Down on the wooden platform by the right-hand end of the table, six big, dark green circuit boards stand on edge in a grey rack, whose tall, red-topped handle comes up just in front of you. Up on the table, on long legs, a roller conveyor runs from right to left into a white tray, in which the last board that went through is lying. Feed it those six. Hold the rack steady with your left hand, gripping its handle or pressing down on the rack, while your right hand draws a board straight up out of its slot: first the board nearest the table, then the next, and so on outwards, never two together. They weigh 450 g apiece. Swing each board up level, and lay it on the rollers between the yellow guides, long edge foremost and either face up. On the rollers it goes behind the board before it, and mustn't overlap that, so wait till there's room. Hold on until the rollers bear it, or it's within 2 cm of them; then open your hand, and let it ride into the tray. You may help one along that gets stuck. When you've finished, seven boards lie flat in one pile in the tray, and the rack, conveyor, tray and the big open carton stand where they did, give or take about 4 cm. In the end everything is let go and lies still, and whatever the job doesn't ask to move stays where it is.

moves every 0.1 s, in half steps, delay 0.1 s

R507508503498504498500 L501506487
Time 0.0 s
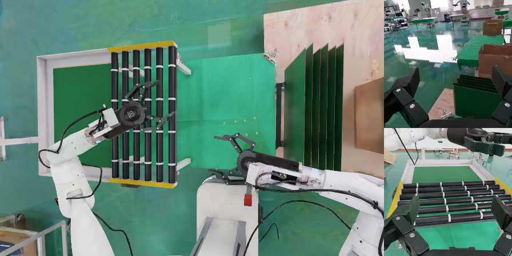C606 R463659229402510518518496598096e565659161 L439648273591505542542510410096e343656179

R516514507495506497500 L503512477
R529528512490512494494 L504522456498504500500
R541538518488516490494 L507528441
R554554521483522487489e533462445 L510540418498506500500
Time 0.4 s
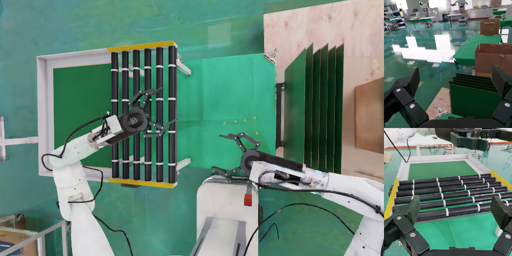C606 R467663230404514524524501597093e567657156 L440651266591505541540509409096e341659173

R565562526480526486492e534454439 L509548404498508498500
R574572529478528484489 L503558403496508499500
R577572532478530484492 L495566405496508501500
R584572535478530484488 L493570403496508501500
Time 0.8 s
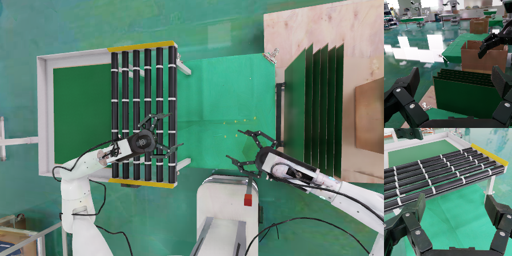C606 R482677237413529540545512589079e573649146 L441664244594506535534508406096e337664157

R588572536478528482492 L491570404496508499500
R588574538480528482489 L492568401496508499500
R588574538480528484492 L495566403496508499500
R588574536478528484488 L500562400496508499500
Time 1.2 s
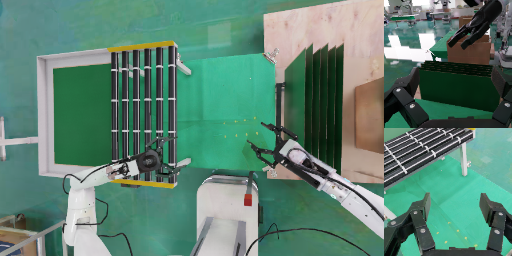C606 R500693245427545551564520574065e575642141 L440679224596506529528506404096e336667143

R589570540480528482492 L504560399496508499500
R585566542480528482488 L514560397496508499500
R581566541480526484492 L520560399496506499500
R575562541482526484488 L533560402498506498500
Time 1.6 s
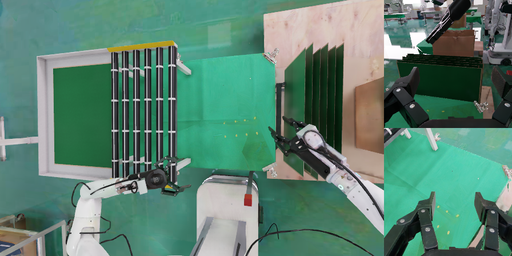C606 R519708253445562555581522555052e576640144 L442692203597507524524503403096e339669131

R570564538482526484492 L545560406497508497500
R563562535482524484488 L558558413497508497500
R558562532480526484492 L568558419497506497500
R549560526482526484489 L580552429497506497500
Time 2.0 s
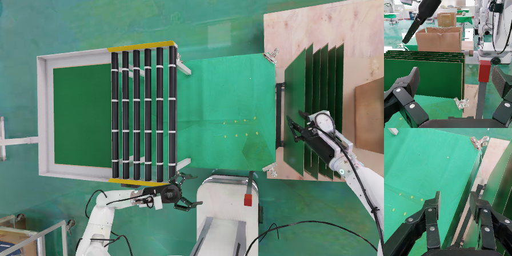C606 R534722260465576554593520532038e573643152 L454705184598505519519503402096e346675122

R544560521482524484492 L590550435497506497500e548534475
R537560510480522484489 L586560452
R532556505480524484492 L578572464497504497500
R522544499483520487491 L565566479499504496478
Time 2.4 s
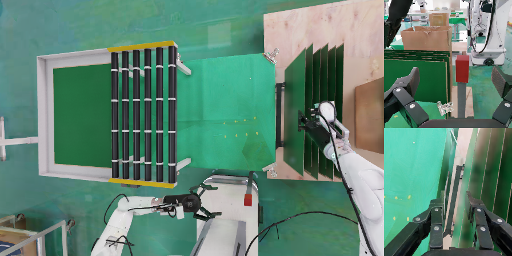C606 R544735262484587547599512510025e570647162 L471718174599504516516501401096e356683119

R516534497488514490494 L556554483499504496478
R517526502492510494495 L539538489499502496476
R515520505493506495500 L526522490500502498488
R507508505 L513508495500502500494
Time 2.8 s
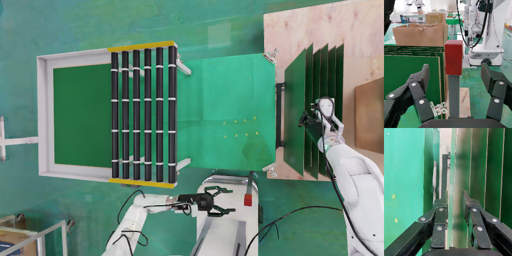C606 R547741262492590542600508502019e566649169 L478726172599502514514500401070e365689123

R497500503 L505502497
hold
hold
hold
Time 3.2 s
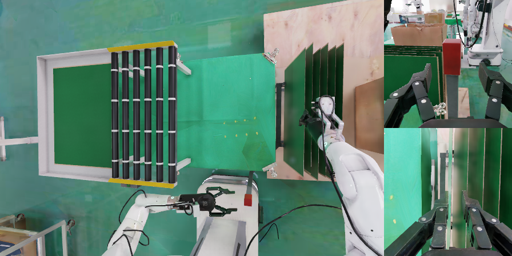C606 R547741262493591541600507501019e565649170 L479727171599502514514500401066e366690123

hold
hold
hold
hold
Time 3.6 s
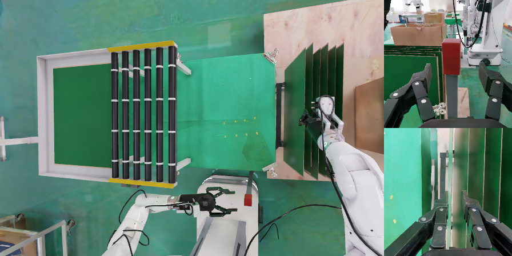C606 R547741262493591541600507501019e565649170 L480727171599502514513500401066e366690123

hold
hold
hold
hold
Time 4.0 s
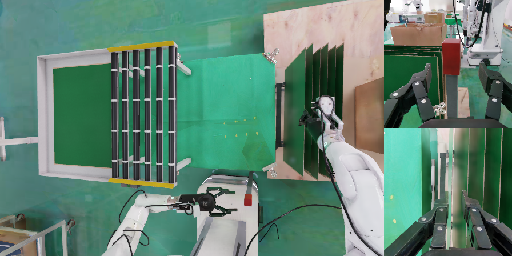C606 R547741262493591541600507501018e565649171 L480727171599502513513501401066e366690123

hold
hold
hold
hold
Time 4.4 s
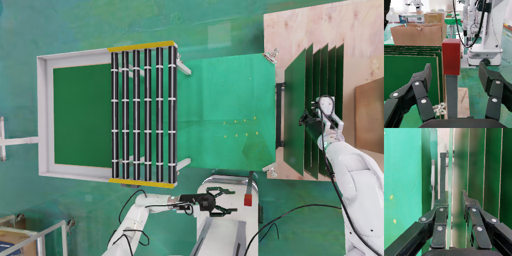C606 R547741262493591541600507501018e565649171 L480727171599502513513501401066e366690123

hold
hold
hold
hold
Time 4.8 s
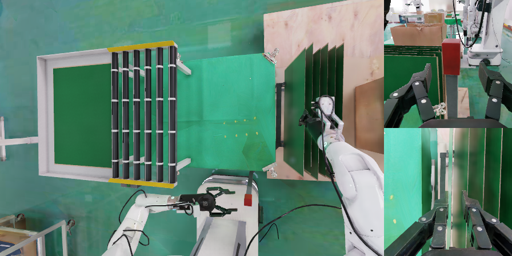C606 R547741262493591541600507501018e565649171 L480727171599502513513501401066e366690123

hold
hold
hold
hold
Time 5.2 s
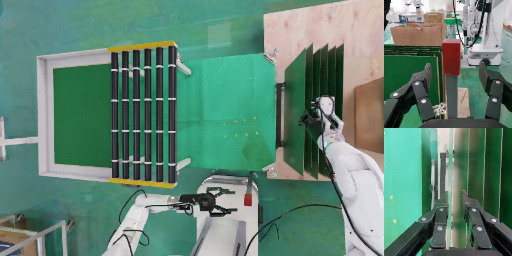C606 R547741262493591541600507501018e565649171 L480727171599502513513501401066e366690123

hold
hold
hold
hold
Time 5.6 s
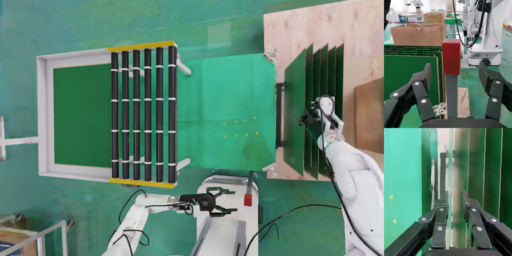C606 R547741262493591541600507501018e565649171 L480727171599502513513501401066e366690123

hold
hold
hold
hold
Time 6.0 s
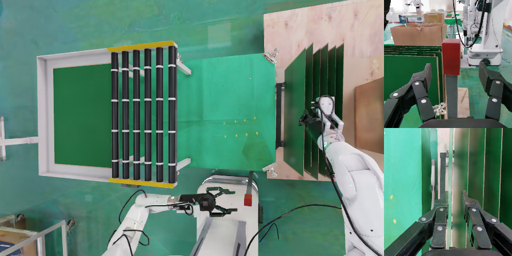C606 R547741262493591541600507501018e565649171 L480727171599502513513501401066e367690123

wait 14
R498508500 L507500503
R496514499 L513500503
R495520497 L515500503
R495520497 L515502503
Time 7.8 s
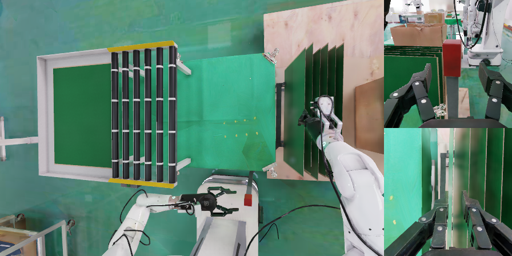C606 R547743262493591541600507501018e565650170 L482727172599502513513500401066e368690123

R493520497 L515500503500498500495
R495520497 L515500503500498498495
R495520497 L515502503e497500507
R495520497 L515500503e494500508
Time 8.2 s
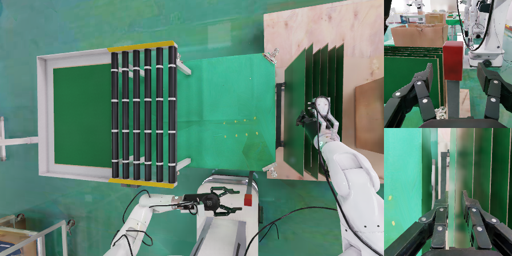C606 R546747262493591541600507501018e564651170 L485727172599501514514500401062e369691123

R495520497 L512502506
R497520497 L513500503
R498522498 L517500502
R498522498 L517500502
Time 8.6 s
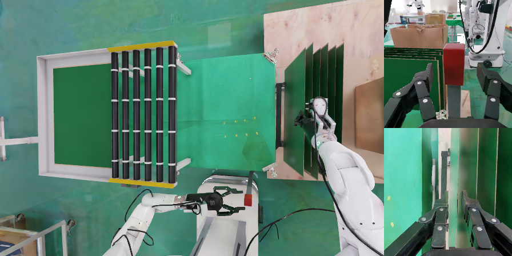C606 R545750262493591541600507501018e564653170 L488727173599501514514500401062e370691124

R495520497 L515500503
R495520497 L515500503
R498522498 L516500500500500500492e495500505
R498522498 L517500502500500500492e493498506
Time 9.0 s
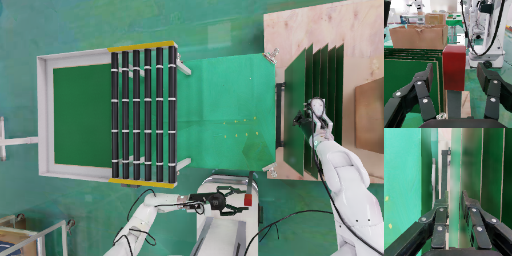C606 R544754262493591541600507501018e563655170 L492727173599501514514500401060e371692125

R498514498 L505502503500500502495
R497512497 L505500503500498502494
R500514498 L508502500500500500495
R502514498 L508502498
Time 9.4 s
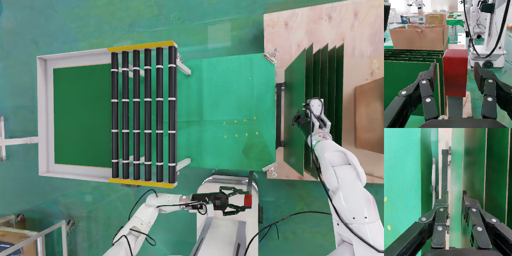C606 R544756262493591541600507501018e562656170 L494727174599502515515500401051e371692125

R500514498500500498495 L509500502500500500495
R500516498500500498495 L512500499500500500495
R497514497 L510500500
R500508498500500500486 L504500499500500500460e491498506
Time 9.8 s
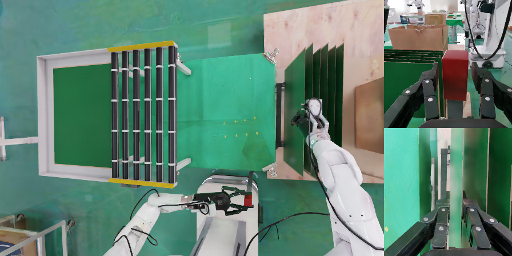C606 R543758262494591541600507500014e562657170 L496727174599501514514500401046e372692126

R500504498500500500486 L500502500500500500460e489498507
R500504498500500500494 L498502500500500500467
R502504498 L498502498500500500467
R502504498 L498502498500500502467
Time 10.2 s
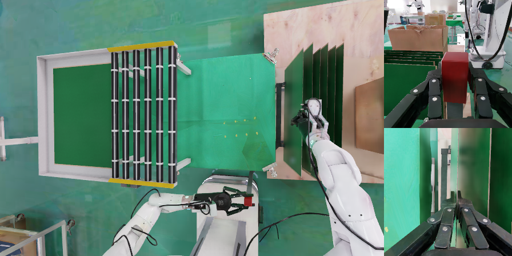C606 R543759262494591541600507501002e561657170 L496727174599501514514500401033e371692127

R503504497
R503504497
R503504497
R503504497
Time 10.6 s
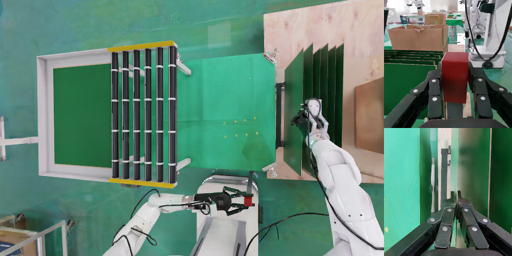C606 R543759262494591541600507501002e561657170 L496727174599501515515500401033e371692127

R503504497
R503504497
R503504497
R503504497
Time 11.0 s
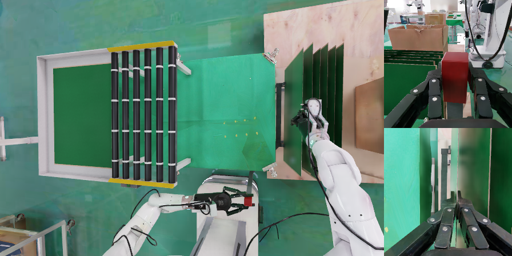C606 R543759262494591541600507501002e561657170 L496727174599501515515500401033e371692127

R503504497
R503490497
R505478497
R508446500
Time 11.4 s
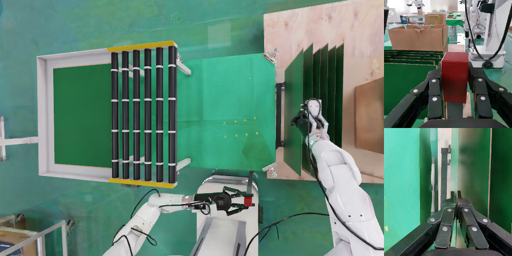C606 R543758261494591540600507501002e562656170 L496727174599501515515500401033e371692127

R510418510
R512392516
R513382513
R513376513
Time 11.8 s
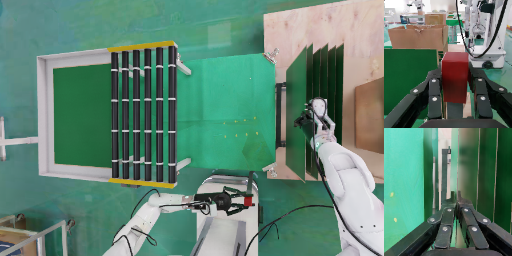C606 R545740260494592540600506501002e564649172 L496727174599501515515500401033e371692127

R511374514
R509374512
R508374510
R506386509e507428513
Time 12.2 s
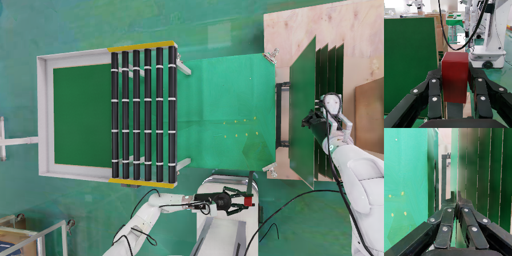C606 R547716261494592540600506500002e565638176 L496727174599501515515500401033e371692127

R500398510e506428509
R504424507
R506446507
R499472504
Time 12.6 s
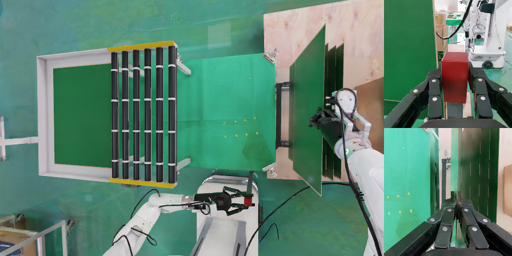C606 R548701261494591540600506500002e566628178 L496727174599501515515500401033e371692127

R497486507
R497494505
R497494505
R497494505
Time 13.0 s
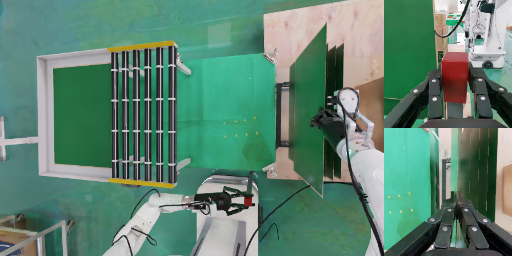C606 R548700262494591540600506500002e565627178 L496727174599501515515500401033e371692127

R497494505
R497496505
R497496505
R498496502
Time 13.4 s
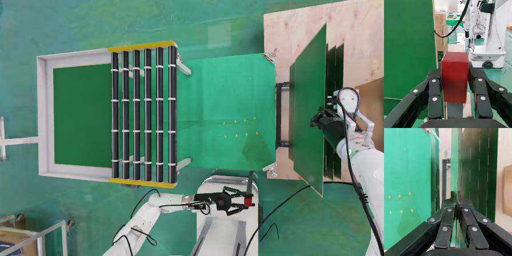C606 R548700262494591541600506500002e565627178 L496727174599501515515500401033e371692127

hold
hold
hold
hold
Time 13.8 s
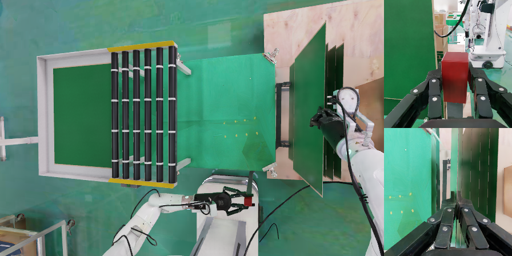C606 R548700262494591541600507501002e565627178 L496727174599501515515500401033e371692127

hold
hold
hold
hold
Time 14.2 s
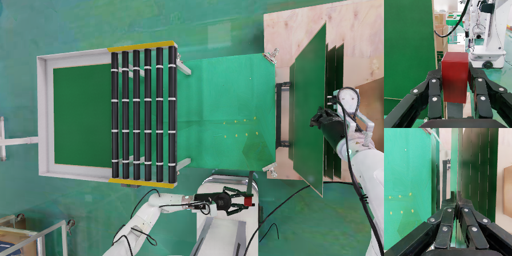C606 R548700262494591541600507501002e566626178 L496727174599501515515500401033e371692127

hold
hold
hold
hold
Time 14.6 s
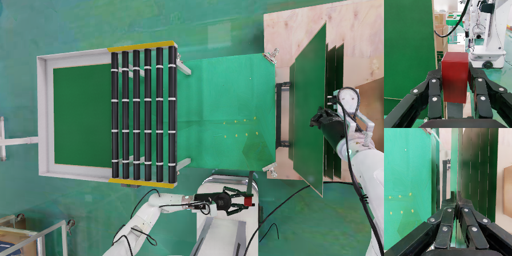C606 R548699262494591541600507501002e566626178 L496727174599501515515500401033e371692127

hold
hold
hold
hold
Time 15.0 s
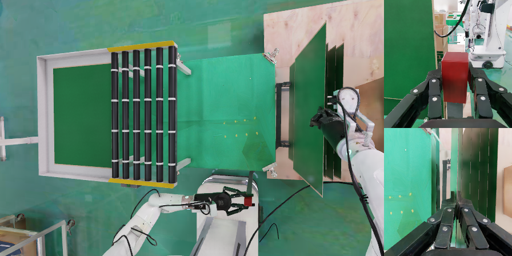C606 R548699262494591541600507501002e566626178 L496727174599501515515500401033e371692127

hold
hold
hold
hold
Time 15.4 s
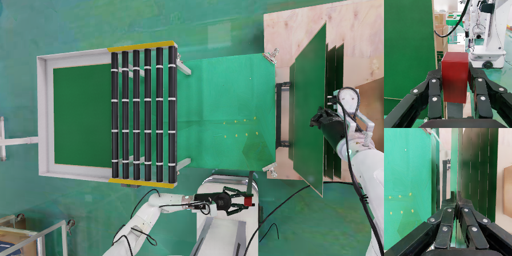C606 R548699262494591541600507501002e566626178 L496727174599501515515500401033e371692127

hold
hold
hold
hold
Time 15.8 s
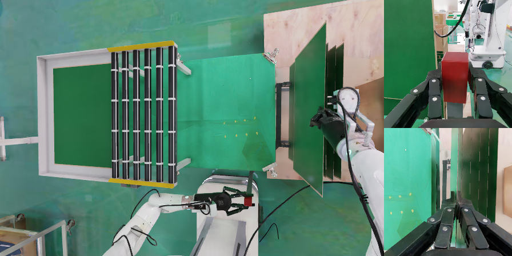C606 R548699262494591541600507501002e566626178 L496727174599501515515500401033e371692127

hold
hold
hold
hold
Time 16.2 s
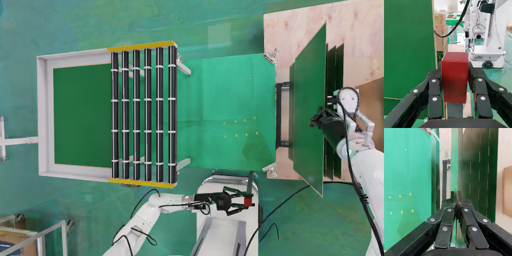C606 R548699262494591541600507501002e566626178 L496727174599501515515500401033e371692127

hold
hold
hold
hold
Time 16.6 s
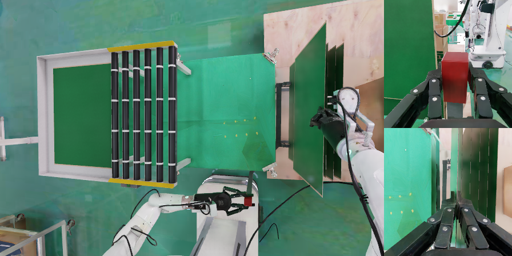C606 R548699262494591541600507501002e566626178 L496727174599501515515500401033e371692127

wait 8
R496490501501500504499
R494478501501502506499
R488458501501502512499
R482444500500500518499
R467432501500500527499
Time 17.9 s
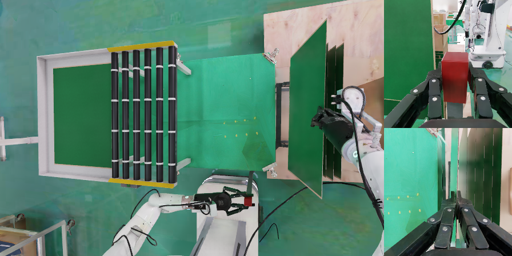C606 R545692262486590541599515500002e566621177 L496727174599501515515500401033e371692127

R457428499501500531499
R443430501502500536499
R437436502500500539499
R434448500499500541499
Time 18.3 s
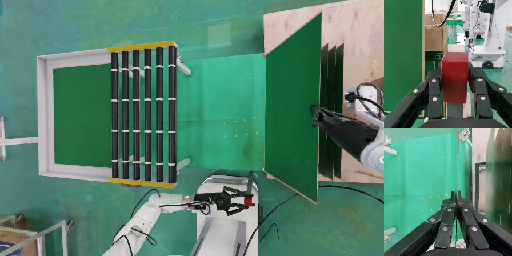C606 R535678262464583542592540500002e566614176 L496727174599501515515500401033e371692127

R430454499501498541499
R428464498500498539499
R430470497499500539499
R429482495499500541499
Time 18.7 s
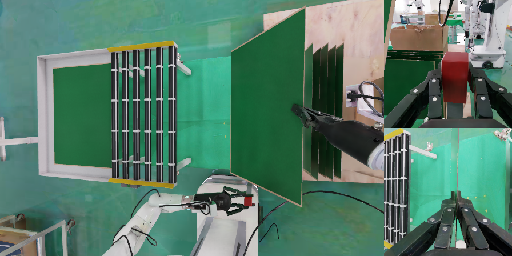C606 R520670262442570542577564501002e566615175 L496727174599501515515500401033e371692127

R427484494499500543499
R427494494499500541499
R425502494499500541499e514552479
R412520493499500541499e514560470
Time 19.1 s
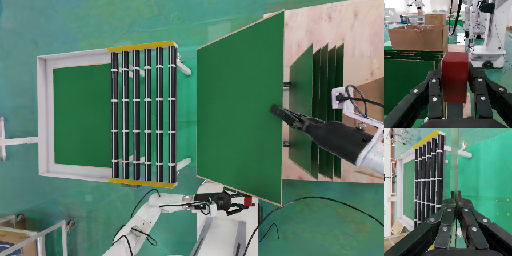C606 R505668262424549542555584502002e569625173 L496727174599501515515500401033e371692127

R402536493499500539499
R397552490497500533499
R396554495496500530499
R398558494495500526499
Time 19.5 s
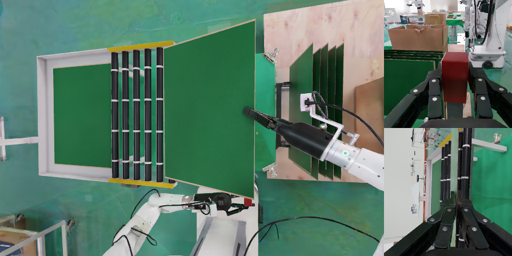C606 R487676261415532542536593502002e570637168 L496727174599501515515500401033e371692127

R394560493497500525499
R393562491497498523499
R393564491497498521499
R392562491498498519499
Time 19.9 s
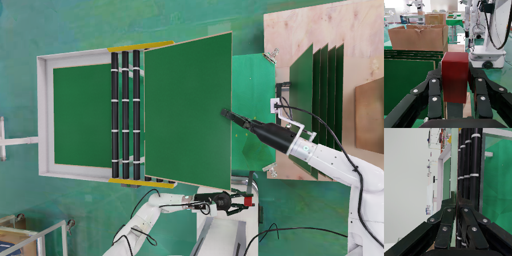C606 R465692261411519542522598502002e563654169 L496727174599501515515500401033e371692127

R392562491496498519499
R392562491496498519499
R392560491498498519499
R395554491498498517499
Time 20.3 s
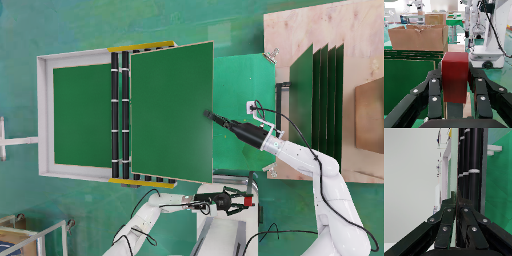C606 R446707261410511542513599502002e550669173 L496727174599501515515500401033e371692127

R399548488498498517499
R413534489499498515499
R425528486498496511499
R448518487500496508499
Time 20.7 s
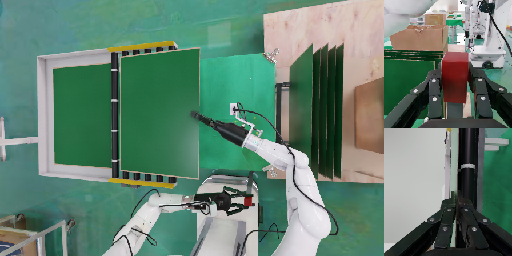C606 R431717261410505543506600501002e534680177 L496727174599501515515500401033e371692127

R462514488499496506499
R475506489
R483500489
R492498490
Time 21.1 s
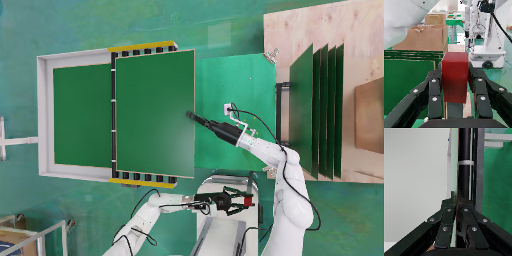C606 R427719261409503542504600501002e526682180 L496727174599501515515500401033e371692127

R494498491
R494498491
R494498491
R496498493
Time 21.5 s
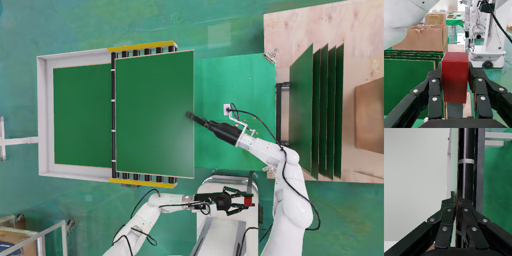C606 R426719260409503541504600501002e525682180 L496727174599501515515500401033e371692127

R499498496
hold
hold
hold
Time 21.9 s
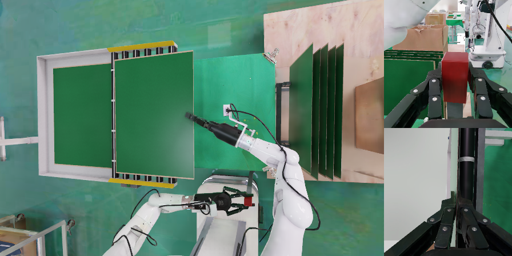C606 R426719260409503541503600501002e525682180 L496727174599501515515500401033e371692127

R498498500500500500539
R498498500500500500539
R502506502500502500529
R504508501500502500510
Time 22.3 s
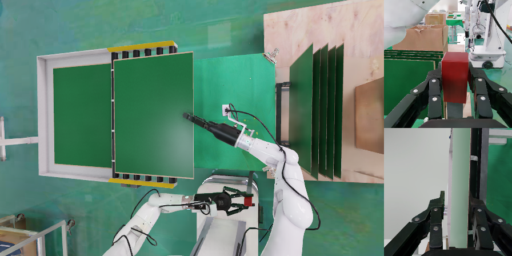C606 R426718260409502541503600501038e525682180 L496727174599501515515500401033e371692127

R500504498
hold
R500504500
R502506500
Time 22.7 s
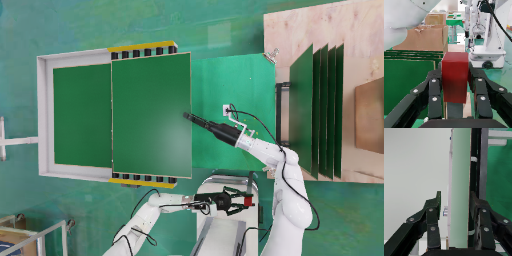C606 R426718260409502541502600501040e526682179 L496727174599501515515500401033e371692127

R516508500501500494500
R529506500502500489500
R569518505499502478500
R594528506499502469500
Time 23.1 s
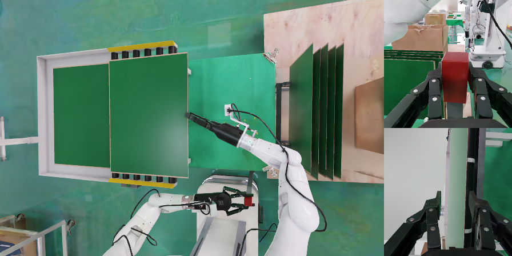C606 R429719260409506541507600501040e532680178 L496727174599501515515500401033e371692127

R626534513503504460500
R640534514502504454500
R651532515502504452500
R655530516504502452500
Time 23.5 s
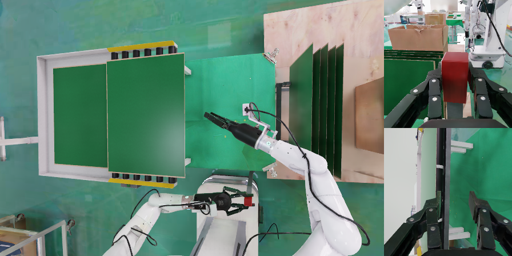C606 R452725260414531542534594501040e552667173 L496727174599501515515500401033e371692127

R653530513504502452494
R649526514504502452494
R647526514504502452491
R647524516504502454494
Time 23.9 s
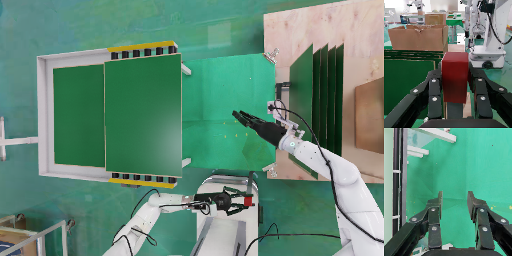C606 R485733262432560543567574501033e565648171 L496727174599501515515500401033e371692127

R646524512504502454491
R644522513502502452494
R644522513504502452491
R643520515504502454494
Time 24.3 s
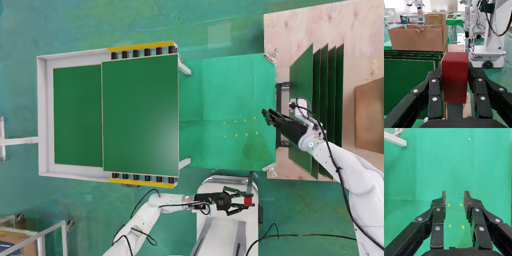C606 R514738264457578545588548501023e569636171 L496727174599501515515500401033e371692127

R641522509502500454495
R640520512502500454500
R619518510501500461500e500494502
R598516509503500467500e498502502
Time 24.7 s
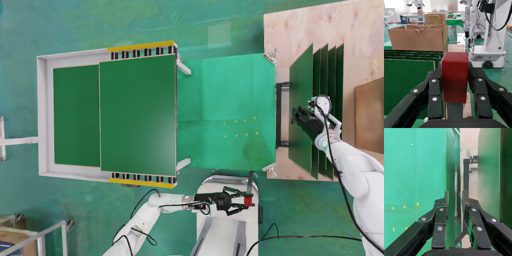C606 R540743266480587546598522500018e569631171 L496727174599501515515500401033e371692127

R564514502501500477500
R543510501499498486500
R520500506501500494500
R509500502
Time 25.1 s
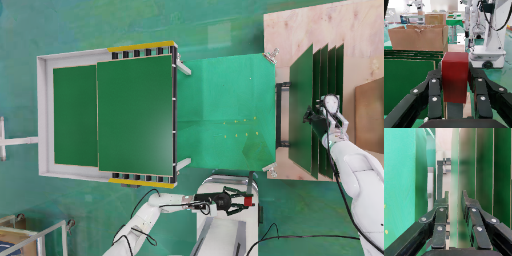C606 R552745266493588546600508500018e569631172 L496727174599501515515500401033e371692127

hold
hold
hold
hold
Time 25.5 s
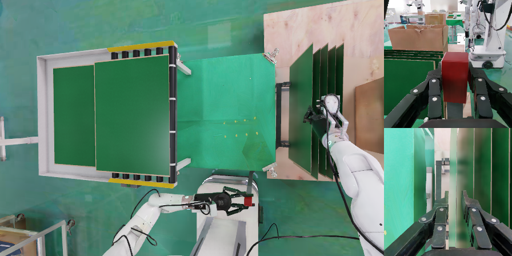C606 R552746266493588546600507500018e569631172 L496727174599501515515500401033e371692127

hold
hold
hold
R500508498
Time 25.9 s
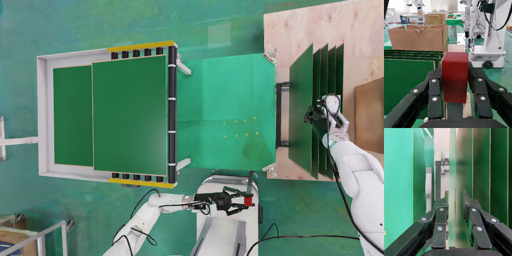C606 R553745266494588546600507500018e569631172 L496727174599501515515500401033e371692127

R498516498
R497522495
R495522497
R495522497
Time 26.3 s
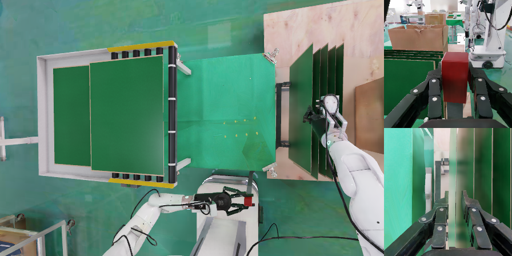C606 R552748267494588547600507500018e568632172 L496727174599501515515500401033e371692127

R493524497
R495524497
R495522497
R495522497
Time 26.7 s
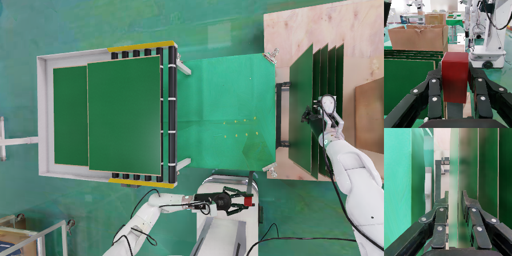C606 R551752267494588547600507500018e568634173 L496727174599501515515500401033e371692127

R495522495
R495522495
R497520497
R497516497
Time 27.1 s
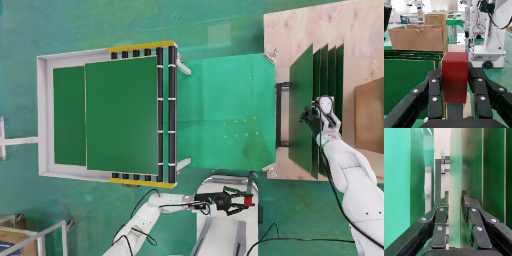C606 R551756267494588547600507500018e567636174 L496727174599501515515500401033e371692127

R497516497498498500495
R497518497498498500495
R496514499
R496508499500502500486
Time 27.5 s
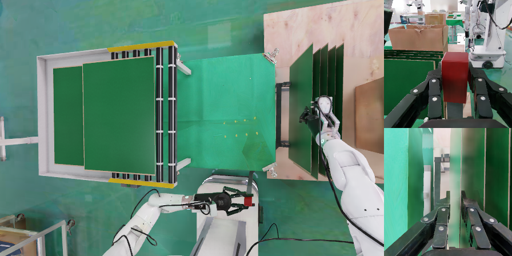C606 R551759266494589546600507501014e566637175 L496727174599501515515500401033e371692127

R496502499500502500486
R496502499500498500495
hold
hold
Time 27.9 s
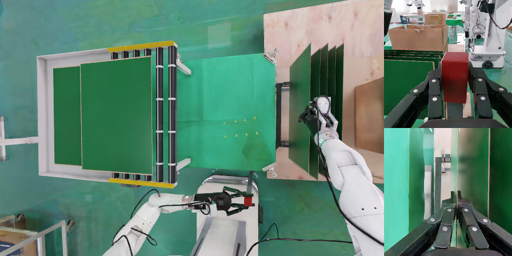C606 R550759267494589546600507501002e566637175 L496727174599501515515500401033e371692127

hold
hold
hold
hold
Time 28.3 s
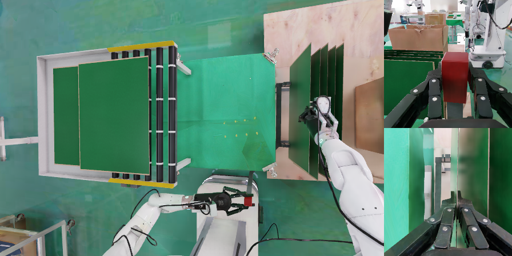C606 R550759267494589546600507500002e566637175 L496727174599501515515500401033e371692127

hold
hold
hold
hold
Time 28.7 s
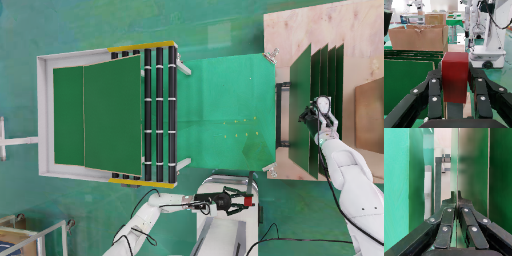C606 R550759267494589546600507500002e566637175 L496727174599501515515500401033e371692127

hold
hold
R502488498
R503474497
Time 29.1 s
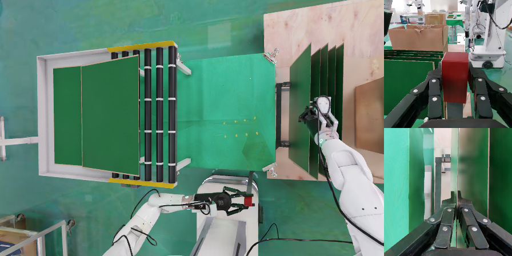C606 R550759266494589546600507501002e566636175 L496727174599501515515500401033e371692127

R506444501
R508418508
R511394512
R511382514
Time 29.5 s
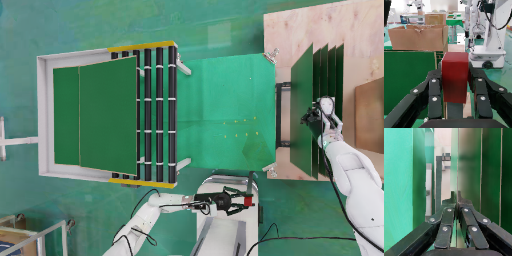C606 R551746264494589544600507501002e569630172 L496727174599501515515500401033e371692127

R511376514
R505374511
R505372511
R505374511
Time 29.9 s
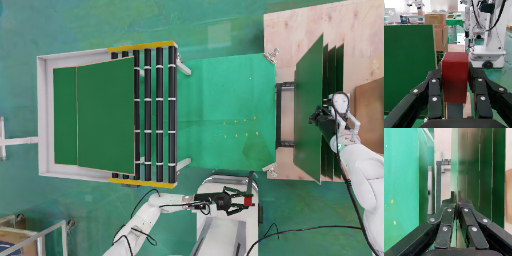C606 R554722265494589544600506500002e570622169 L496727174599501515515500401033e371692127

R503386512e498474498
R500398510e495478505
R496426509
R496444509
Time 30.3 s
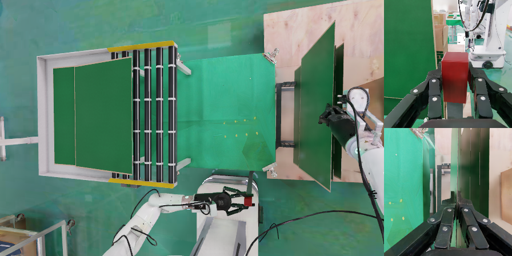C606 R556703265495589545600506499002e570617169 L496727174599501515515500401033e371692127

R494468508
R492482510
R492492508
R492492508
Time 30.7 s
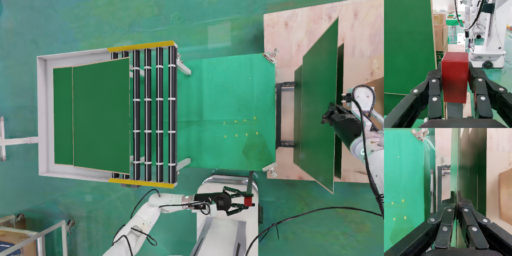C606 R556701265495589545600506500002e570615170 L496727174599501515515500401033e371692127

R494492508
R494492508
R494492508
R495494505
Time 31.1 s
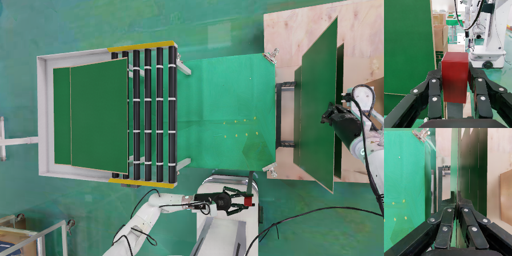C606 R555700266494589545600507500002e570615170 L496727174599501515515500401033e371692127

R498496502
hold
hold
hold
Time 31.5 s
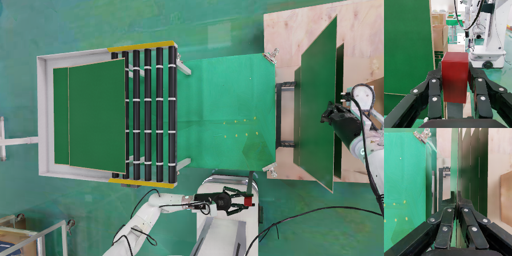C606 R555700266494589546600507500002e570615170 L496727174599501515515500401033e371692127

R496490499501500504499
R490478500500500508499
R479462499500500516499
R471450498500500520499
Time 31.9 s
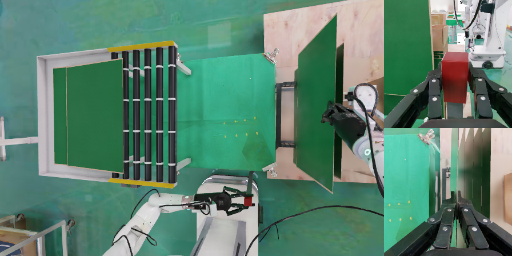C606 R553695266488588546599513501002e569614170 L496727174599501515515500401033e371692127

R455440500500500529499
R447438500499500533499
R434440500500500539499
R430444499501500541499
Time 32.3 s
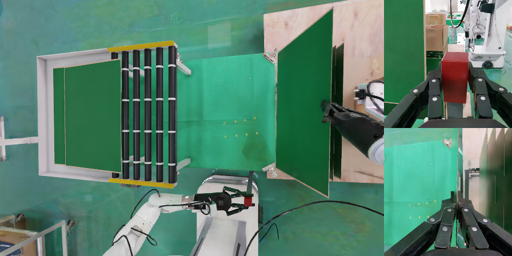C606 R543683266469583546594535501002e568612172 L496727174599501515515500401033e371692127

R428454498499500541499
R427464494499498541499
R423470493499498541499
R424474492497500542499e504520499
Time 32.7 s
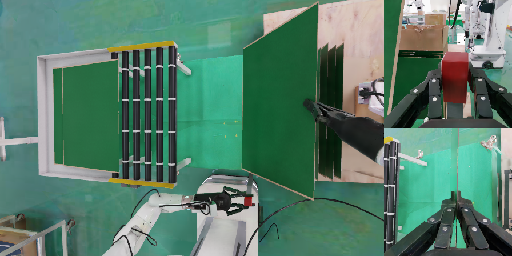C606 R528674266446570547579561501002e568614173 L496727174599501515515500401033e371692127

R426482490497500544499e508530492
R428488489499500543499
R426500488499500541499
R419506487499500541499
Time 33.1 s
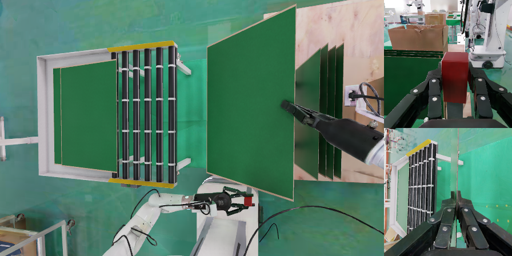C606 R513671265427551546558581501002e569622172 L496727174599501515515500401033e371692127

R407520486499500541499
R398534484499500539499
R396546482497500533499
R397552486496500530499
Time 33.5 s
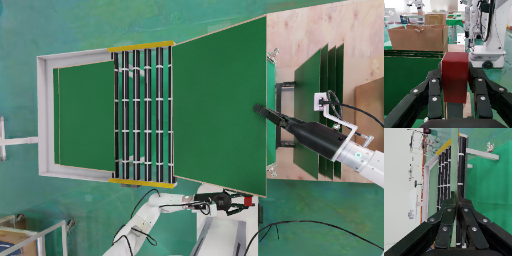C606 R492677263417530546535593503002e570636167 L496727174599501515515500401033e371692127

R395556489496500528499
R388560486495500526499
R388560484495498522499
R390560486497498521499
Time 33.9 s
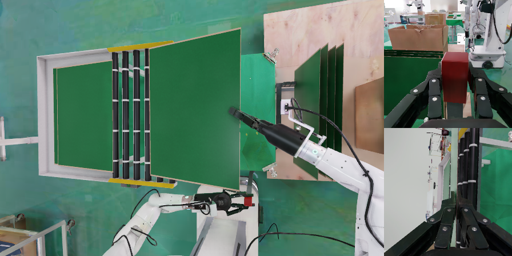C606 R472691262413518547522598502002e566650167 L496727174599501515515500401033e371692127

R389558488498498519499
R388560486496498519499
R389560488498498519499
R387558488496498519499
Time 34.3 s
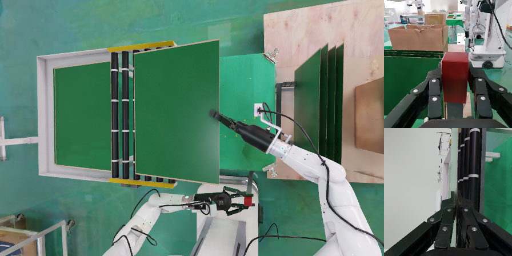C606 R454704261412511547513599502002e556665170 L496727174599501515515500401033e371692127

R390550486498498517499
R394542485499496515499
R413532487497496515499
R423524486498496511499
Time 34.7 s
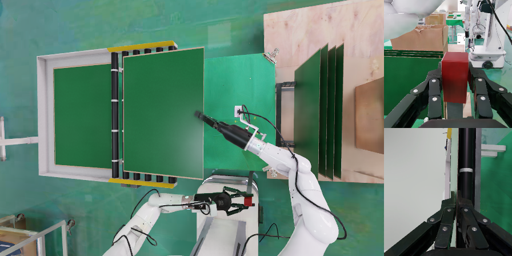C606 R434718261412504547505600501002e537680174 L496727174599501515515500401033e371692127

R446516486500498508499
R462514486499498506499
R479506488
R487500489
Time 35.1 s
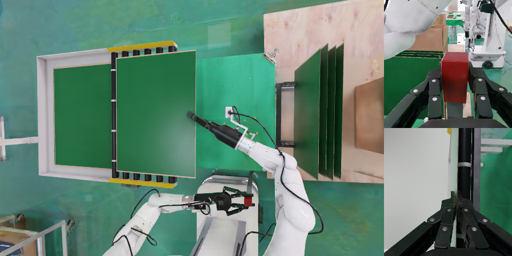C606 R427721261412501547501600501002e527684176 L496727174599501515515500401033e371692127

R493498489
R494500491
R496500491e492502502
R496498493
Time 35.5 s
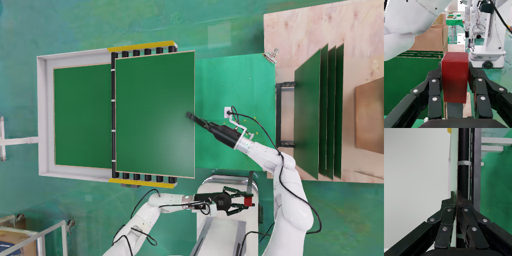C606 R426721260412501547501600501002e526684176 L496727174599501515515500401033e371692127

R497498495
R499498496
hold
hold
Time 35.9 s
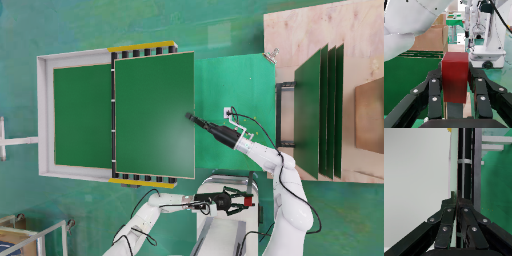C606 R426721260411501546501600501002e526684176 L496727174599502515515500401033e371692127

R500498498500500502539
R500498500500500500539
R498502502500500500529
R504508501500500498510e495500503
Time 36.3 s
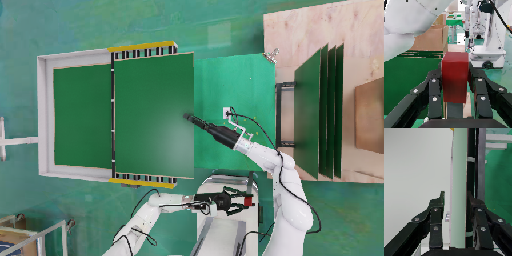C606 R426720259411500546500600501034e526684176 L496727174599502515515500401033e371692127

hold
hold
R504508501
R502506500
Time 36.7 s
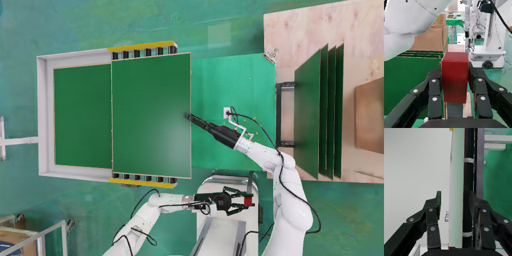C606 R427721260411501546501600501040e527684176 L496727174599501515515500401033e371692127

R510502498501500496500
R524502499502500491500
R564518502500500482500
R586526501498500474500
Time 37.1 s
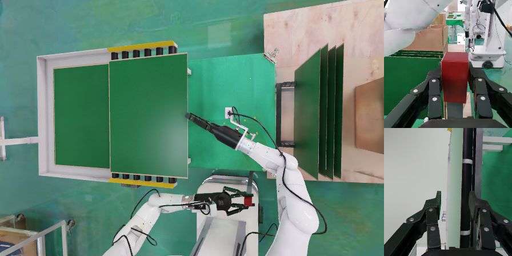C606 R430721259411505545506600501040e535680174 L496727174599501515515500401033e371692127

R616526507500502463500
R632530505501502459500
R648532510502504454500
R645530506502502454500
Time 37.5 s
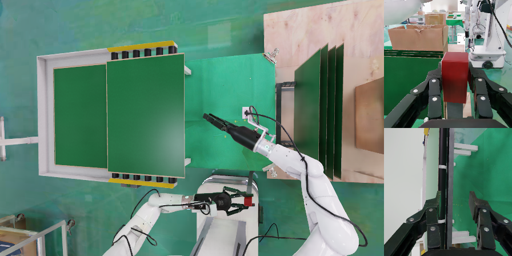C606 R454726259416529545533595500040e554667171 L496727174599501515515500401033e371692127

R647526508502502454496
R645526508503502456500
R643522507503502456492
R643522505501502457494
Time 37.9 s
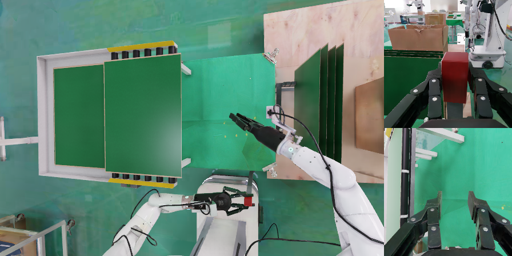C606 R478732259427550545557582500036e565651168 L496727174599501515515500401033e371692127

R643520507503500456492
R641520507503500456495
R639518506503500456492
R639518506503500456494
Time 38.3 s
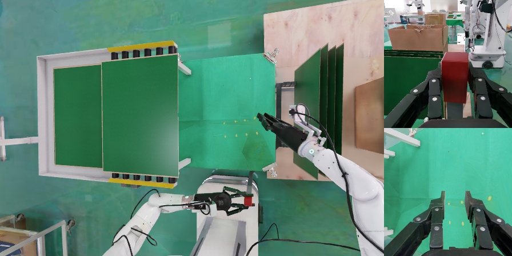C606 R510737259448572545581558500026e571636166 L496727174599501515515500401033e371692127

R639518508503500456492
R637518506501500457495
R634518505501500459500
R630518506501498459500e503490495
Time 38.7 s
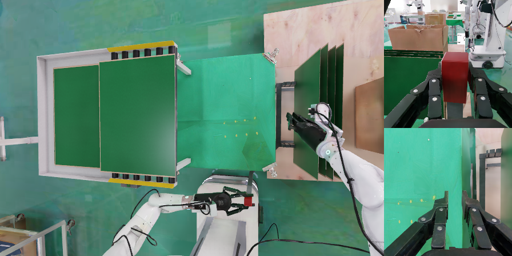C606 R537742260473585546595531500019e572630166 L496727174599501515515500401033e371692127

R613516503500500465500e502498498
R592514500502500471500
R565510498501500479500
R546504502501498485500
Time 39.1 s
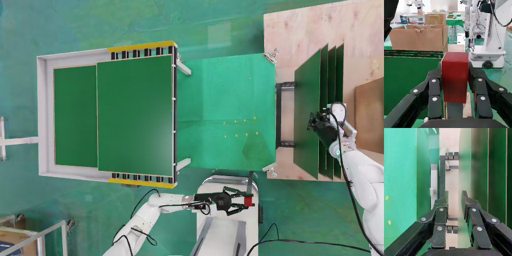C606 R556745259491588546599510500019e572628166 L496727174599501515515500401033e371692127

R523500503501500494500
R509500502
hold
hold
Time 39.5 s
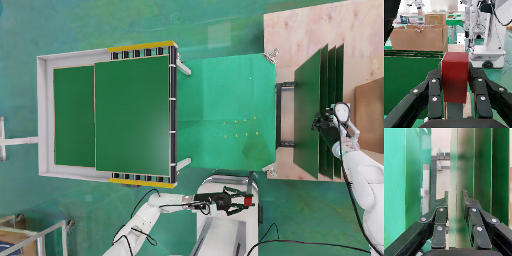C606 R559745260493588546600508500019e572628165 L496727174599502515515500401033e371692127

hold
hold
hold
hold
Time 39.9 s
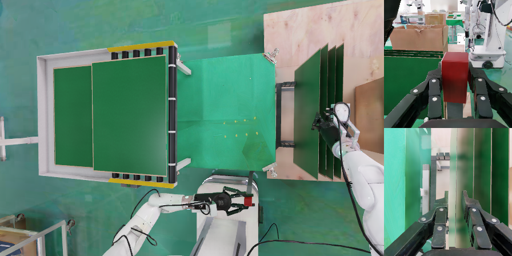C606 R559746260493588546600507500019e572628166 L496727174599502515515500401033e371692127

R500508502
R498516500
R495522497
R497522497
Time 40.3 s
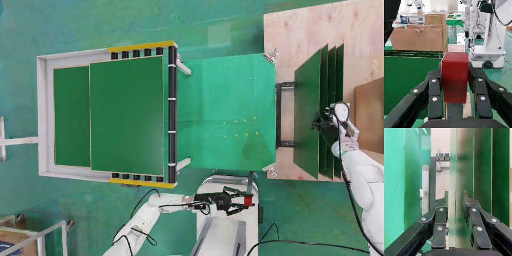C606 R559748260493588547600507500019e572629166 L496727174599502515515500401033e371692127

R496522499
R495522497
R495522497
R495522497
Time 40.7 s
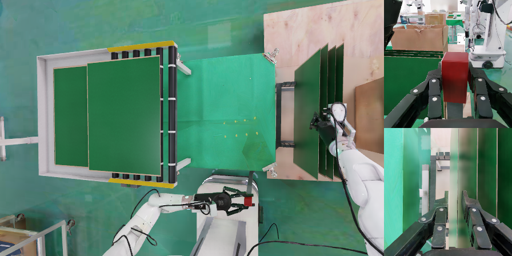C606 R558751260493588547600507500019e571631168 L496727174599502515515500401033e371692127

R493522497
R495522497
R497522497
R497520497
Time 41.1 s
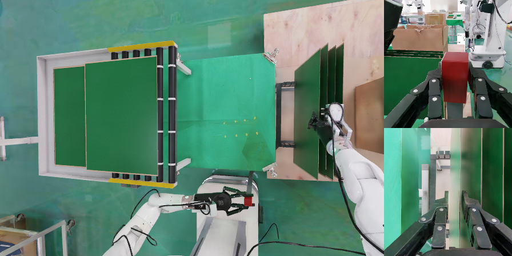C606 R558755260494588547600507500019e570632169 L496727174599502515515500401033e371692127

R495516497
R495514497498498498494
R497516497498500498494
R497516497
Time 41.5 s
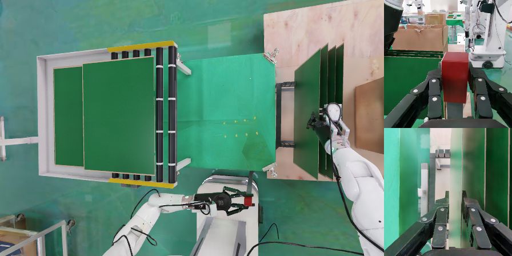C606 R557758261494588546600507500014e570634170 L496727174599502515515500401033e371692127

R499510496500498500486
R499504496500498500487
R500502498500502502495
hold
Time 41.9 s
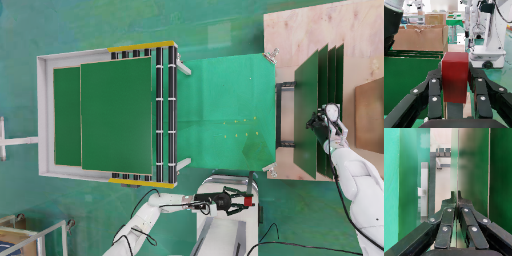C606 R557759260494588546600507501002e569634170 L496727174599502515515500401033e371692127

hold
hold
hold
hold
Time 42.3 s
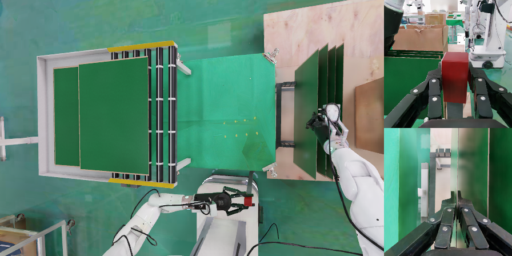C606 R557759260494588546600507501002e569634170 L496727174599502515515500401033e371692127

hold
hold
R502488498
R502474498
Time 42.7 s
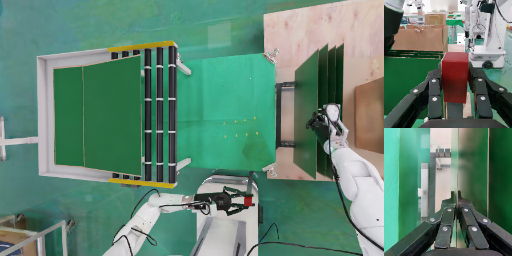C606 R557759260493589546600507500002e570633169 L496727174599502515515500401033e371692127

R504444501
R506420509
R509394514
R510380516
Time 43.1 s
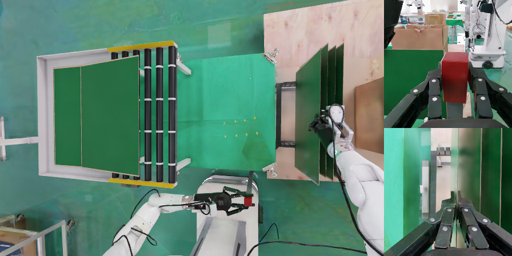C606 R557749258494589544600507500002e571629167 L496727174599502515515500401033e371692127

R510372516
R507372515
R507374513
R505372513
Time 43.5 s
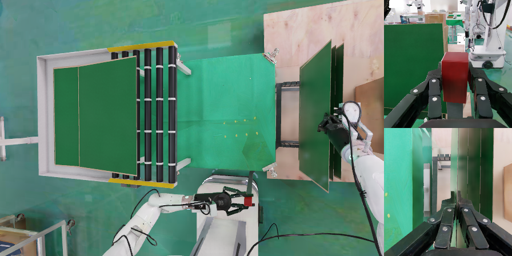C606 R560722258494589545600507500002e573620162 L496727174599502515515500401033e371692127

R505384513
R503398514e494478512
R499422513e493486514
R499442513
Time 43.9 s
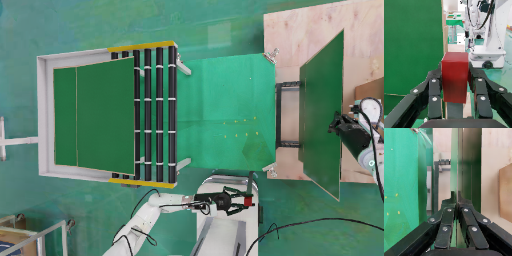C606 R561703259494589545600507500002e573616162 L496727174599502515515500401033e371692127

R500468508
R496484509
R496490509
R498490509
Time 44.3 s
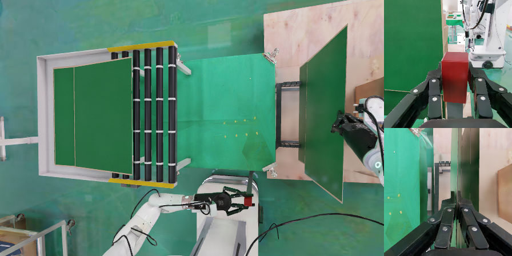C606 R562701259494589545600507500002e573615162 L496727174599502515515500401033e371692127

R496490509
R495490507
R497492507
R499496504
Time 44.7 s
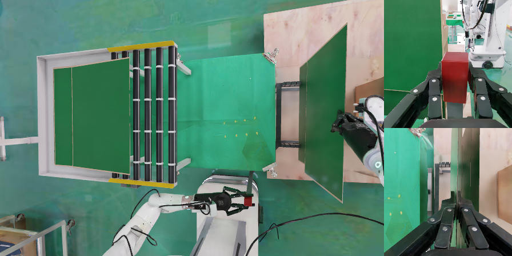C606 R561700259494589546600507500002e573614162 L496727174599502515515500401033e371692127

R498498502
hold
hold
hold
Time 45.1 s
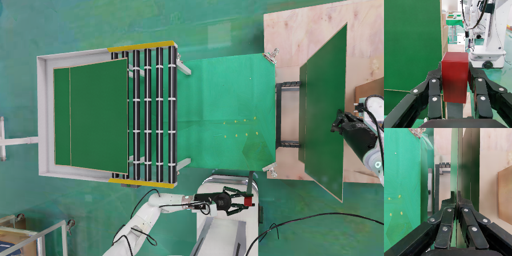C606 R561700260494589546600507500002e573614163 L496727174599502515515500401033e371692127

hold
R494492501498500502499
R490484500499500506499
R475472499500498516499
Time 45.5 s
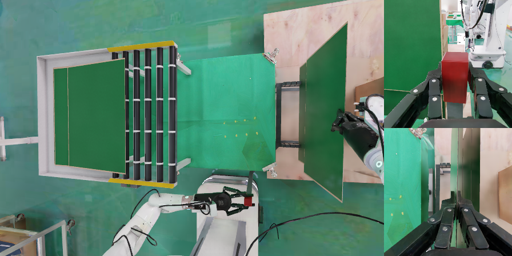C606 R560698260492588546600509500002e572614163 L496727174599502515515500401033e371692127

R469464499499500523499
R455456500498500529499
R442450499500500535499
R432450499500500539499
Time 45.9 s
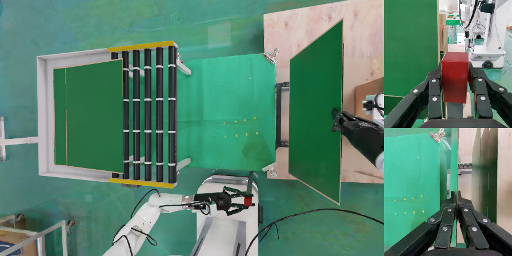C606 R552689260474585546596529500002e571613165 L496727174599502515515500401033e371692127

R428452498501500541499
R423460497499500541499
R423464495499498541499
R419468496499498543499
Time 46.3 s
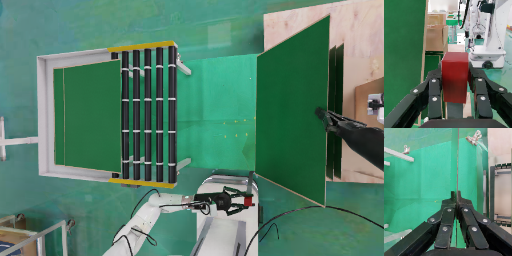C606 R538680260451574547584555501002e570614168 L496727174599502515515500401033e371692127

R417472496497500544499
R417480494497498542499
R415484494499498541499
R409492496499498543499e509544486
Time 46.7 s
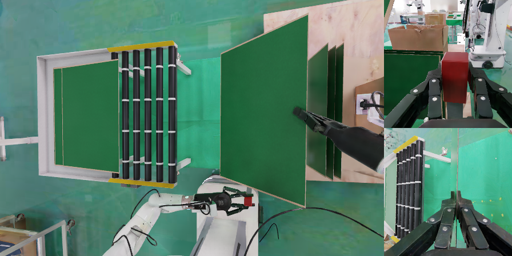C606 R521675260431556546564577501002e570621169 L496727174599502515515500401033e371692127

R411498495499500543499
R403514495497502542499
R394524493497500542499
R390536492498500535499
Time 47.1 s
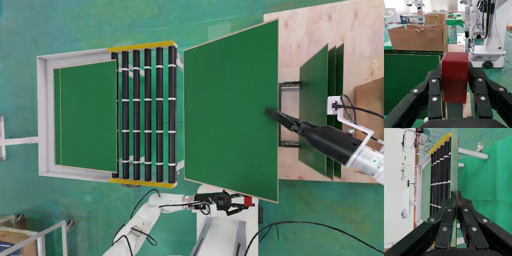C606 R500677260418534546539592502002e571632167 L496727174599502515515500401033e371692127

R386546495496500530499
R388552492498500527499
R388552494497500525499
R388556492495500522499
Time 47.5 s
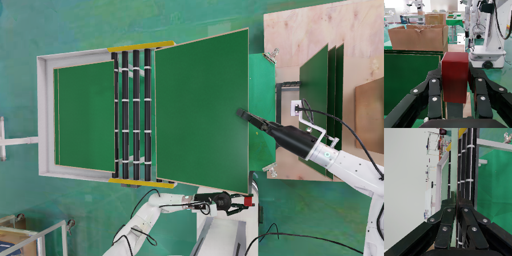C606 R478688261414519547523597502002e568645167 L496727174599502515515500401033e371692127

R388556492496498519499
R388556492498498519499
R388556492498498519499
R387558490498498517499
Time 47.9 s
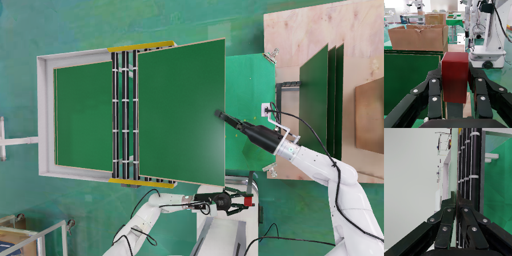C606 R457702261412511546513599501002e558661171 L496727174599502515515500401033e371692127

R387558490497498515499
R391552490497498515499
R397546490499498515499e400576512
R411532487499498515499
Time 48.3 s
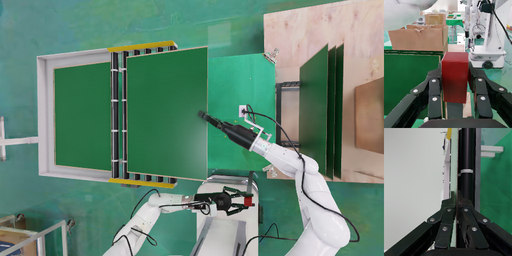C606 R440715261412506547508600501002e544674174 L496727174599502515515500401033e371692127

R421526485500496510499
R445520484499496506499
R462514486499496506499
R480510486
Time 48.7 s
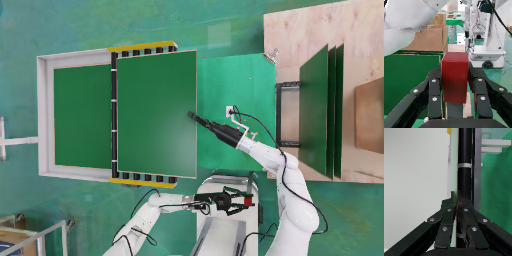C606 R428721261412501547502600501002e529683177 L496727174599502515515500401033e371692127

R485502487
R493500489e507500494
R496500491
R496500491e511500493
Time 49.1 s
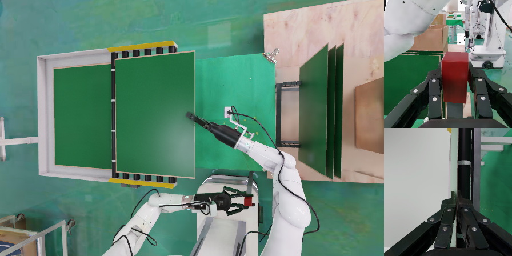C606 R427721260411501546501600501002e525684178 L496727174599502515515500401033e371692127

R496500493e511500493
R499500494e511500493
Re511500493
Re511500493
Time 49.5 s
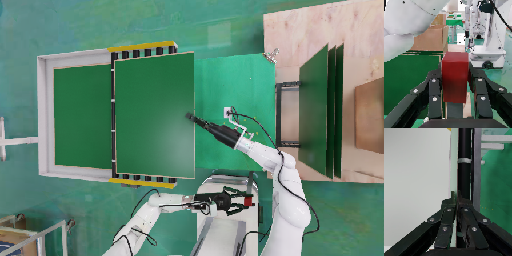C606 R426721260411500545501600501002e525684178 L496727174599502515515500401033e371692127

R502500500500500500539e511500493
R502500500500500500539e511500495
R502500500500500500529e511500495
R500504500500500498510e511500495
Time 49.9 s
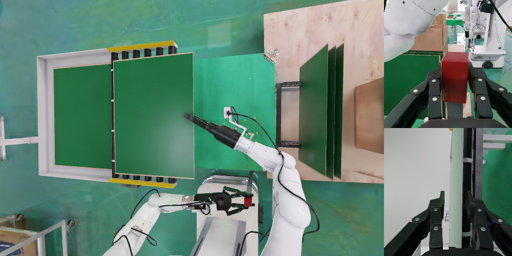C606 R426721260411500545500600501038e525684178 L496727174599502515515500401033e371692127

Re511500495
R502504500
hold
hold
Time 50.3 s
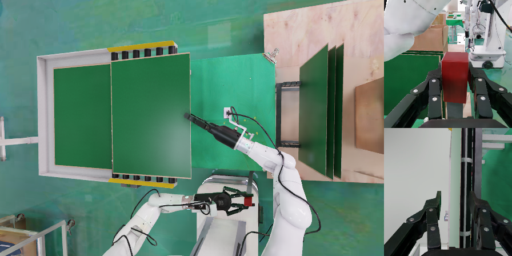C606 R426721259411500545501600501040e527683177 L496727174599502515515500401033e371692127

R516504500501500494500
R531506501500500490500
R567516506500502482500
R587518505500502473500
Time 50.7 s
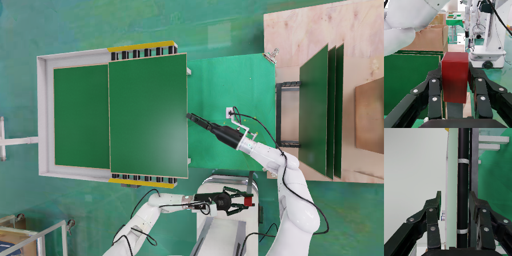C606 R431722259411506545507600500040e536679176 L496727174599502515515500401033e371692127

R619522510500502463500
R640526510501500459500
R650526511503502456500
R646524510503502456500
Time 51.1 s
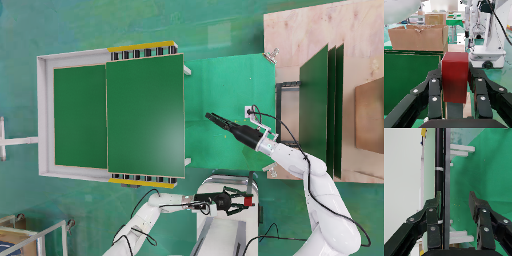C606 R456727260416530545533594500040e554665173 L496727174599502515515500401033e371692127

R645522508503500456500
R646520510503500456500
R643518509503500456491
R641516509503500456491
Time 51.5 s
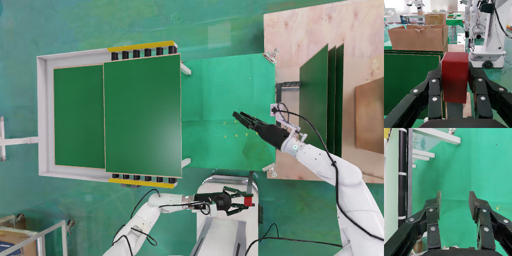C606 R485733261429554545560580500037e565648171 L496727174599502515515500401033e371692127

R641516509503500458490
R640516510503500458494
R639518508503500458492
R638514510503500458494
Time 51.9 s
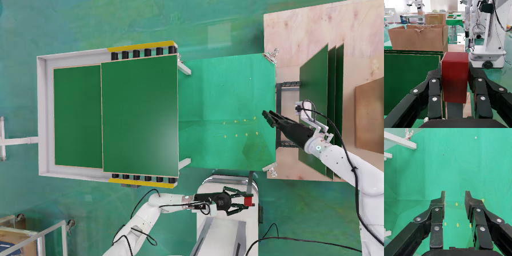C606 R515738262449573545582558500026e569636169 L496727174599502515515500401033e371692127

R637516508501500459493
R635514509503498458495
R633516509503498458500
R631516508501498459500
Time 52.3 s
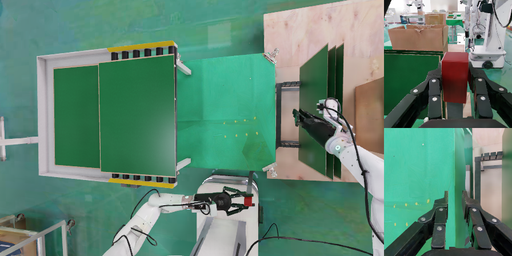C606 R544742263473585545595531500019e570630169 L496727174599502515515500401033e371692127

R610512508500498465500e500498500
R590510510502498471500e500504500
R560510503501498479500
R537506502501498485500
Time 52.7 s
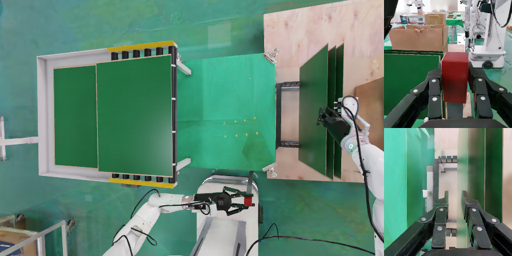C606 R565745263492589545600509500019e570629170 L496727174599502515515500401033e371692127

R513498505501498494500
R499498504
R493498504
R493498504
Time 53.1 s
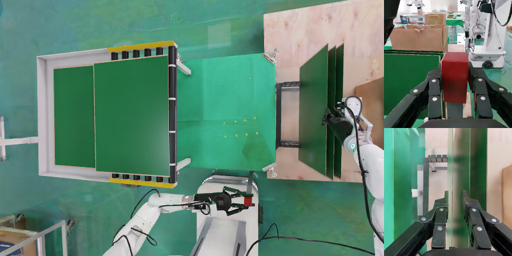C606 R567745264494589545600506500019e570628170 L496727174599502515515500401033e371692127

R493498504
R495498503
R497498503
hold
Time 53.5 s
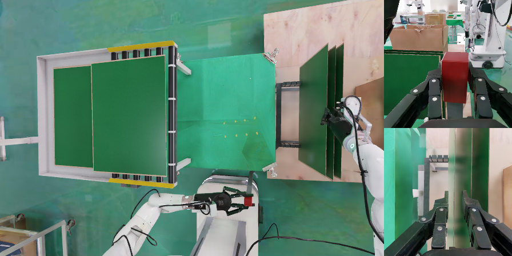C606 R566745264494589545600507500019e570628170 L496727174599502515515500401033e371692127

hold
hold
R498508500
R496516499
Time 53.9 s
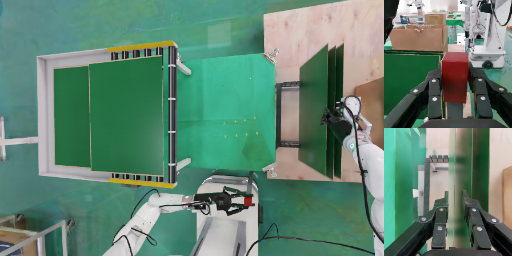C606 R566745265494589546600507501019e570628170 L496727174599502515515500401033e371692127

R497514497
R497514497
R497520497
R499516494
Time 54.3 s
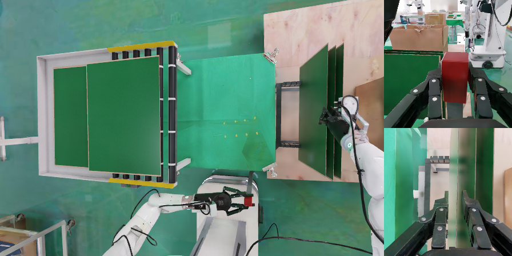C606 R565748265494589546600507501019e569629171 L496727174599502515515500401033e371692127

R501516494
R499520496
R499516496
R498514498
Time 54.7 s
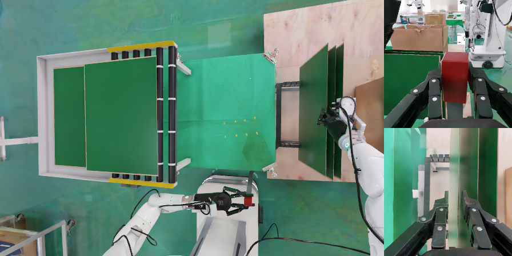C606 R565751264494589545600507501019e569631171 L496727174599502515515500401033e371692127

R498518498
R499514496
R500514498
R498518500
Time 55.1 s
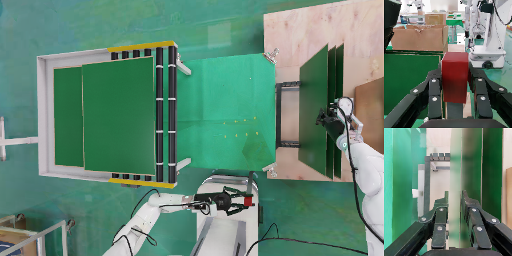C606 R564753264494589546600507501019e569632172 L496727174599502515515500401033e371692127

R497514497
R499512496
R500514498
R500516498
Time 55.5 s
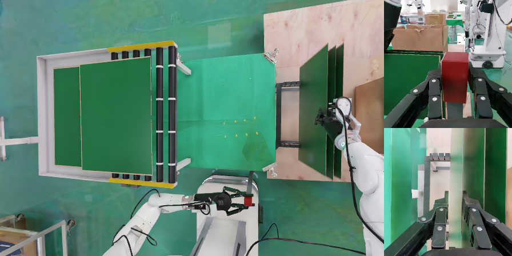C606 R564756264494589546600506501019e568634173 L496727174599502515515500401033e371692127

R500516498500500502495
R500516498500500502495
R501516496
R500510498500502500485
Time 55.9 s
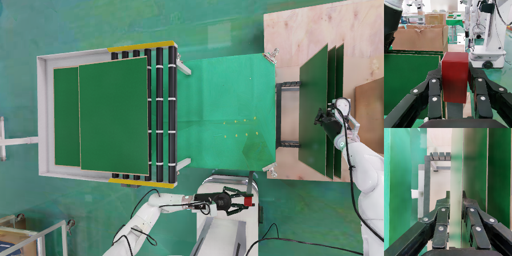C606 R564758264493589546600507501014e568635173 L496727174599502515515500401033e371692127

R500504498500502500486
R499504496500500498494
R501502496
R503502495
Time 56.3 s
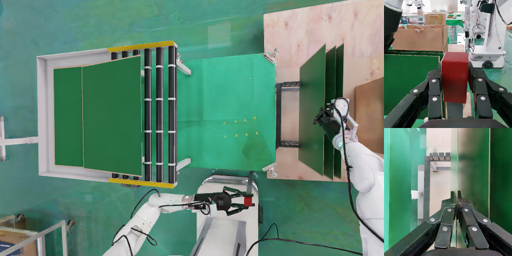C606 R563759265494588546600507500002e568635173 L496727174599502515515500401033e371692127

R503502495
R503502495
R503502497
R502502498
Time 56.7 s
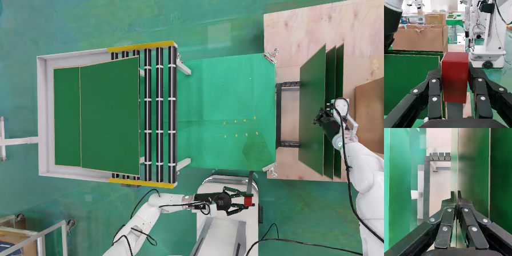C606 R563759264494588546600507500002e568635173 L496727174599502515515500401033e371692127

R502502498
R502502498
hold
hold
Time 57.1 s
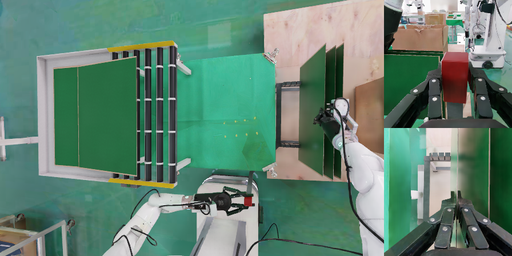C606 R563759264494588546600507500002e568635173 L496727174599502515515500401033e371692127

hold
hold
hold
hold
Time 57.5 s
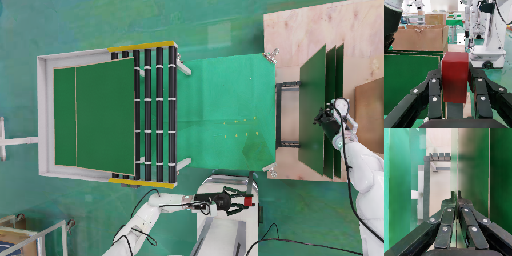C606 R563759264494588546600507500002e568635173 L496727174599502515515500401033e371692127

R502488498
R503476497
R507444503
R507416513
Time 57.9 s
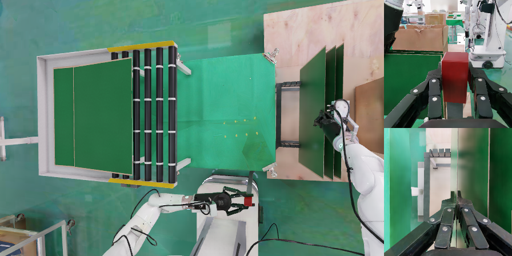C606 R563756261494590544600507500002e569632172 L496727174599502515515500401033e371692127

R511388522
R511374522506498501499
R513368522506500501499
R507368521
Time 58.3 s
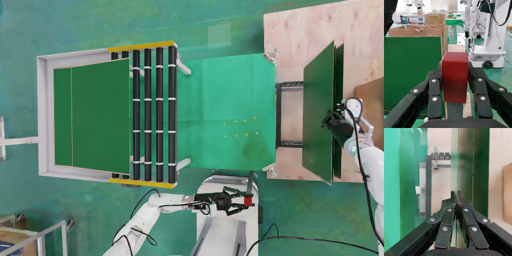C606 R566735261494590543600507500002e571623167 L496727174599502515515500401033e371692127

R503368522506498501499
R503366522506498501499
R504380520506498501499
R499392523506498501499e495476503
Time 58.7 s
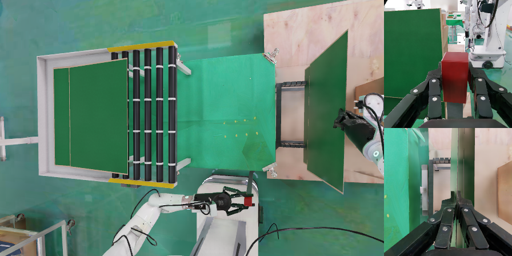C606 R568714261494590543600507499002e572616165 L496727174599502515515500401033e371692127

R497416521506498501499e495484507
R496436519506498499499
R497462515
R494478518
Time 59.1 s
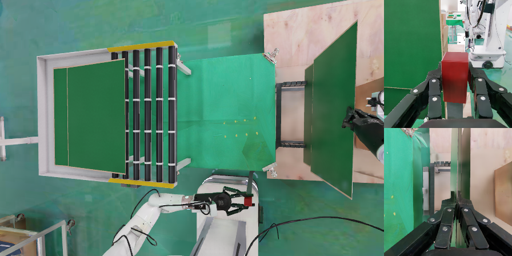C606 R569701262494590544600507499002e571612166 L496727174599502515515500401033e371692127

R493484516
R493484516
R495484515
R495484515
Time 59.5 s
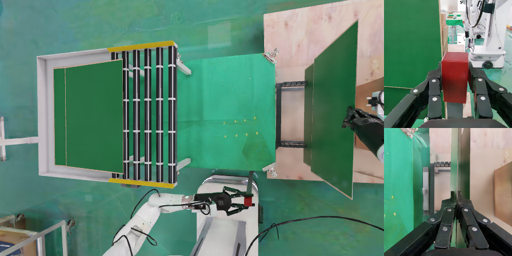C606 R568701262494589544600507499002e571612166 L496727174599502515515500401033e371692127

R494488512
R495492507
R499496504
hold
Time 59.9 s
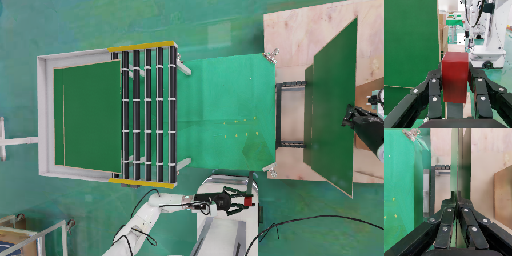C606 R568700264494589546600507500002e571612166 L496727174599502515515500401033e371692127

hold
hold
hold
R492494500501500504499
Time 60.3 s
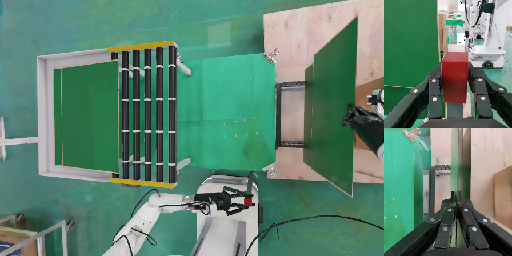C606 R568699264494589546600507500002e571612166 L496727174599502515515500401033e371692127

R484488500500500508499
R465478500500500516499
R452472498499500523499
R432460499501498531499
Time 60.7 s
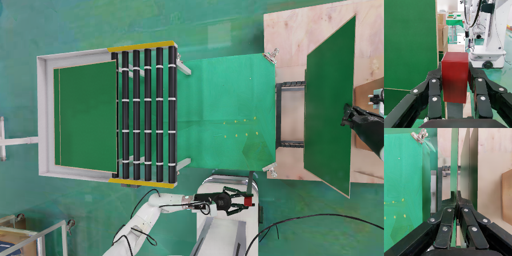C606 R564696264487588546599515500002e570611167 L496727174599502515515500401033e371692127

R422456499500500535499
R412454499500500539499
R407456498499498541499
R409458496499498541499
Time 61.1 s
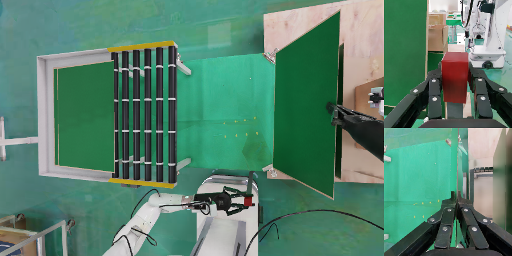C606 R546686264462580547590543500002e569611170 L496727174599502515515500401033e371692127

R407460496499498541499
R406464494499498543499
R408468494499500543499
R410472491499500541499
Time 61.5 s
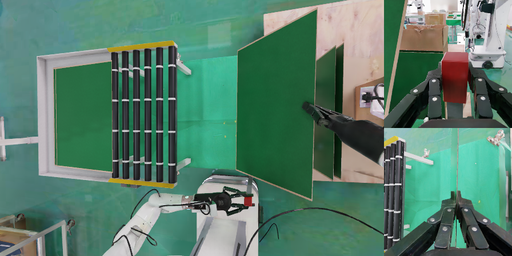C606 R530678264443568546577564501002e568615172 L496727174599502515515500401033e371692127

R416476490499500541499
R414484491499500543499
R412488491499500543499
R403502489499500543499
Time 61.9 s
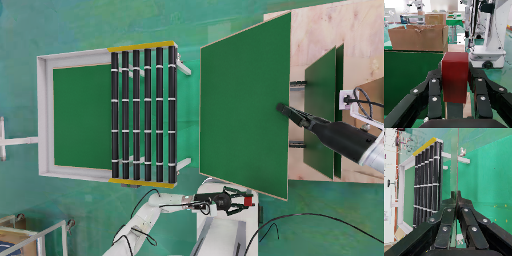C606 R511674263426548546555584501002e570624170 L496727174599502515515500401033e371692127

R393514489499500543499
R391532488496500538499
R391540490497500531499
R389548488498500527499
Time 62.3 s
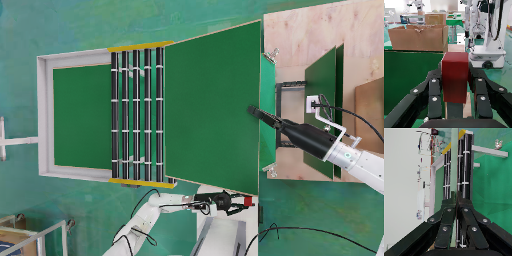C606 R487680262415525547529596502002e570639166 L496727174599502515515500401033e371692127

R386550487495498526499
R389556488495498522499
R387556488497498521499
R388556486499498521499
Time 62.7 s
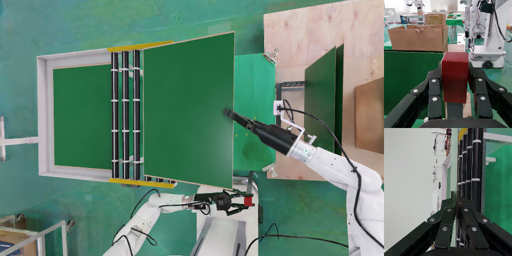C606 R466693261413514547517599502002e564653169 L496727174599502515515500401033e371692127

R389560488498498519499
R391560490496498517499
R389558488497498515499
R395554489499498515499
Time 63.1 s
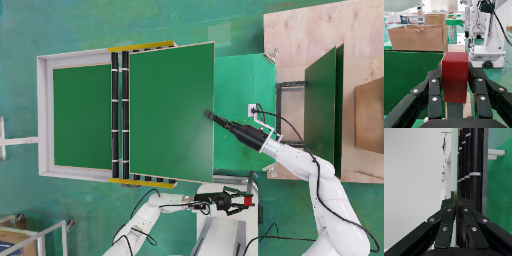C606 R446708261412507547509600502002e550670172 L496727174599502515515500401033e371692127

R401550489497498515499
R415534488499498513499
R425522486500496510499
R448516489500496508499
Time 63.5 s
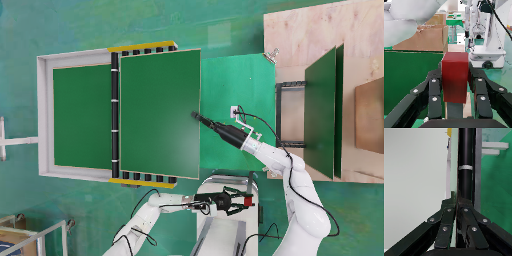C606 R431719261412503547504600501002e534681176 L496727174599502515515500401033e371692127

R462512488499498506499
R477504489
R489500488
R496498491
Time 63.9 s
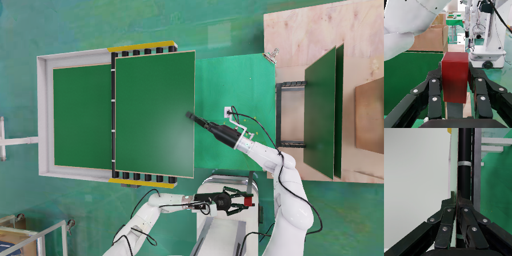C606 R426721261412501547501600501002e526683177 L496727174599502515515500401033e371692127

R498498490
R498498492
R498498492
R499498494
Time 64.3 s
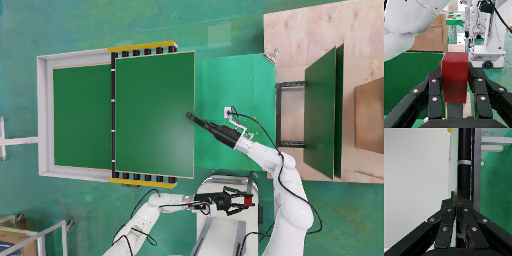C606 R426721260411501546501600501002e526684177 L496727174599502515515500401033e371692127

R499498494
R499498496
hold
hold
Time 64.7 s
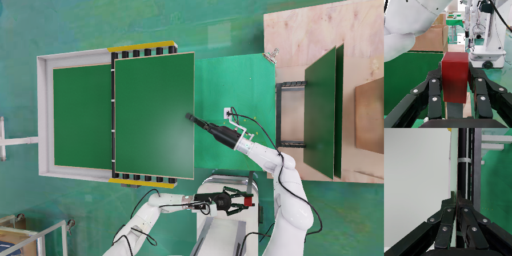C606 R426721259411501546501600501002e526684177 L496727174599502515515500401033e371692127

hold
R500498502500500500539
R500498502500500500539
R500502502500500500529
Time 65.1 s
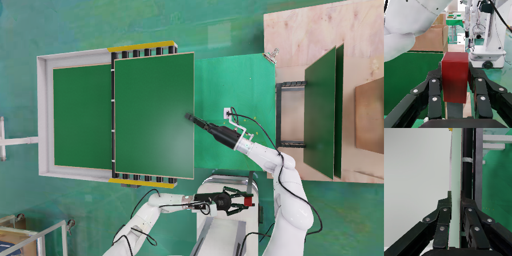C606 R426720259411500546500600501030e526684177 L496727174599502515515500401033e371692127

R502506502500500498510
R498504500
R502506500
R502506500
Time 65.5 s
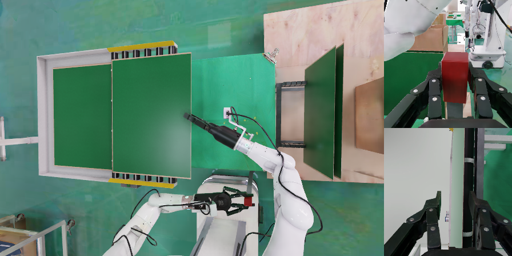C606 R426720260411500546501600501040e527683177 L496727174599502515515500401033e371692127

hold
R516504498501500496500
R533506499500500490500
R568516503500500480500
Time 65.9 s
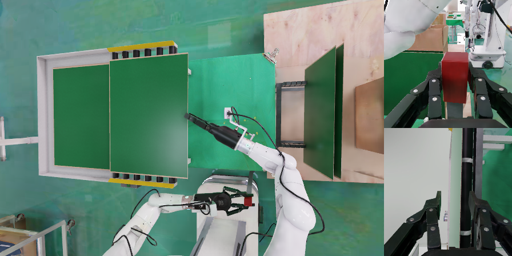C606 R428720259411503546503600501040e532681176 L496727174599502515515500401033e371692127

R597522503500500473500
R629526508502502465500
R643528507501502459500
R656528508500502455500
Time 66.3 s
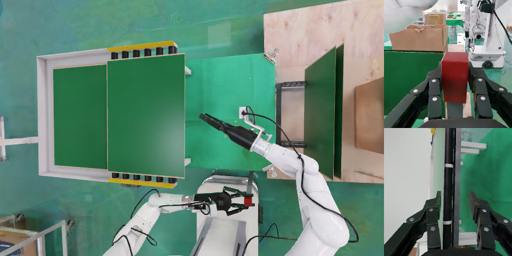C606 R450725259414523545526597501040e550669173 L496727174599502515515500401033e371692127

R656526508502502454500
R653524507503502456500
R653524507503502458500
R651522507503502458492
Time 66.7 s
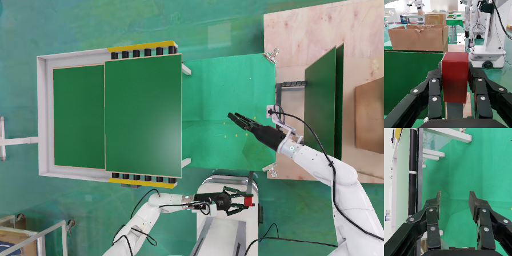C606 R481731260425548546554584501040e564651170 L496727174599502515515500401033e371692127

R649520506501500457492
R647520506501500457490
R645518506503500458494
R644518503501500459492
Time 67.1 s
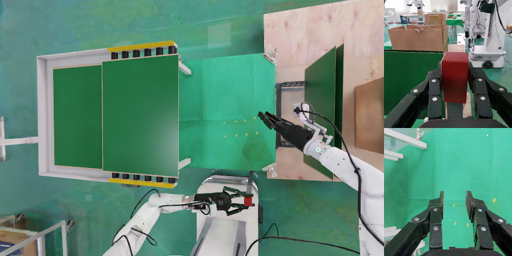C606 R511736260443568546577564501028e569639168 L496727174599502515515500401033e371692127

R644518505501500459494
R643518505501500459492
R644520503501500459494
R643518505501500459500e505488493
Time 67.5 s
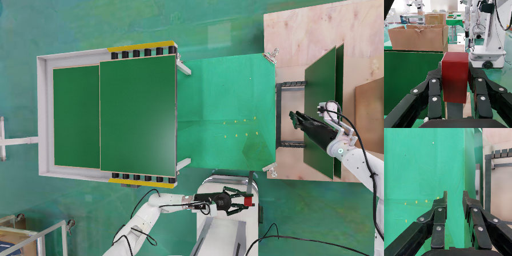C606 R541741261466582545592538501019e571632167 L496727174599502515515500401033e371692127

R643520505501500459500
R622516503502498465500
R605514501502500471500
R572510502500502480500
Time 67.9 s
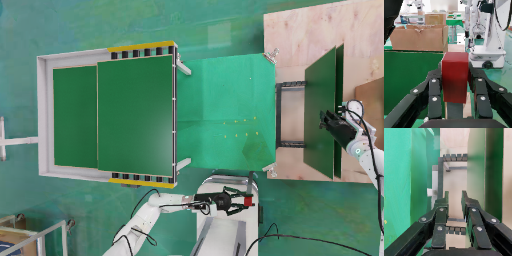C606 R567744261488588546599513501018e571631166 L496727174599502515515500401033e371692127

R548506502499500486500
R517502504501498494500
R503500503
hold
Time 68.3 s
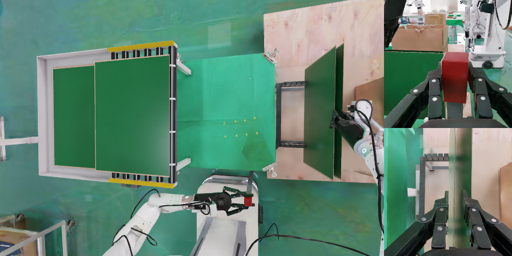C606 R573745261494589546600507500018e571630167 L496727174599502515515500401033e371692127

hold
hold
hold
R496508499
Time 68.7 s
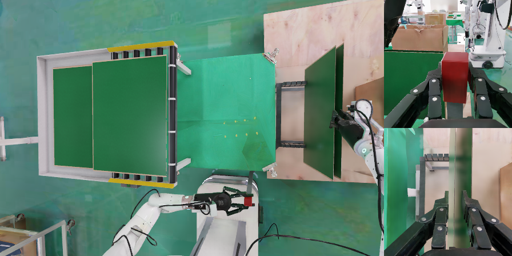C606 R573745261493589546600507500018e571630167 L496727174599502515515500401033e371692127

R496516499
R495514497
R496514499
R494518501
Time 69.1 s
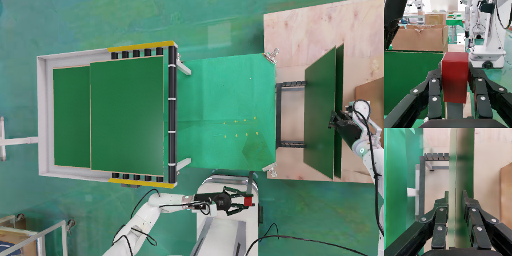C606 R573747261494589546600507501018e571631167 L496727174599502515515500401033e371692127

R496512499
R496512501
R496516501
R494512499
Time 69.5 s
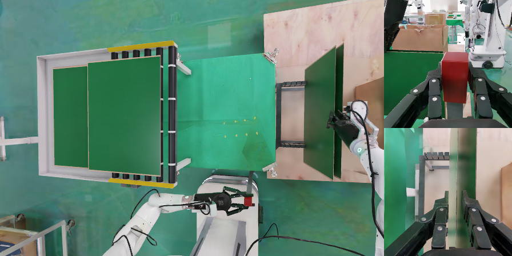C606 R572751261494589546600507501018e571633168 L496727174599502515515500401033e371692127

R494510501
R494516501
R496512501
R496512501
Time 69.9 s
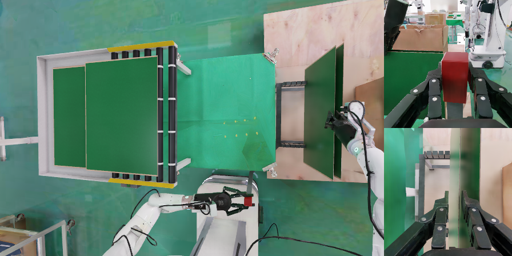C606 R571753261494589546600507501018e570634168 L496727174599502515515500401033e371692127

R495514503
R496512501
R497510503
R496512501
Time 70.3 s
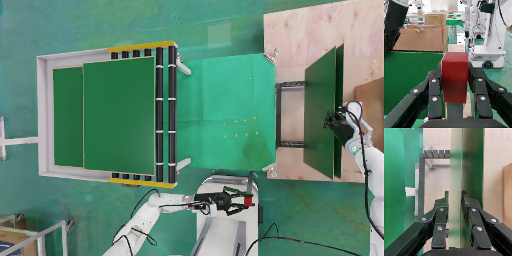C606 R571755261494589546600507501018e570635169 L496727174599502515515500401033e371692127

R496512501
R496512501500500500495
R497514503500500500495
R496514501
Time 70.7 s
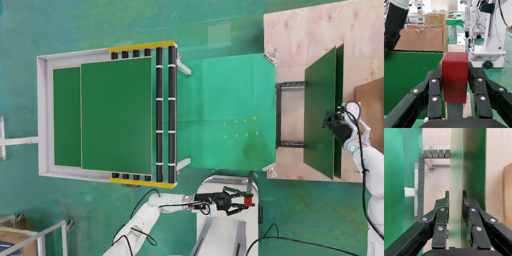C606 R571758261494589546600507501014e569637170 L496727174599502515515500401033e371692127

R496508501500500502486
R496502501500500502486
R498500500500502500494
hold
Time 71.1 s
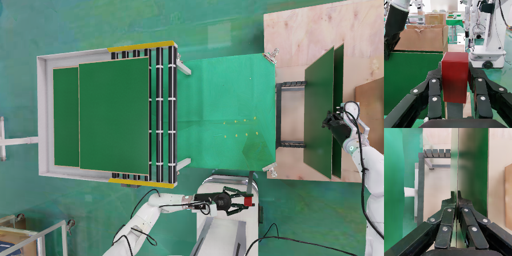C606 R570759261494589546600507500002e569638170 L496727174599502515515500401033e371692127

hold
hold
hold
hold
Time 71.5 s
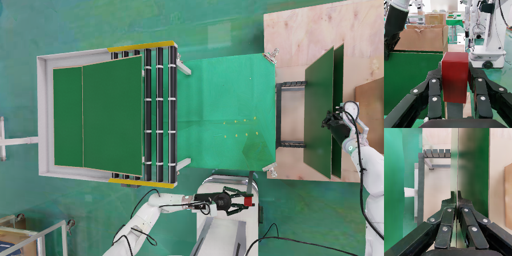C606 R570759261494589546600507500002e569637170 L496727174599502515515500401033e371692127

hold
hold
hold
R502486500
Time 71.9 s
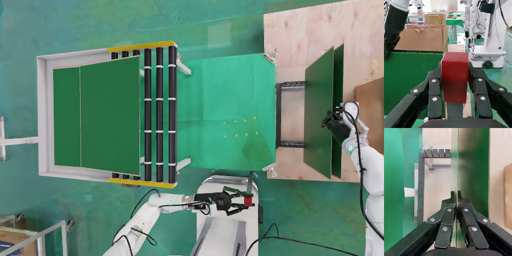C606 R570759261494589546600507500002e569637170 L496727174599502515515500401033e371692127

R504474499
R507444503
R508418508
R510394510
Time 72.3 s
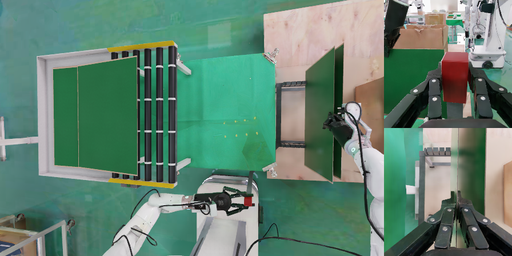C606 R571750260494589545600507501002e571632168 L496727174599502515515500401033e371692127

R512382510
R515376511
R514376509
R508376510
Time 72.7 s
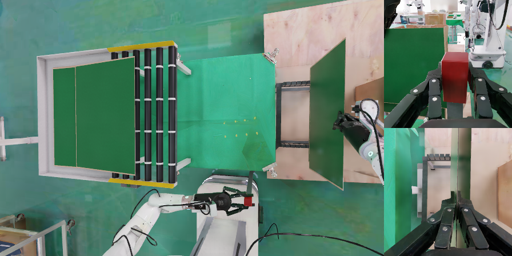C606 R572731260494589544600507500002e573623164 L496727174599502515515500401033e371692127

R507374513
R507386513
R505398511
R500424510e496486509
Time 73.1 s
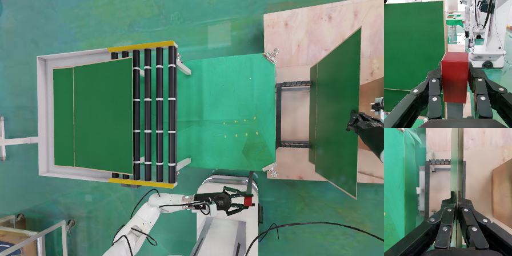C606 R575709260494589545600507500002e573616163 L496727174599502515515500401033e371692127

R501444512e496492509
R498472509
R497488505
R497490507
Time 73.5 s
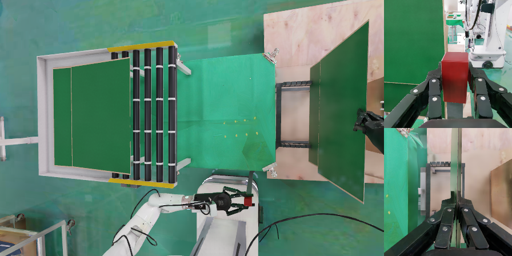C606 R575701260494589545600507500002e572614165 L496727174599502515515500401033e371692127

R497490507
R497492507
R498492509
R499494506
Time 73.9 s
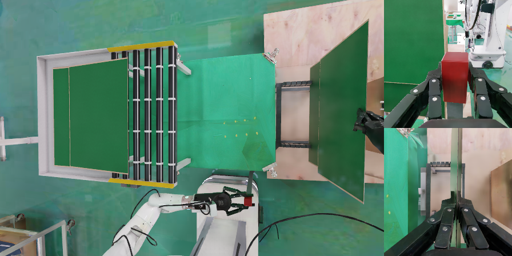C606 R575700260494589545600507500002e572614165 L496727174599502515515500401033e371692127

R499494504
R498496502
hold
hold
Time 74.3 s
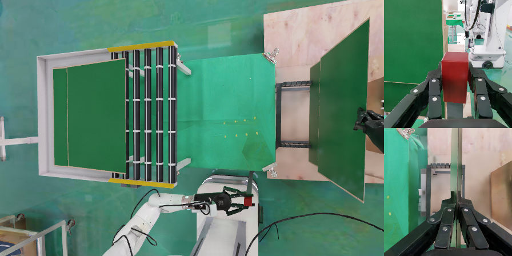C606 R575699261494589546600507500002e572614165 L496727174599502515515500401033e371692127

hold
hold
R488494501501500504499
R480486500500498508499
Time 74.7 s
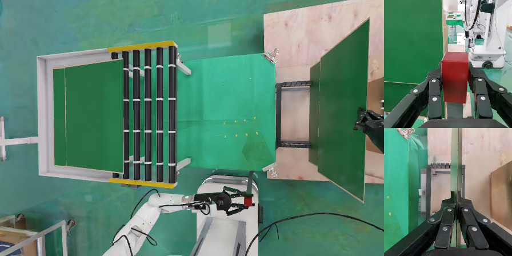C606 R574699261493589546600507500002e572614165 L496727174599502515515500401033e371692127

R459474499500500516499
R445466500501500522499
R422456501501498531499
R414450501499500533499
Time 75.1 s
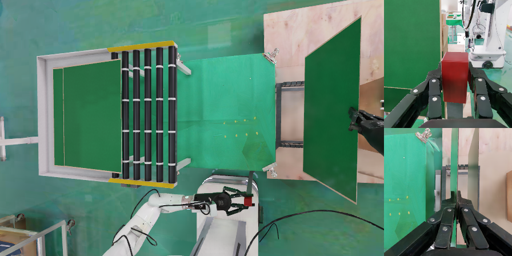C606 R564692261479586546597523501002e571613166 L496727174599502515515500401033e371692127

R400446500500500537499
R398446500501498541499
R401454498499498543499
R401460496499500541499
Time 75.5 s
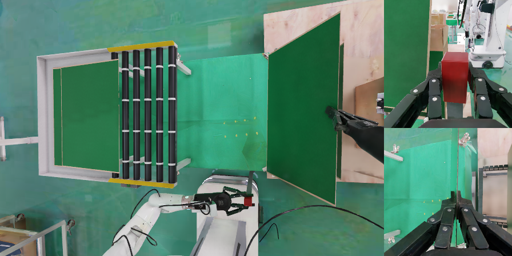C606 R544681261456577547587549501002e570613169 L496727174599502515515500401033e371692127

R401466496499500541499
R406470494499498541499e502522502
R414480493497500542499e504530499
R417484494499500541499
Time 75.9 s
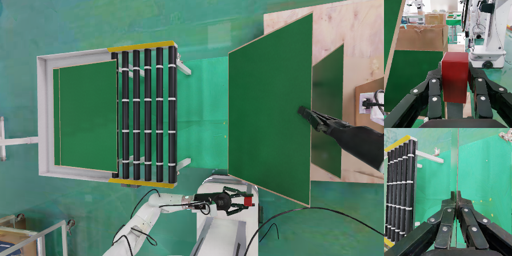C606 R524675261435561546569573502002e570618169 L496727174599502515515500401033e371692127

R417494496499500543499
R415498494497500544499
R402514493497500542499
R392526493499500539499
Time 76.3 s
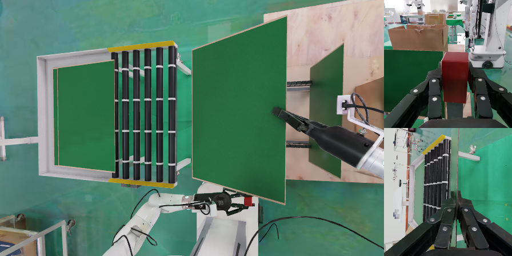C606 R505674261420539546545589502002e571629167 L496727174599502515515500401033e371692127

R390542492497500533499
R392550493496500530499
R390556494495500526499
R386556493497500523499
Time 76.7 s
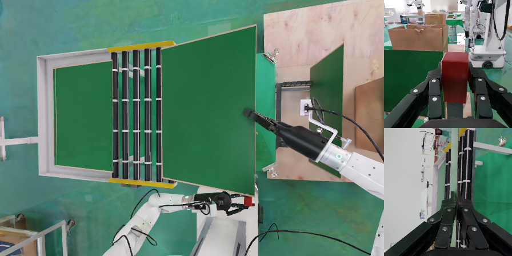C606 R484685261414523546527596502002e569642166 L496727174599502515515500401033e371692127

R385556491497498521499
R387556490497498521499
R385558491498498519499
R385558491496498519499
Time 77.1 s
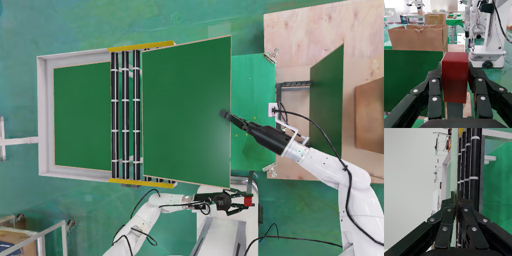C606 R462698261412513547516599503002e561657169 L496727174599502515515500401033e371692127

R385558491496498517499
R383556489498498517499
R391552490498498517499
R395546487497496515499
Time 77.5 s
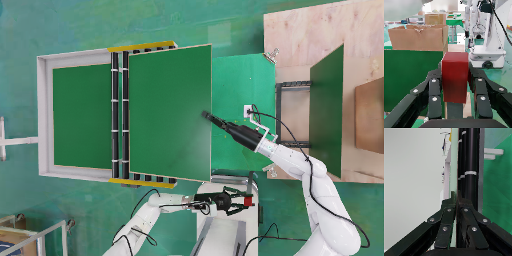C606 R443713261412507547508600501002e546673173 L496727174599502515515500401033e371692127

R407530488499496513499
R421522487500496510499
R446518488500496508499
R460512486499496506499
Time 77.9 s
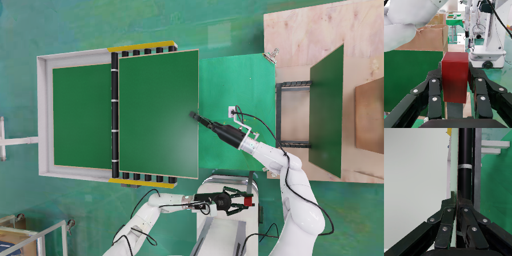C606 R429720261412502547503600501002e532682176 L496727174599502515515500401033e371692127

R475504487
R483500487
R491498488
R493498489
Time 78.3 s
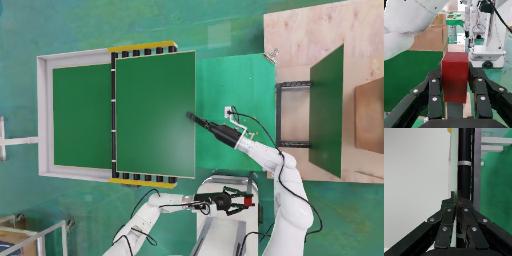C606 R427721261411501546501600501002e526683178 L496727174599502515515500401033e371692127

R496498491
R496498491
R496498493
R497498495
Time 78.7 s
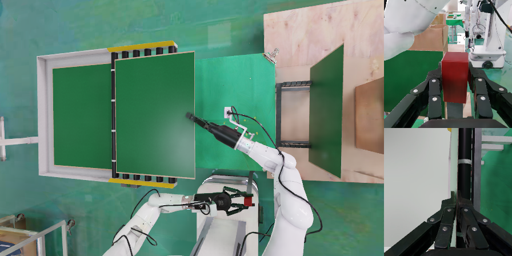C606 R426721260411501546501600501002e526683178 L496727174599502515515500401033e371692127

R497498497
hold
hold
R500498500500500502539
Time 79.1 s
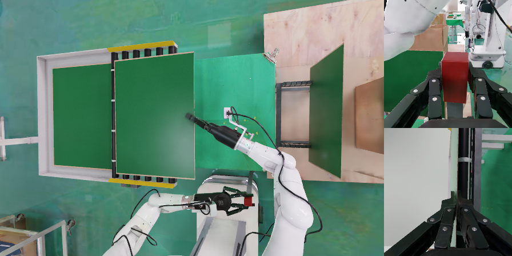C606 R426721259411501545501600501002e526683178 L496727174599502515515500401033e371692127

R500498500500500502539
R498500502500502500529
R503506503500502498510
R508514500
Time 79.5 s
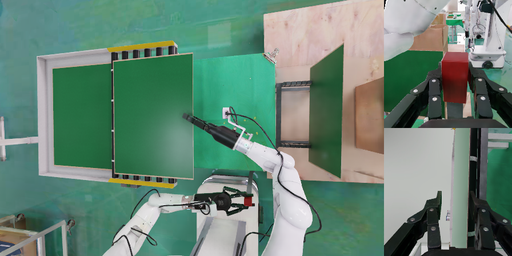C606 R426719259411499545500600501039e526683177 L496727174599502515515500401033e371692127

R504508499
R497500497
hold
R516506500501500494500
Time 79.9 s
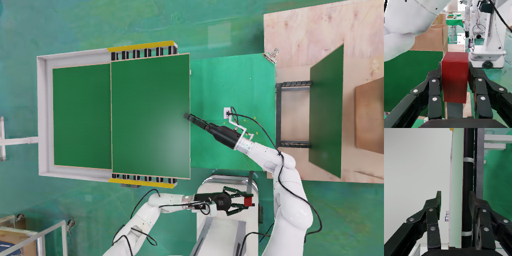C606 R426720259411500546500600501040e528683177 L496727174599502515515500401033e371692127

R529506500500500492500
R566514504500502482500
R587518505501500475500
R623524511501502467500
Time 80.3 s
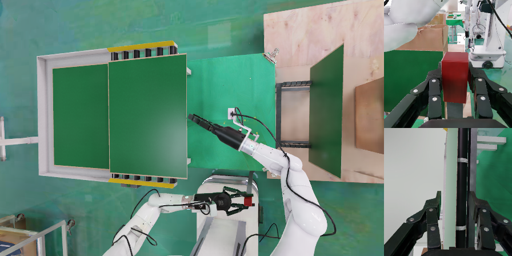C606 R436722259411509545511599501040e539677175 L496727174599502515515500401033e371692127

R638524510500502463500
R648524510501502461500
R648522510503502460500
R645520508501502461500
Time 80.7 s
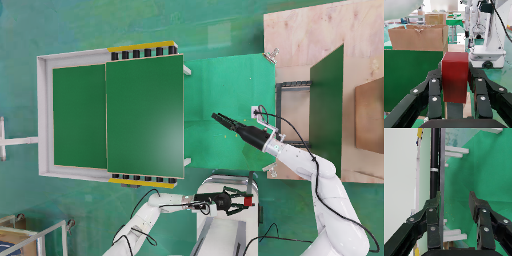C606 R463727259417532545536593501040e557662172 L496727174599502515515500401033e371692127

R645520508501502461500
R646518510501502461494
R643518509501500461494
R643516509503500460491
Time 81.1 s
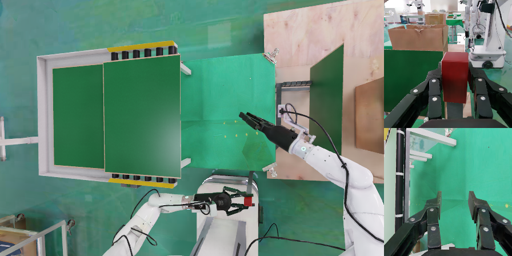C606 R492733260429554545561579501035e566648170 L496727174599502515515500401033e371692127

R641516507502500463494
R639516508502502463493
R637514508501502461495
R639514506501500461493
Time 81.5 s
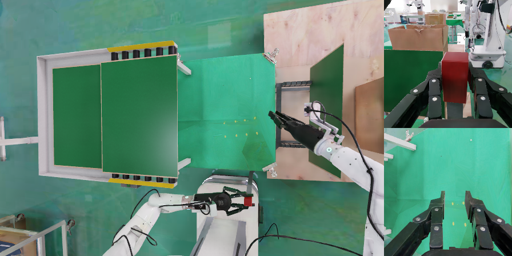C606 R517737261445570546578562500028e569639168 L496727174599502515515500401033e371692127

R639514508502500463495e505480497
R639516506500500463494
R637514506500500463500
R633514507502500463500
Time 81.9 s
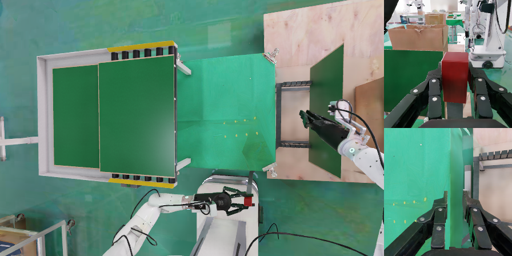C606 R550741261469583545594535500019e570634168 L496727174599502515515500401033e371692127

R631516508502500463500
R614514507501502469500
R596510507501500475500
R561506507500500484500
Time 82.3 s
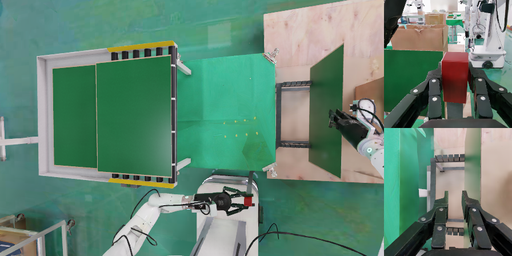C606 R575745262489588546599512500019e570632169 L496727174599502515515500401033e371692127

R538504504501500487500
R515500505501498494500
R507498503
R497496505
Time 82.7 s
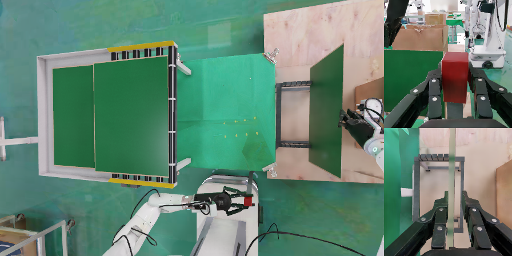C606 R580746262494589546600507500019e570632170 L496727174599502515515500401033e371692127

R493496506
R495496505
R495496505
R497498503
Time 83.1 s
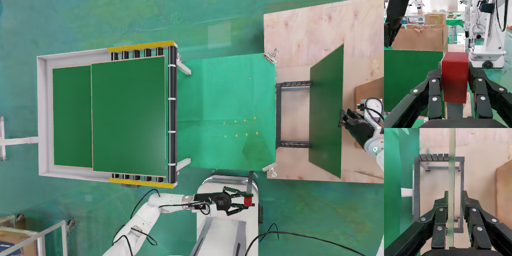C606 R580746262493589546600507500019e570632170 L496727174599502515515500401033e371692127

hold
hold
hold
hold
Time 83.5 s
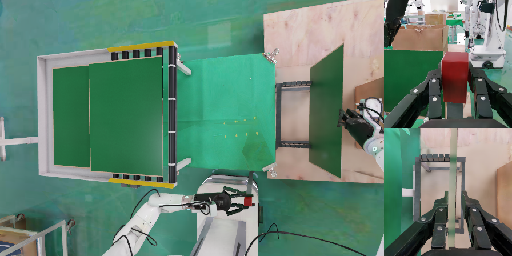C606 R579746263493589546600507501019e570632170 L496727174599502515515500401033e371692127

R500508500
R500516500
R497522497
R494522499
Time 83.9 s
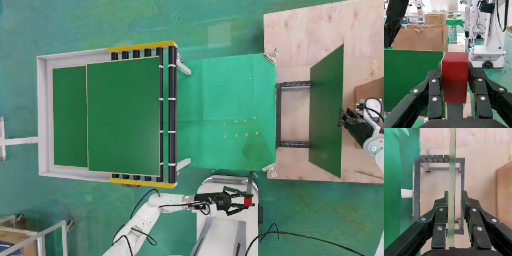C606 R580748263493588546600507500019e569633170 L496727174599502515515500401033e371692127

R494522499
R494522499
R493522497
R493522497
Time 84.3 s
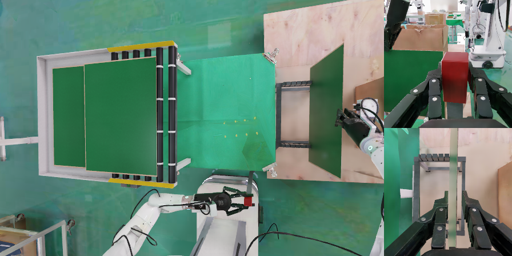C606 R579751263493588546600507500019e569636171 L496727174599502515515500401033e371692127

R493522497
R494522499
R494522499500500500495
R496520499500500500495
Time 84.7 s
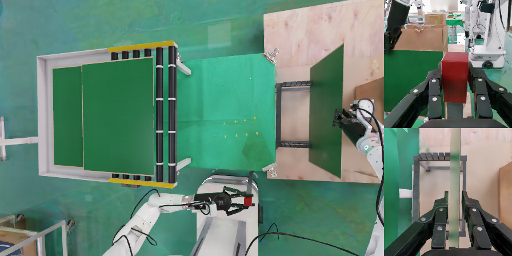C606 R578755263494588546600507500017e568638172 L496727174599502515515500401033e371692127

R495516497
R496514499
R496516499
R496516499
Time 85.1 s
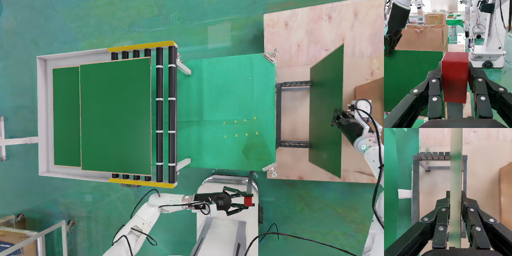C606 R578758263494588546600507500015e567639172 L496727174599502515515500401033e371692127

R497510497500500500486
R498506498500500500486
R499504496498500500494
R499504496
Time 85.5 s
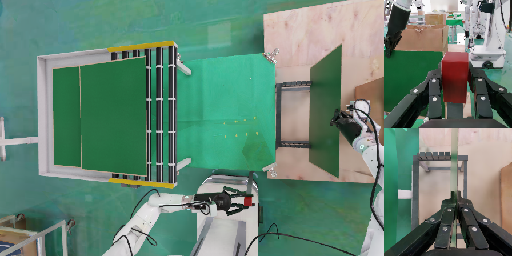C606 R577759263493588547600507500002e567640172 L496727174599502515515500401033e371692127

R499504496
R499504496
R499504496
R499504496
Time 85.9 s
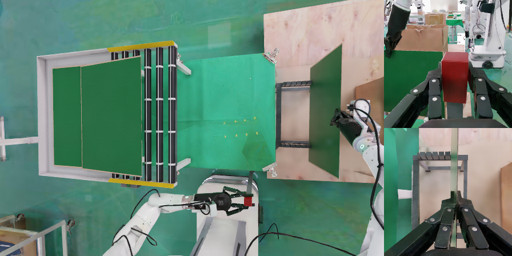C606 R577759263493588547600507500002e567640173 L496727174599502515515500401033e371692127

R499504496
R499504496
R499504496
R499504496
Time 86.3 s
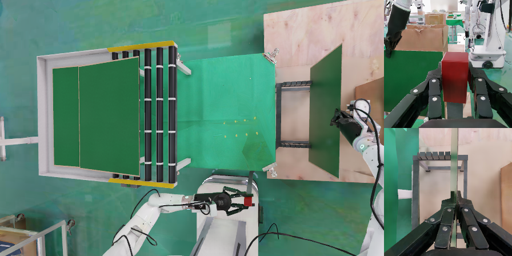C606 R577759263493588547600507500002e567640173 L496727174599502515515500401033e371692127

R499504496
R499504496
R499504496
R499490496
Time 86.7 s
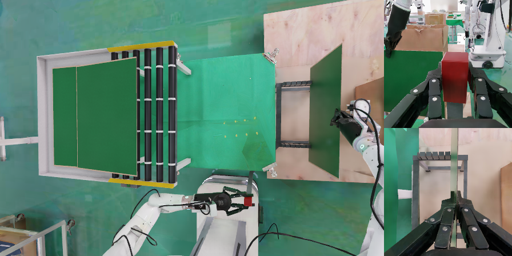C606 R577759263493588547600507500002e567639172 L496727174599502515515500401033e371692127

R501476496
R506446499
R508420506
R508396510
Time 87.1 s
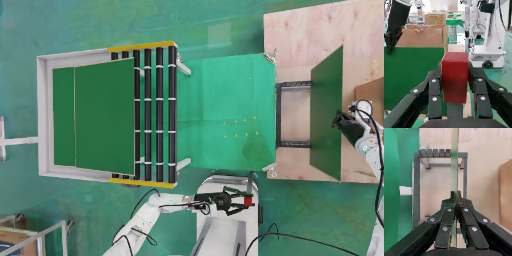C606 R578751261493589545600507500002e569634170 L496727174599502515515500401033e371692127

R510382510
R512376510
R514376509
R512378508
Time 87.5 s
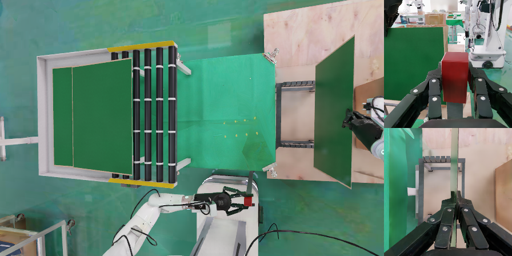C606 R579728261493589545600507500002e571623167 L496727174599502515515500401033e371692127

R510376510
R508388510
R503400512
R500424510
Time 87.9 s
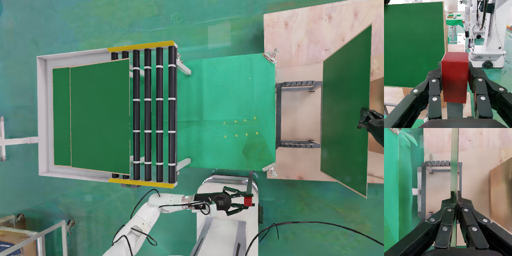C606 R581707261494589545600507499002e571615167 L496727174599502515515500401033e371692127

R500444510
R497468507
R497484507
R497492507
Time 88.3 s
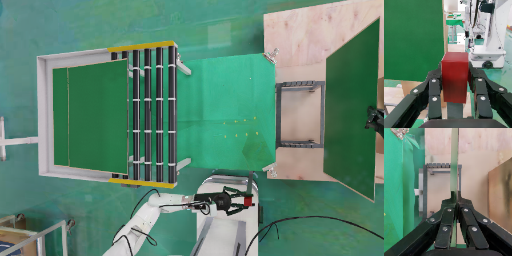C606 R582701262494589545600507500002e570612168 L496727174599502515515500401033e371692127

R497492507
R497492507
R497492507
R499494506
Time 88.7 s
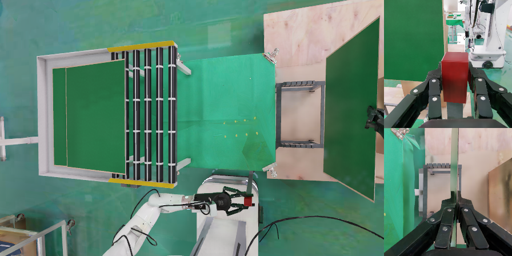C606 R581700262494589545600507500002e570612168 L496727174599502515515500401033e371692127

R499496504
hold
hold
hold
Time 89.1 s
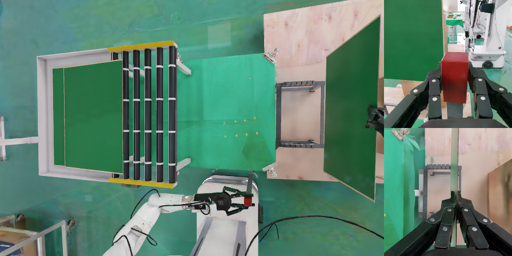C606 R582700262494589546600507500002e570612168 L496727174599502515515500401033e371692127

R488494501500500502499
R478488501501498504499
R461478499501498512499
R444470498500500516499
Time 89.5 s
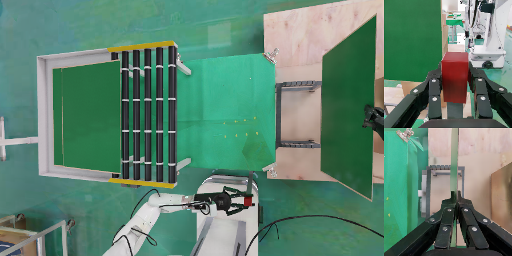C606 R577697262490588546599512500002e569611169 L496727174599502515515500401033e371692127

R418456500499500525499
R402448501501498531499
R392446502502500534499
R385446501500500537499
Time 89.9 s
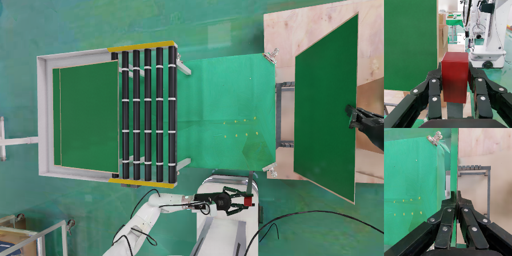C606 R558688262472584546595532500002e568609170 L496727174599502515515500401033e371692127

R387448499500498539499
R388454496501498541499
R396464495499500543499
R404470493499500543499
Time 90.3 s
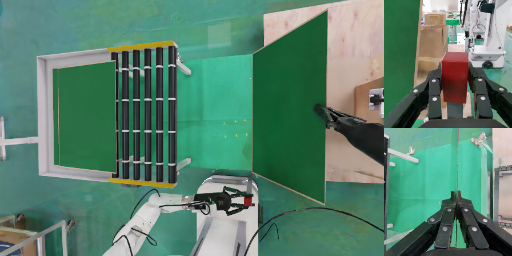C606 R537678263451574546584555501002e568611171 L496727174599502515515500401033e371692127

R414478493499500543499
R419482494499500543499
R421492493497500544499
R419498494499500543499
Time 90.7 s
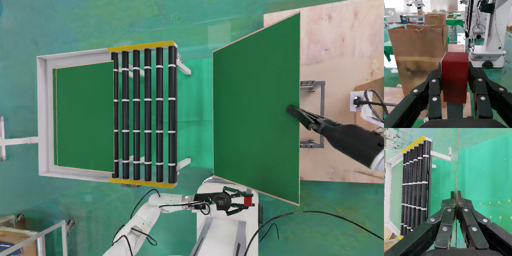C606 R516673262428553546560580502002e570620169 L496727174599502515515500401033e371692127

R408514492499502541499e512558473
R400526492497502542499
R395542491496502536499
R392552493497502531499
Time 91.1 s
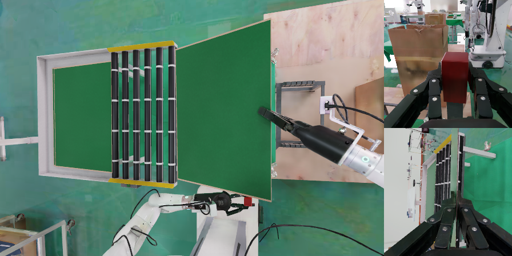C606 R495678261417531546536593502002e571633166 L496727174599502515515500401033e371692127

R392556493498500527499
R392560493495500524499
R387562490497500521499
R385560491497498521499
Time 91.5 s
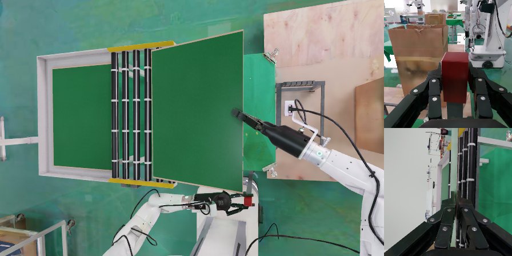C606 R474690261413518547522598503002e567647168 L496727174599502515515500401033e371692127

R388562492496498519499
R385560491498498519499
R387562490498498517499
R385564491498498517499
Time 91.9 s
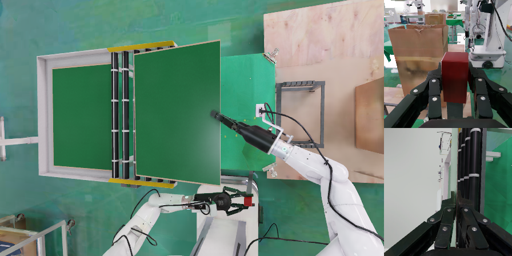C606 R455703260412510546513599502002e557661172 L496727174599502515515500401033e371692127

R390556492497498515499
R393548487497498515499
R409534488499498513499e408564508
R421530487500498510499
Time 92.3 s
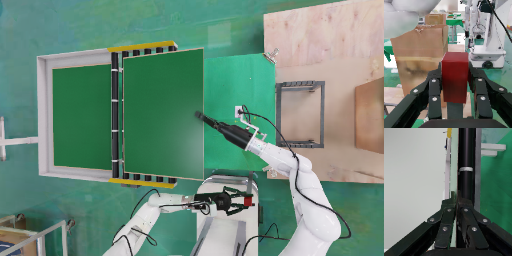C606 R434718261412504547505600501002e538678176 L496727174599502515515500401033e371692127

R446522488500498508499
R460516486499496506499
R477508489
R485502489
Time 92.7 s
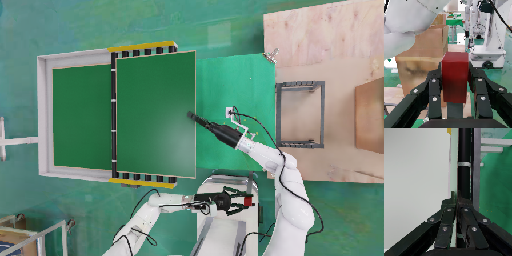C606 R427721261412501547501600501002e527683177 L496727174599502515515500401033e371692127

R493500487
R495500489
R496500491
R498500492
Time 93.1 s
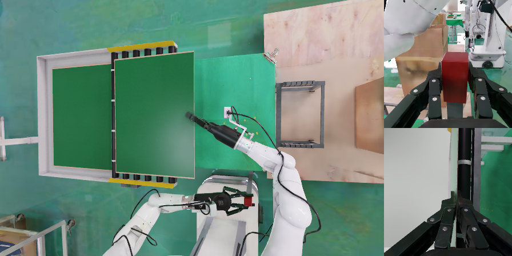C606 R426721260411501546501600501002e525683178 L496727174599502515515500401033e371692127

R498500492
R499500494
hold
hold
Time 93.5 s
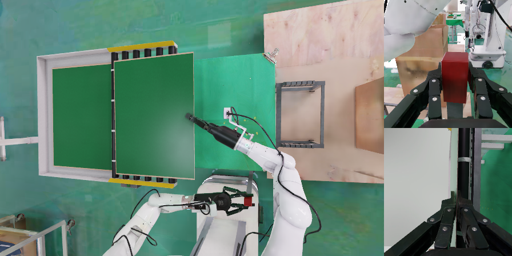C606 R426721259411500546501600501002e526683178 L496727174599502515515500401033e371692127

hold
R500500500500500500539 L498502500500500500527
R500500502500500500539 L498502500500500500527
R502502502500500500529 L500500500500500500523
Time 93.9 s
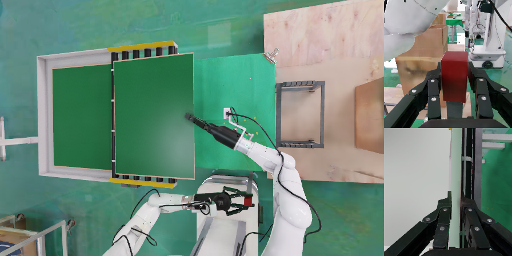C606 R426721259411500545500600501030e526683178 L496727174599502514514500401053e371692127

R500504502500500498510 L500498502500500500507
hold
R504506501
R502506500
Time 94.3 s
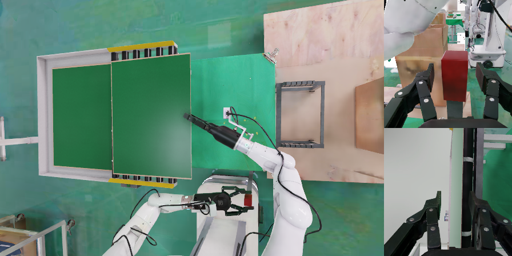C606 R426721260411501546501600501039e526683178 L496727174599502514514501401059e370692127

hold
R510496498 L491500498
R520494500 L481500496
R544490503501502496500 L462500494
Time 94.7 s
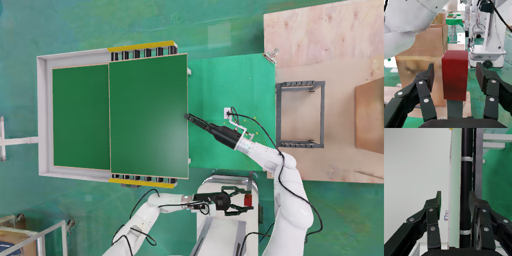C606 R427720259411500545501600501039e528683177 L495727174599502514514500401059e370692127

R558484501501500494500e564476486 L447500493
R570490503498502492500 L443500492
R567486507501502494500 L445500492
R550488505 L458500495
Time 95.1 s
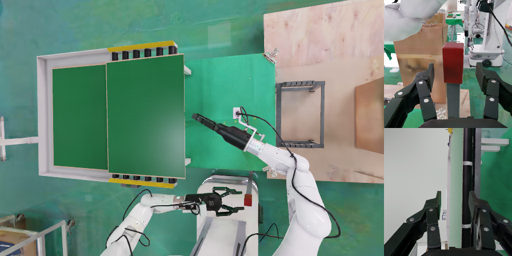C606 R439717259411504545504600501039e538679175 L483727172599502514514500401059e364689126

R535492502501500496500 L470500496
R516496498 L487498499
R509500502 L496500499
hold
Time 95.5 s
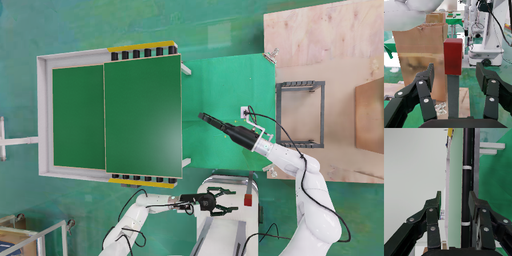C606 R443716259411505545506600501039e542676175 L480727172599502514514500401059e362688126

hold
hold
hold
hold
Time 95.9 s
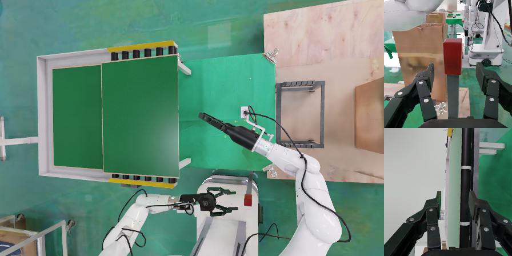C606 R443716259411505545506600501039e542676175 L480727172599502514514500401059e362688126

hold
hold
hold
hold
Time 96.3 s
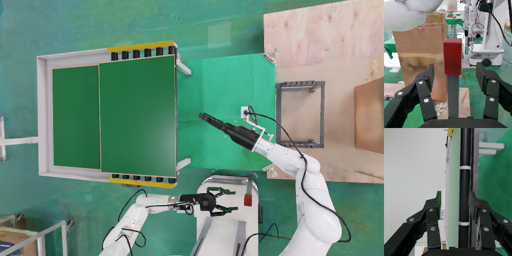C606 R443716259411505545506600501039e542676175 L480727172599502514514500401059e362688126

hold
hold
hold
hold
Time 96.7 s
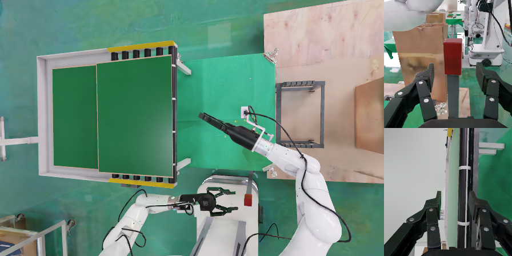C606 R443716259411505545506600501039e542676175 L480727172599502514514500401059e362688126

hold
hold
hold
hold
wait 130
done
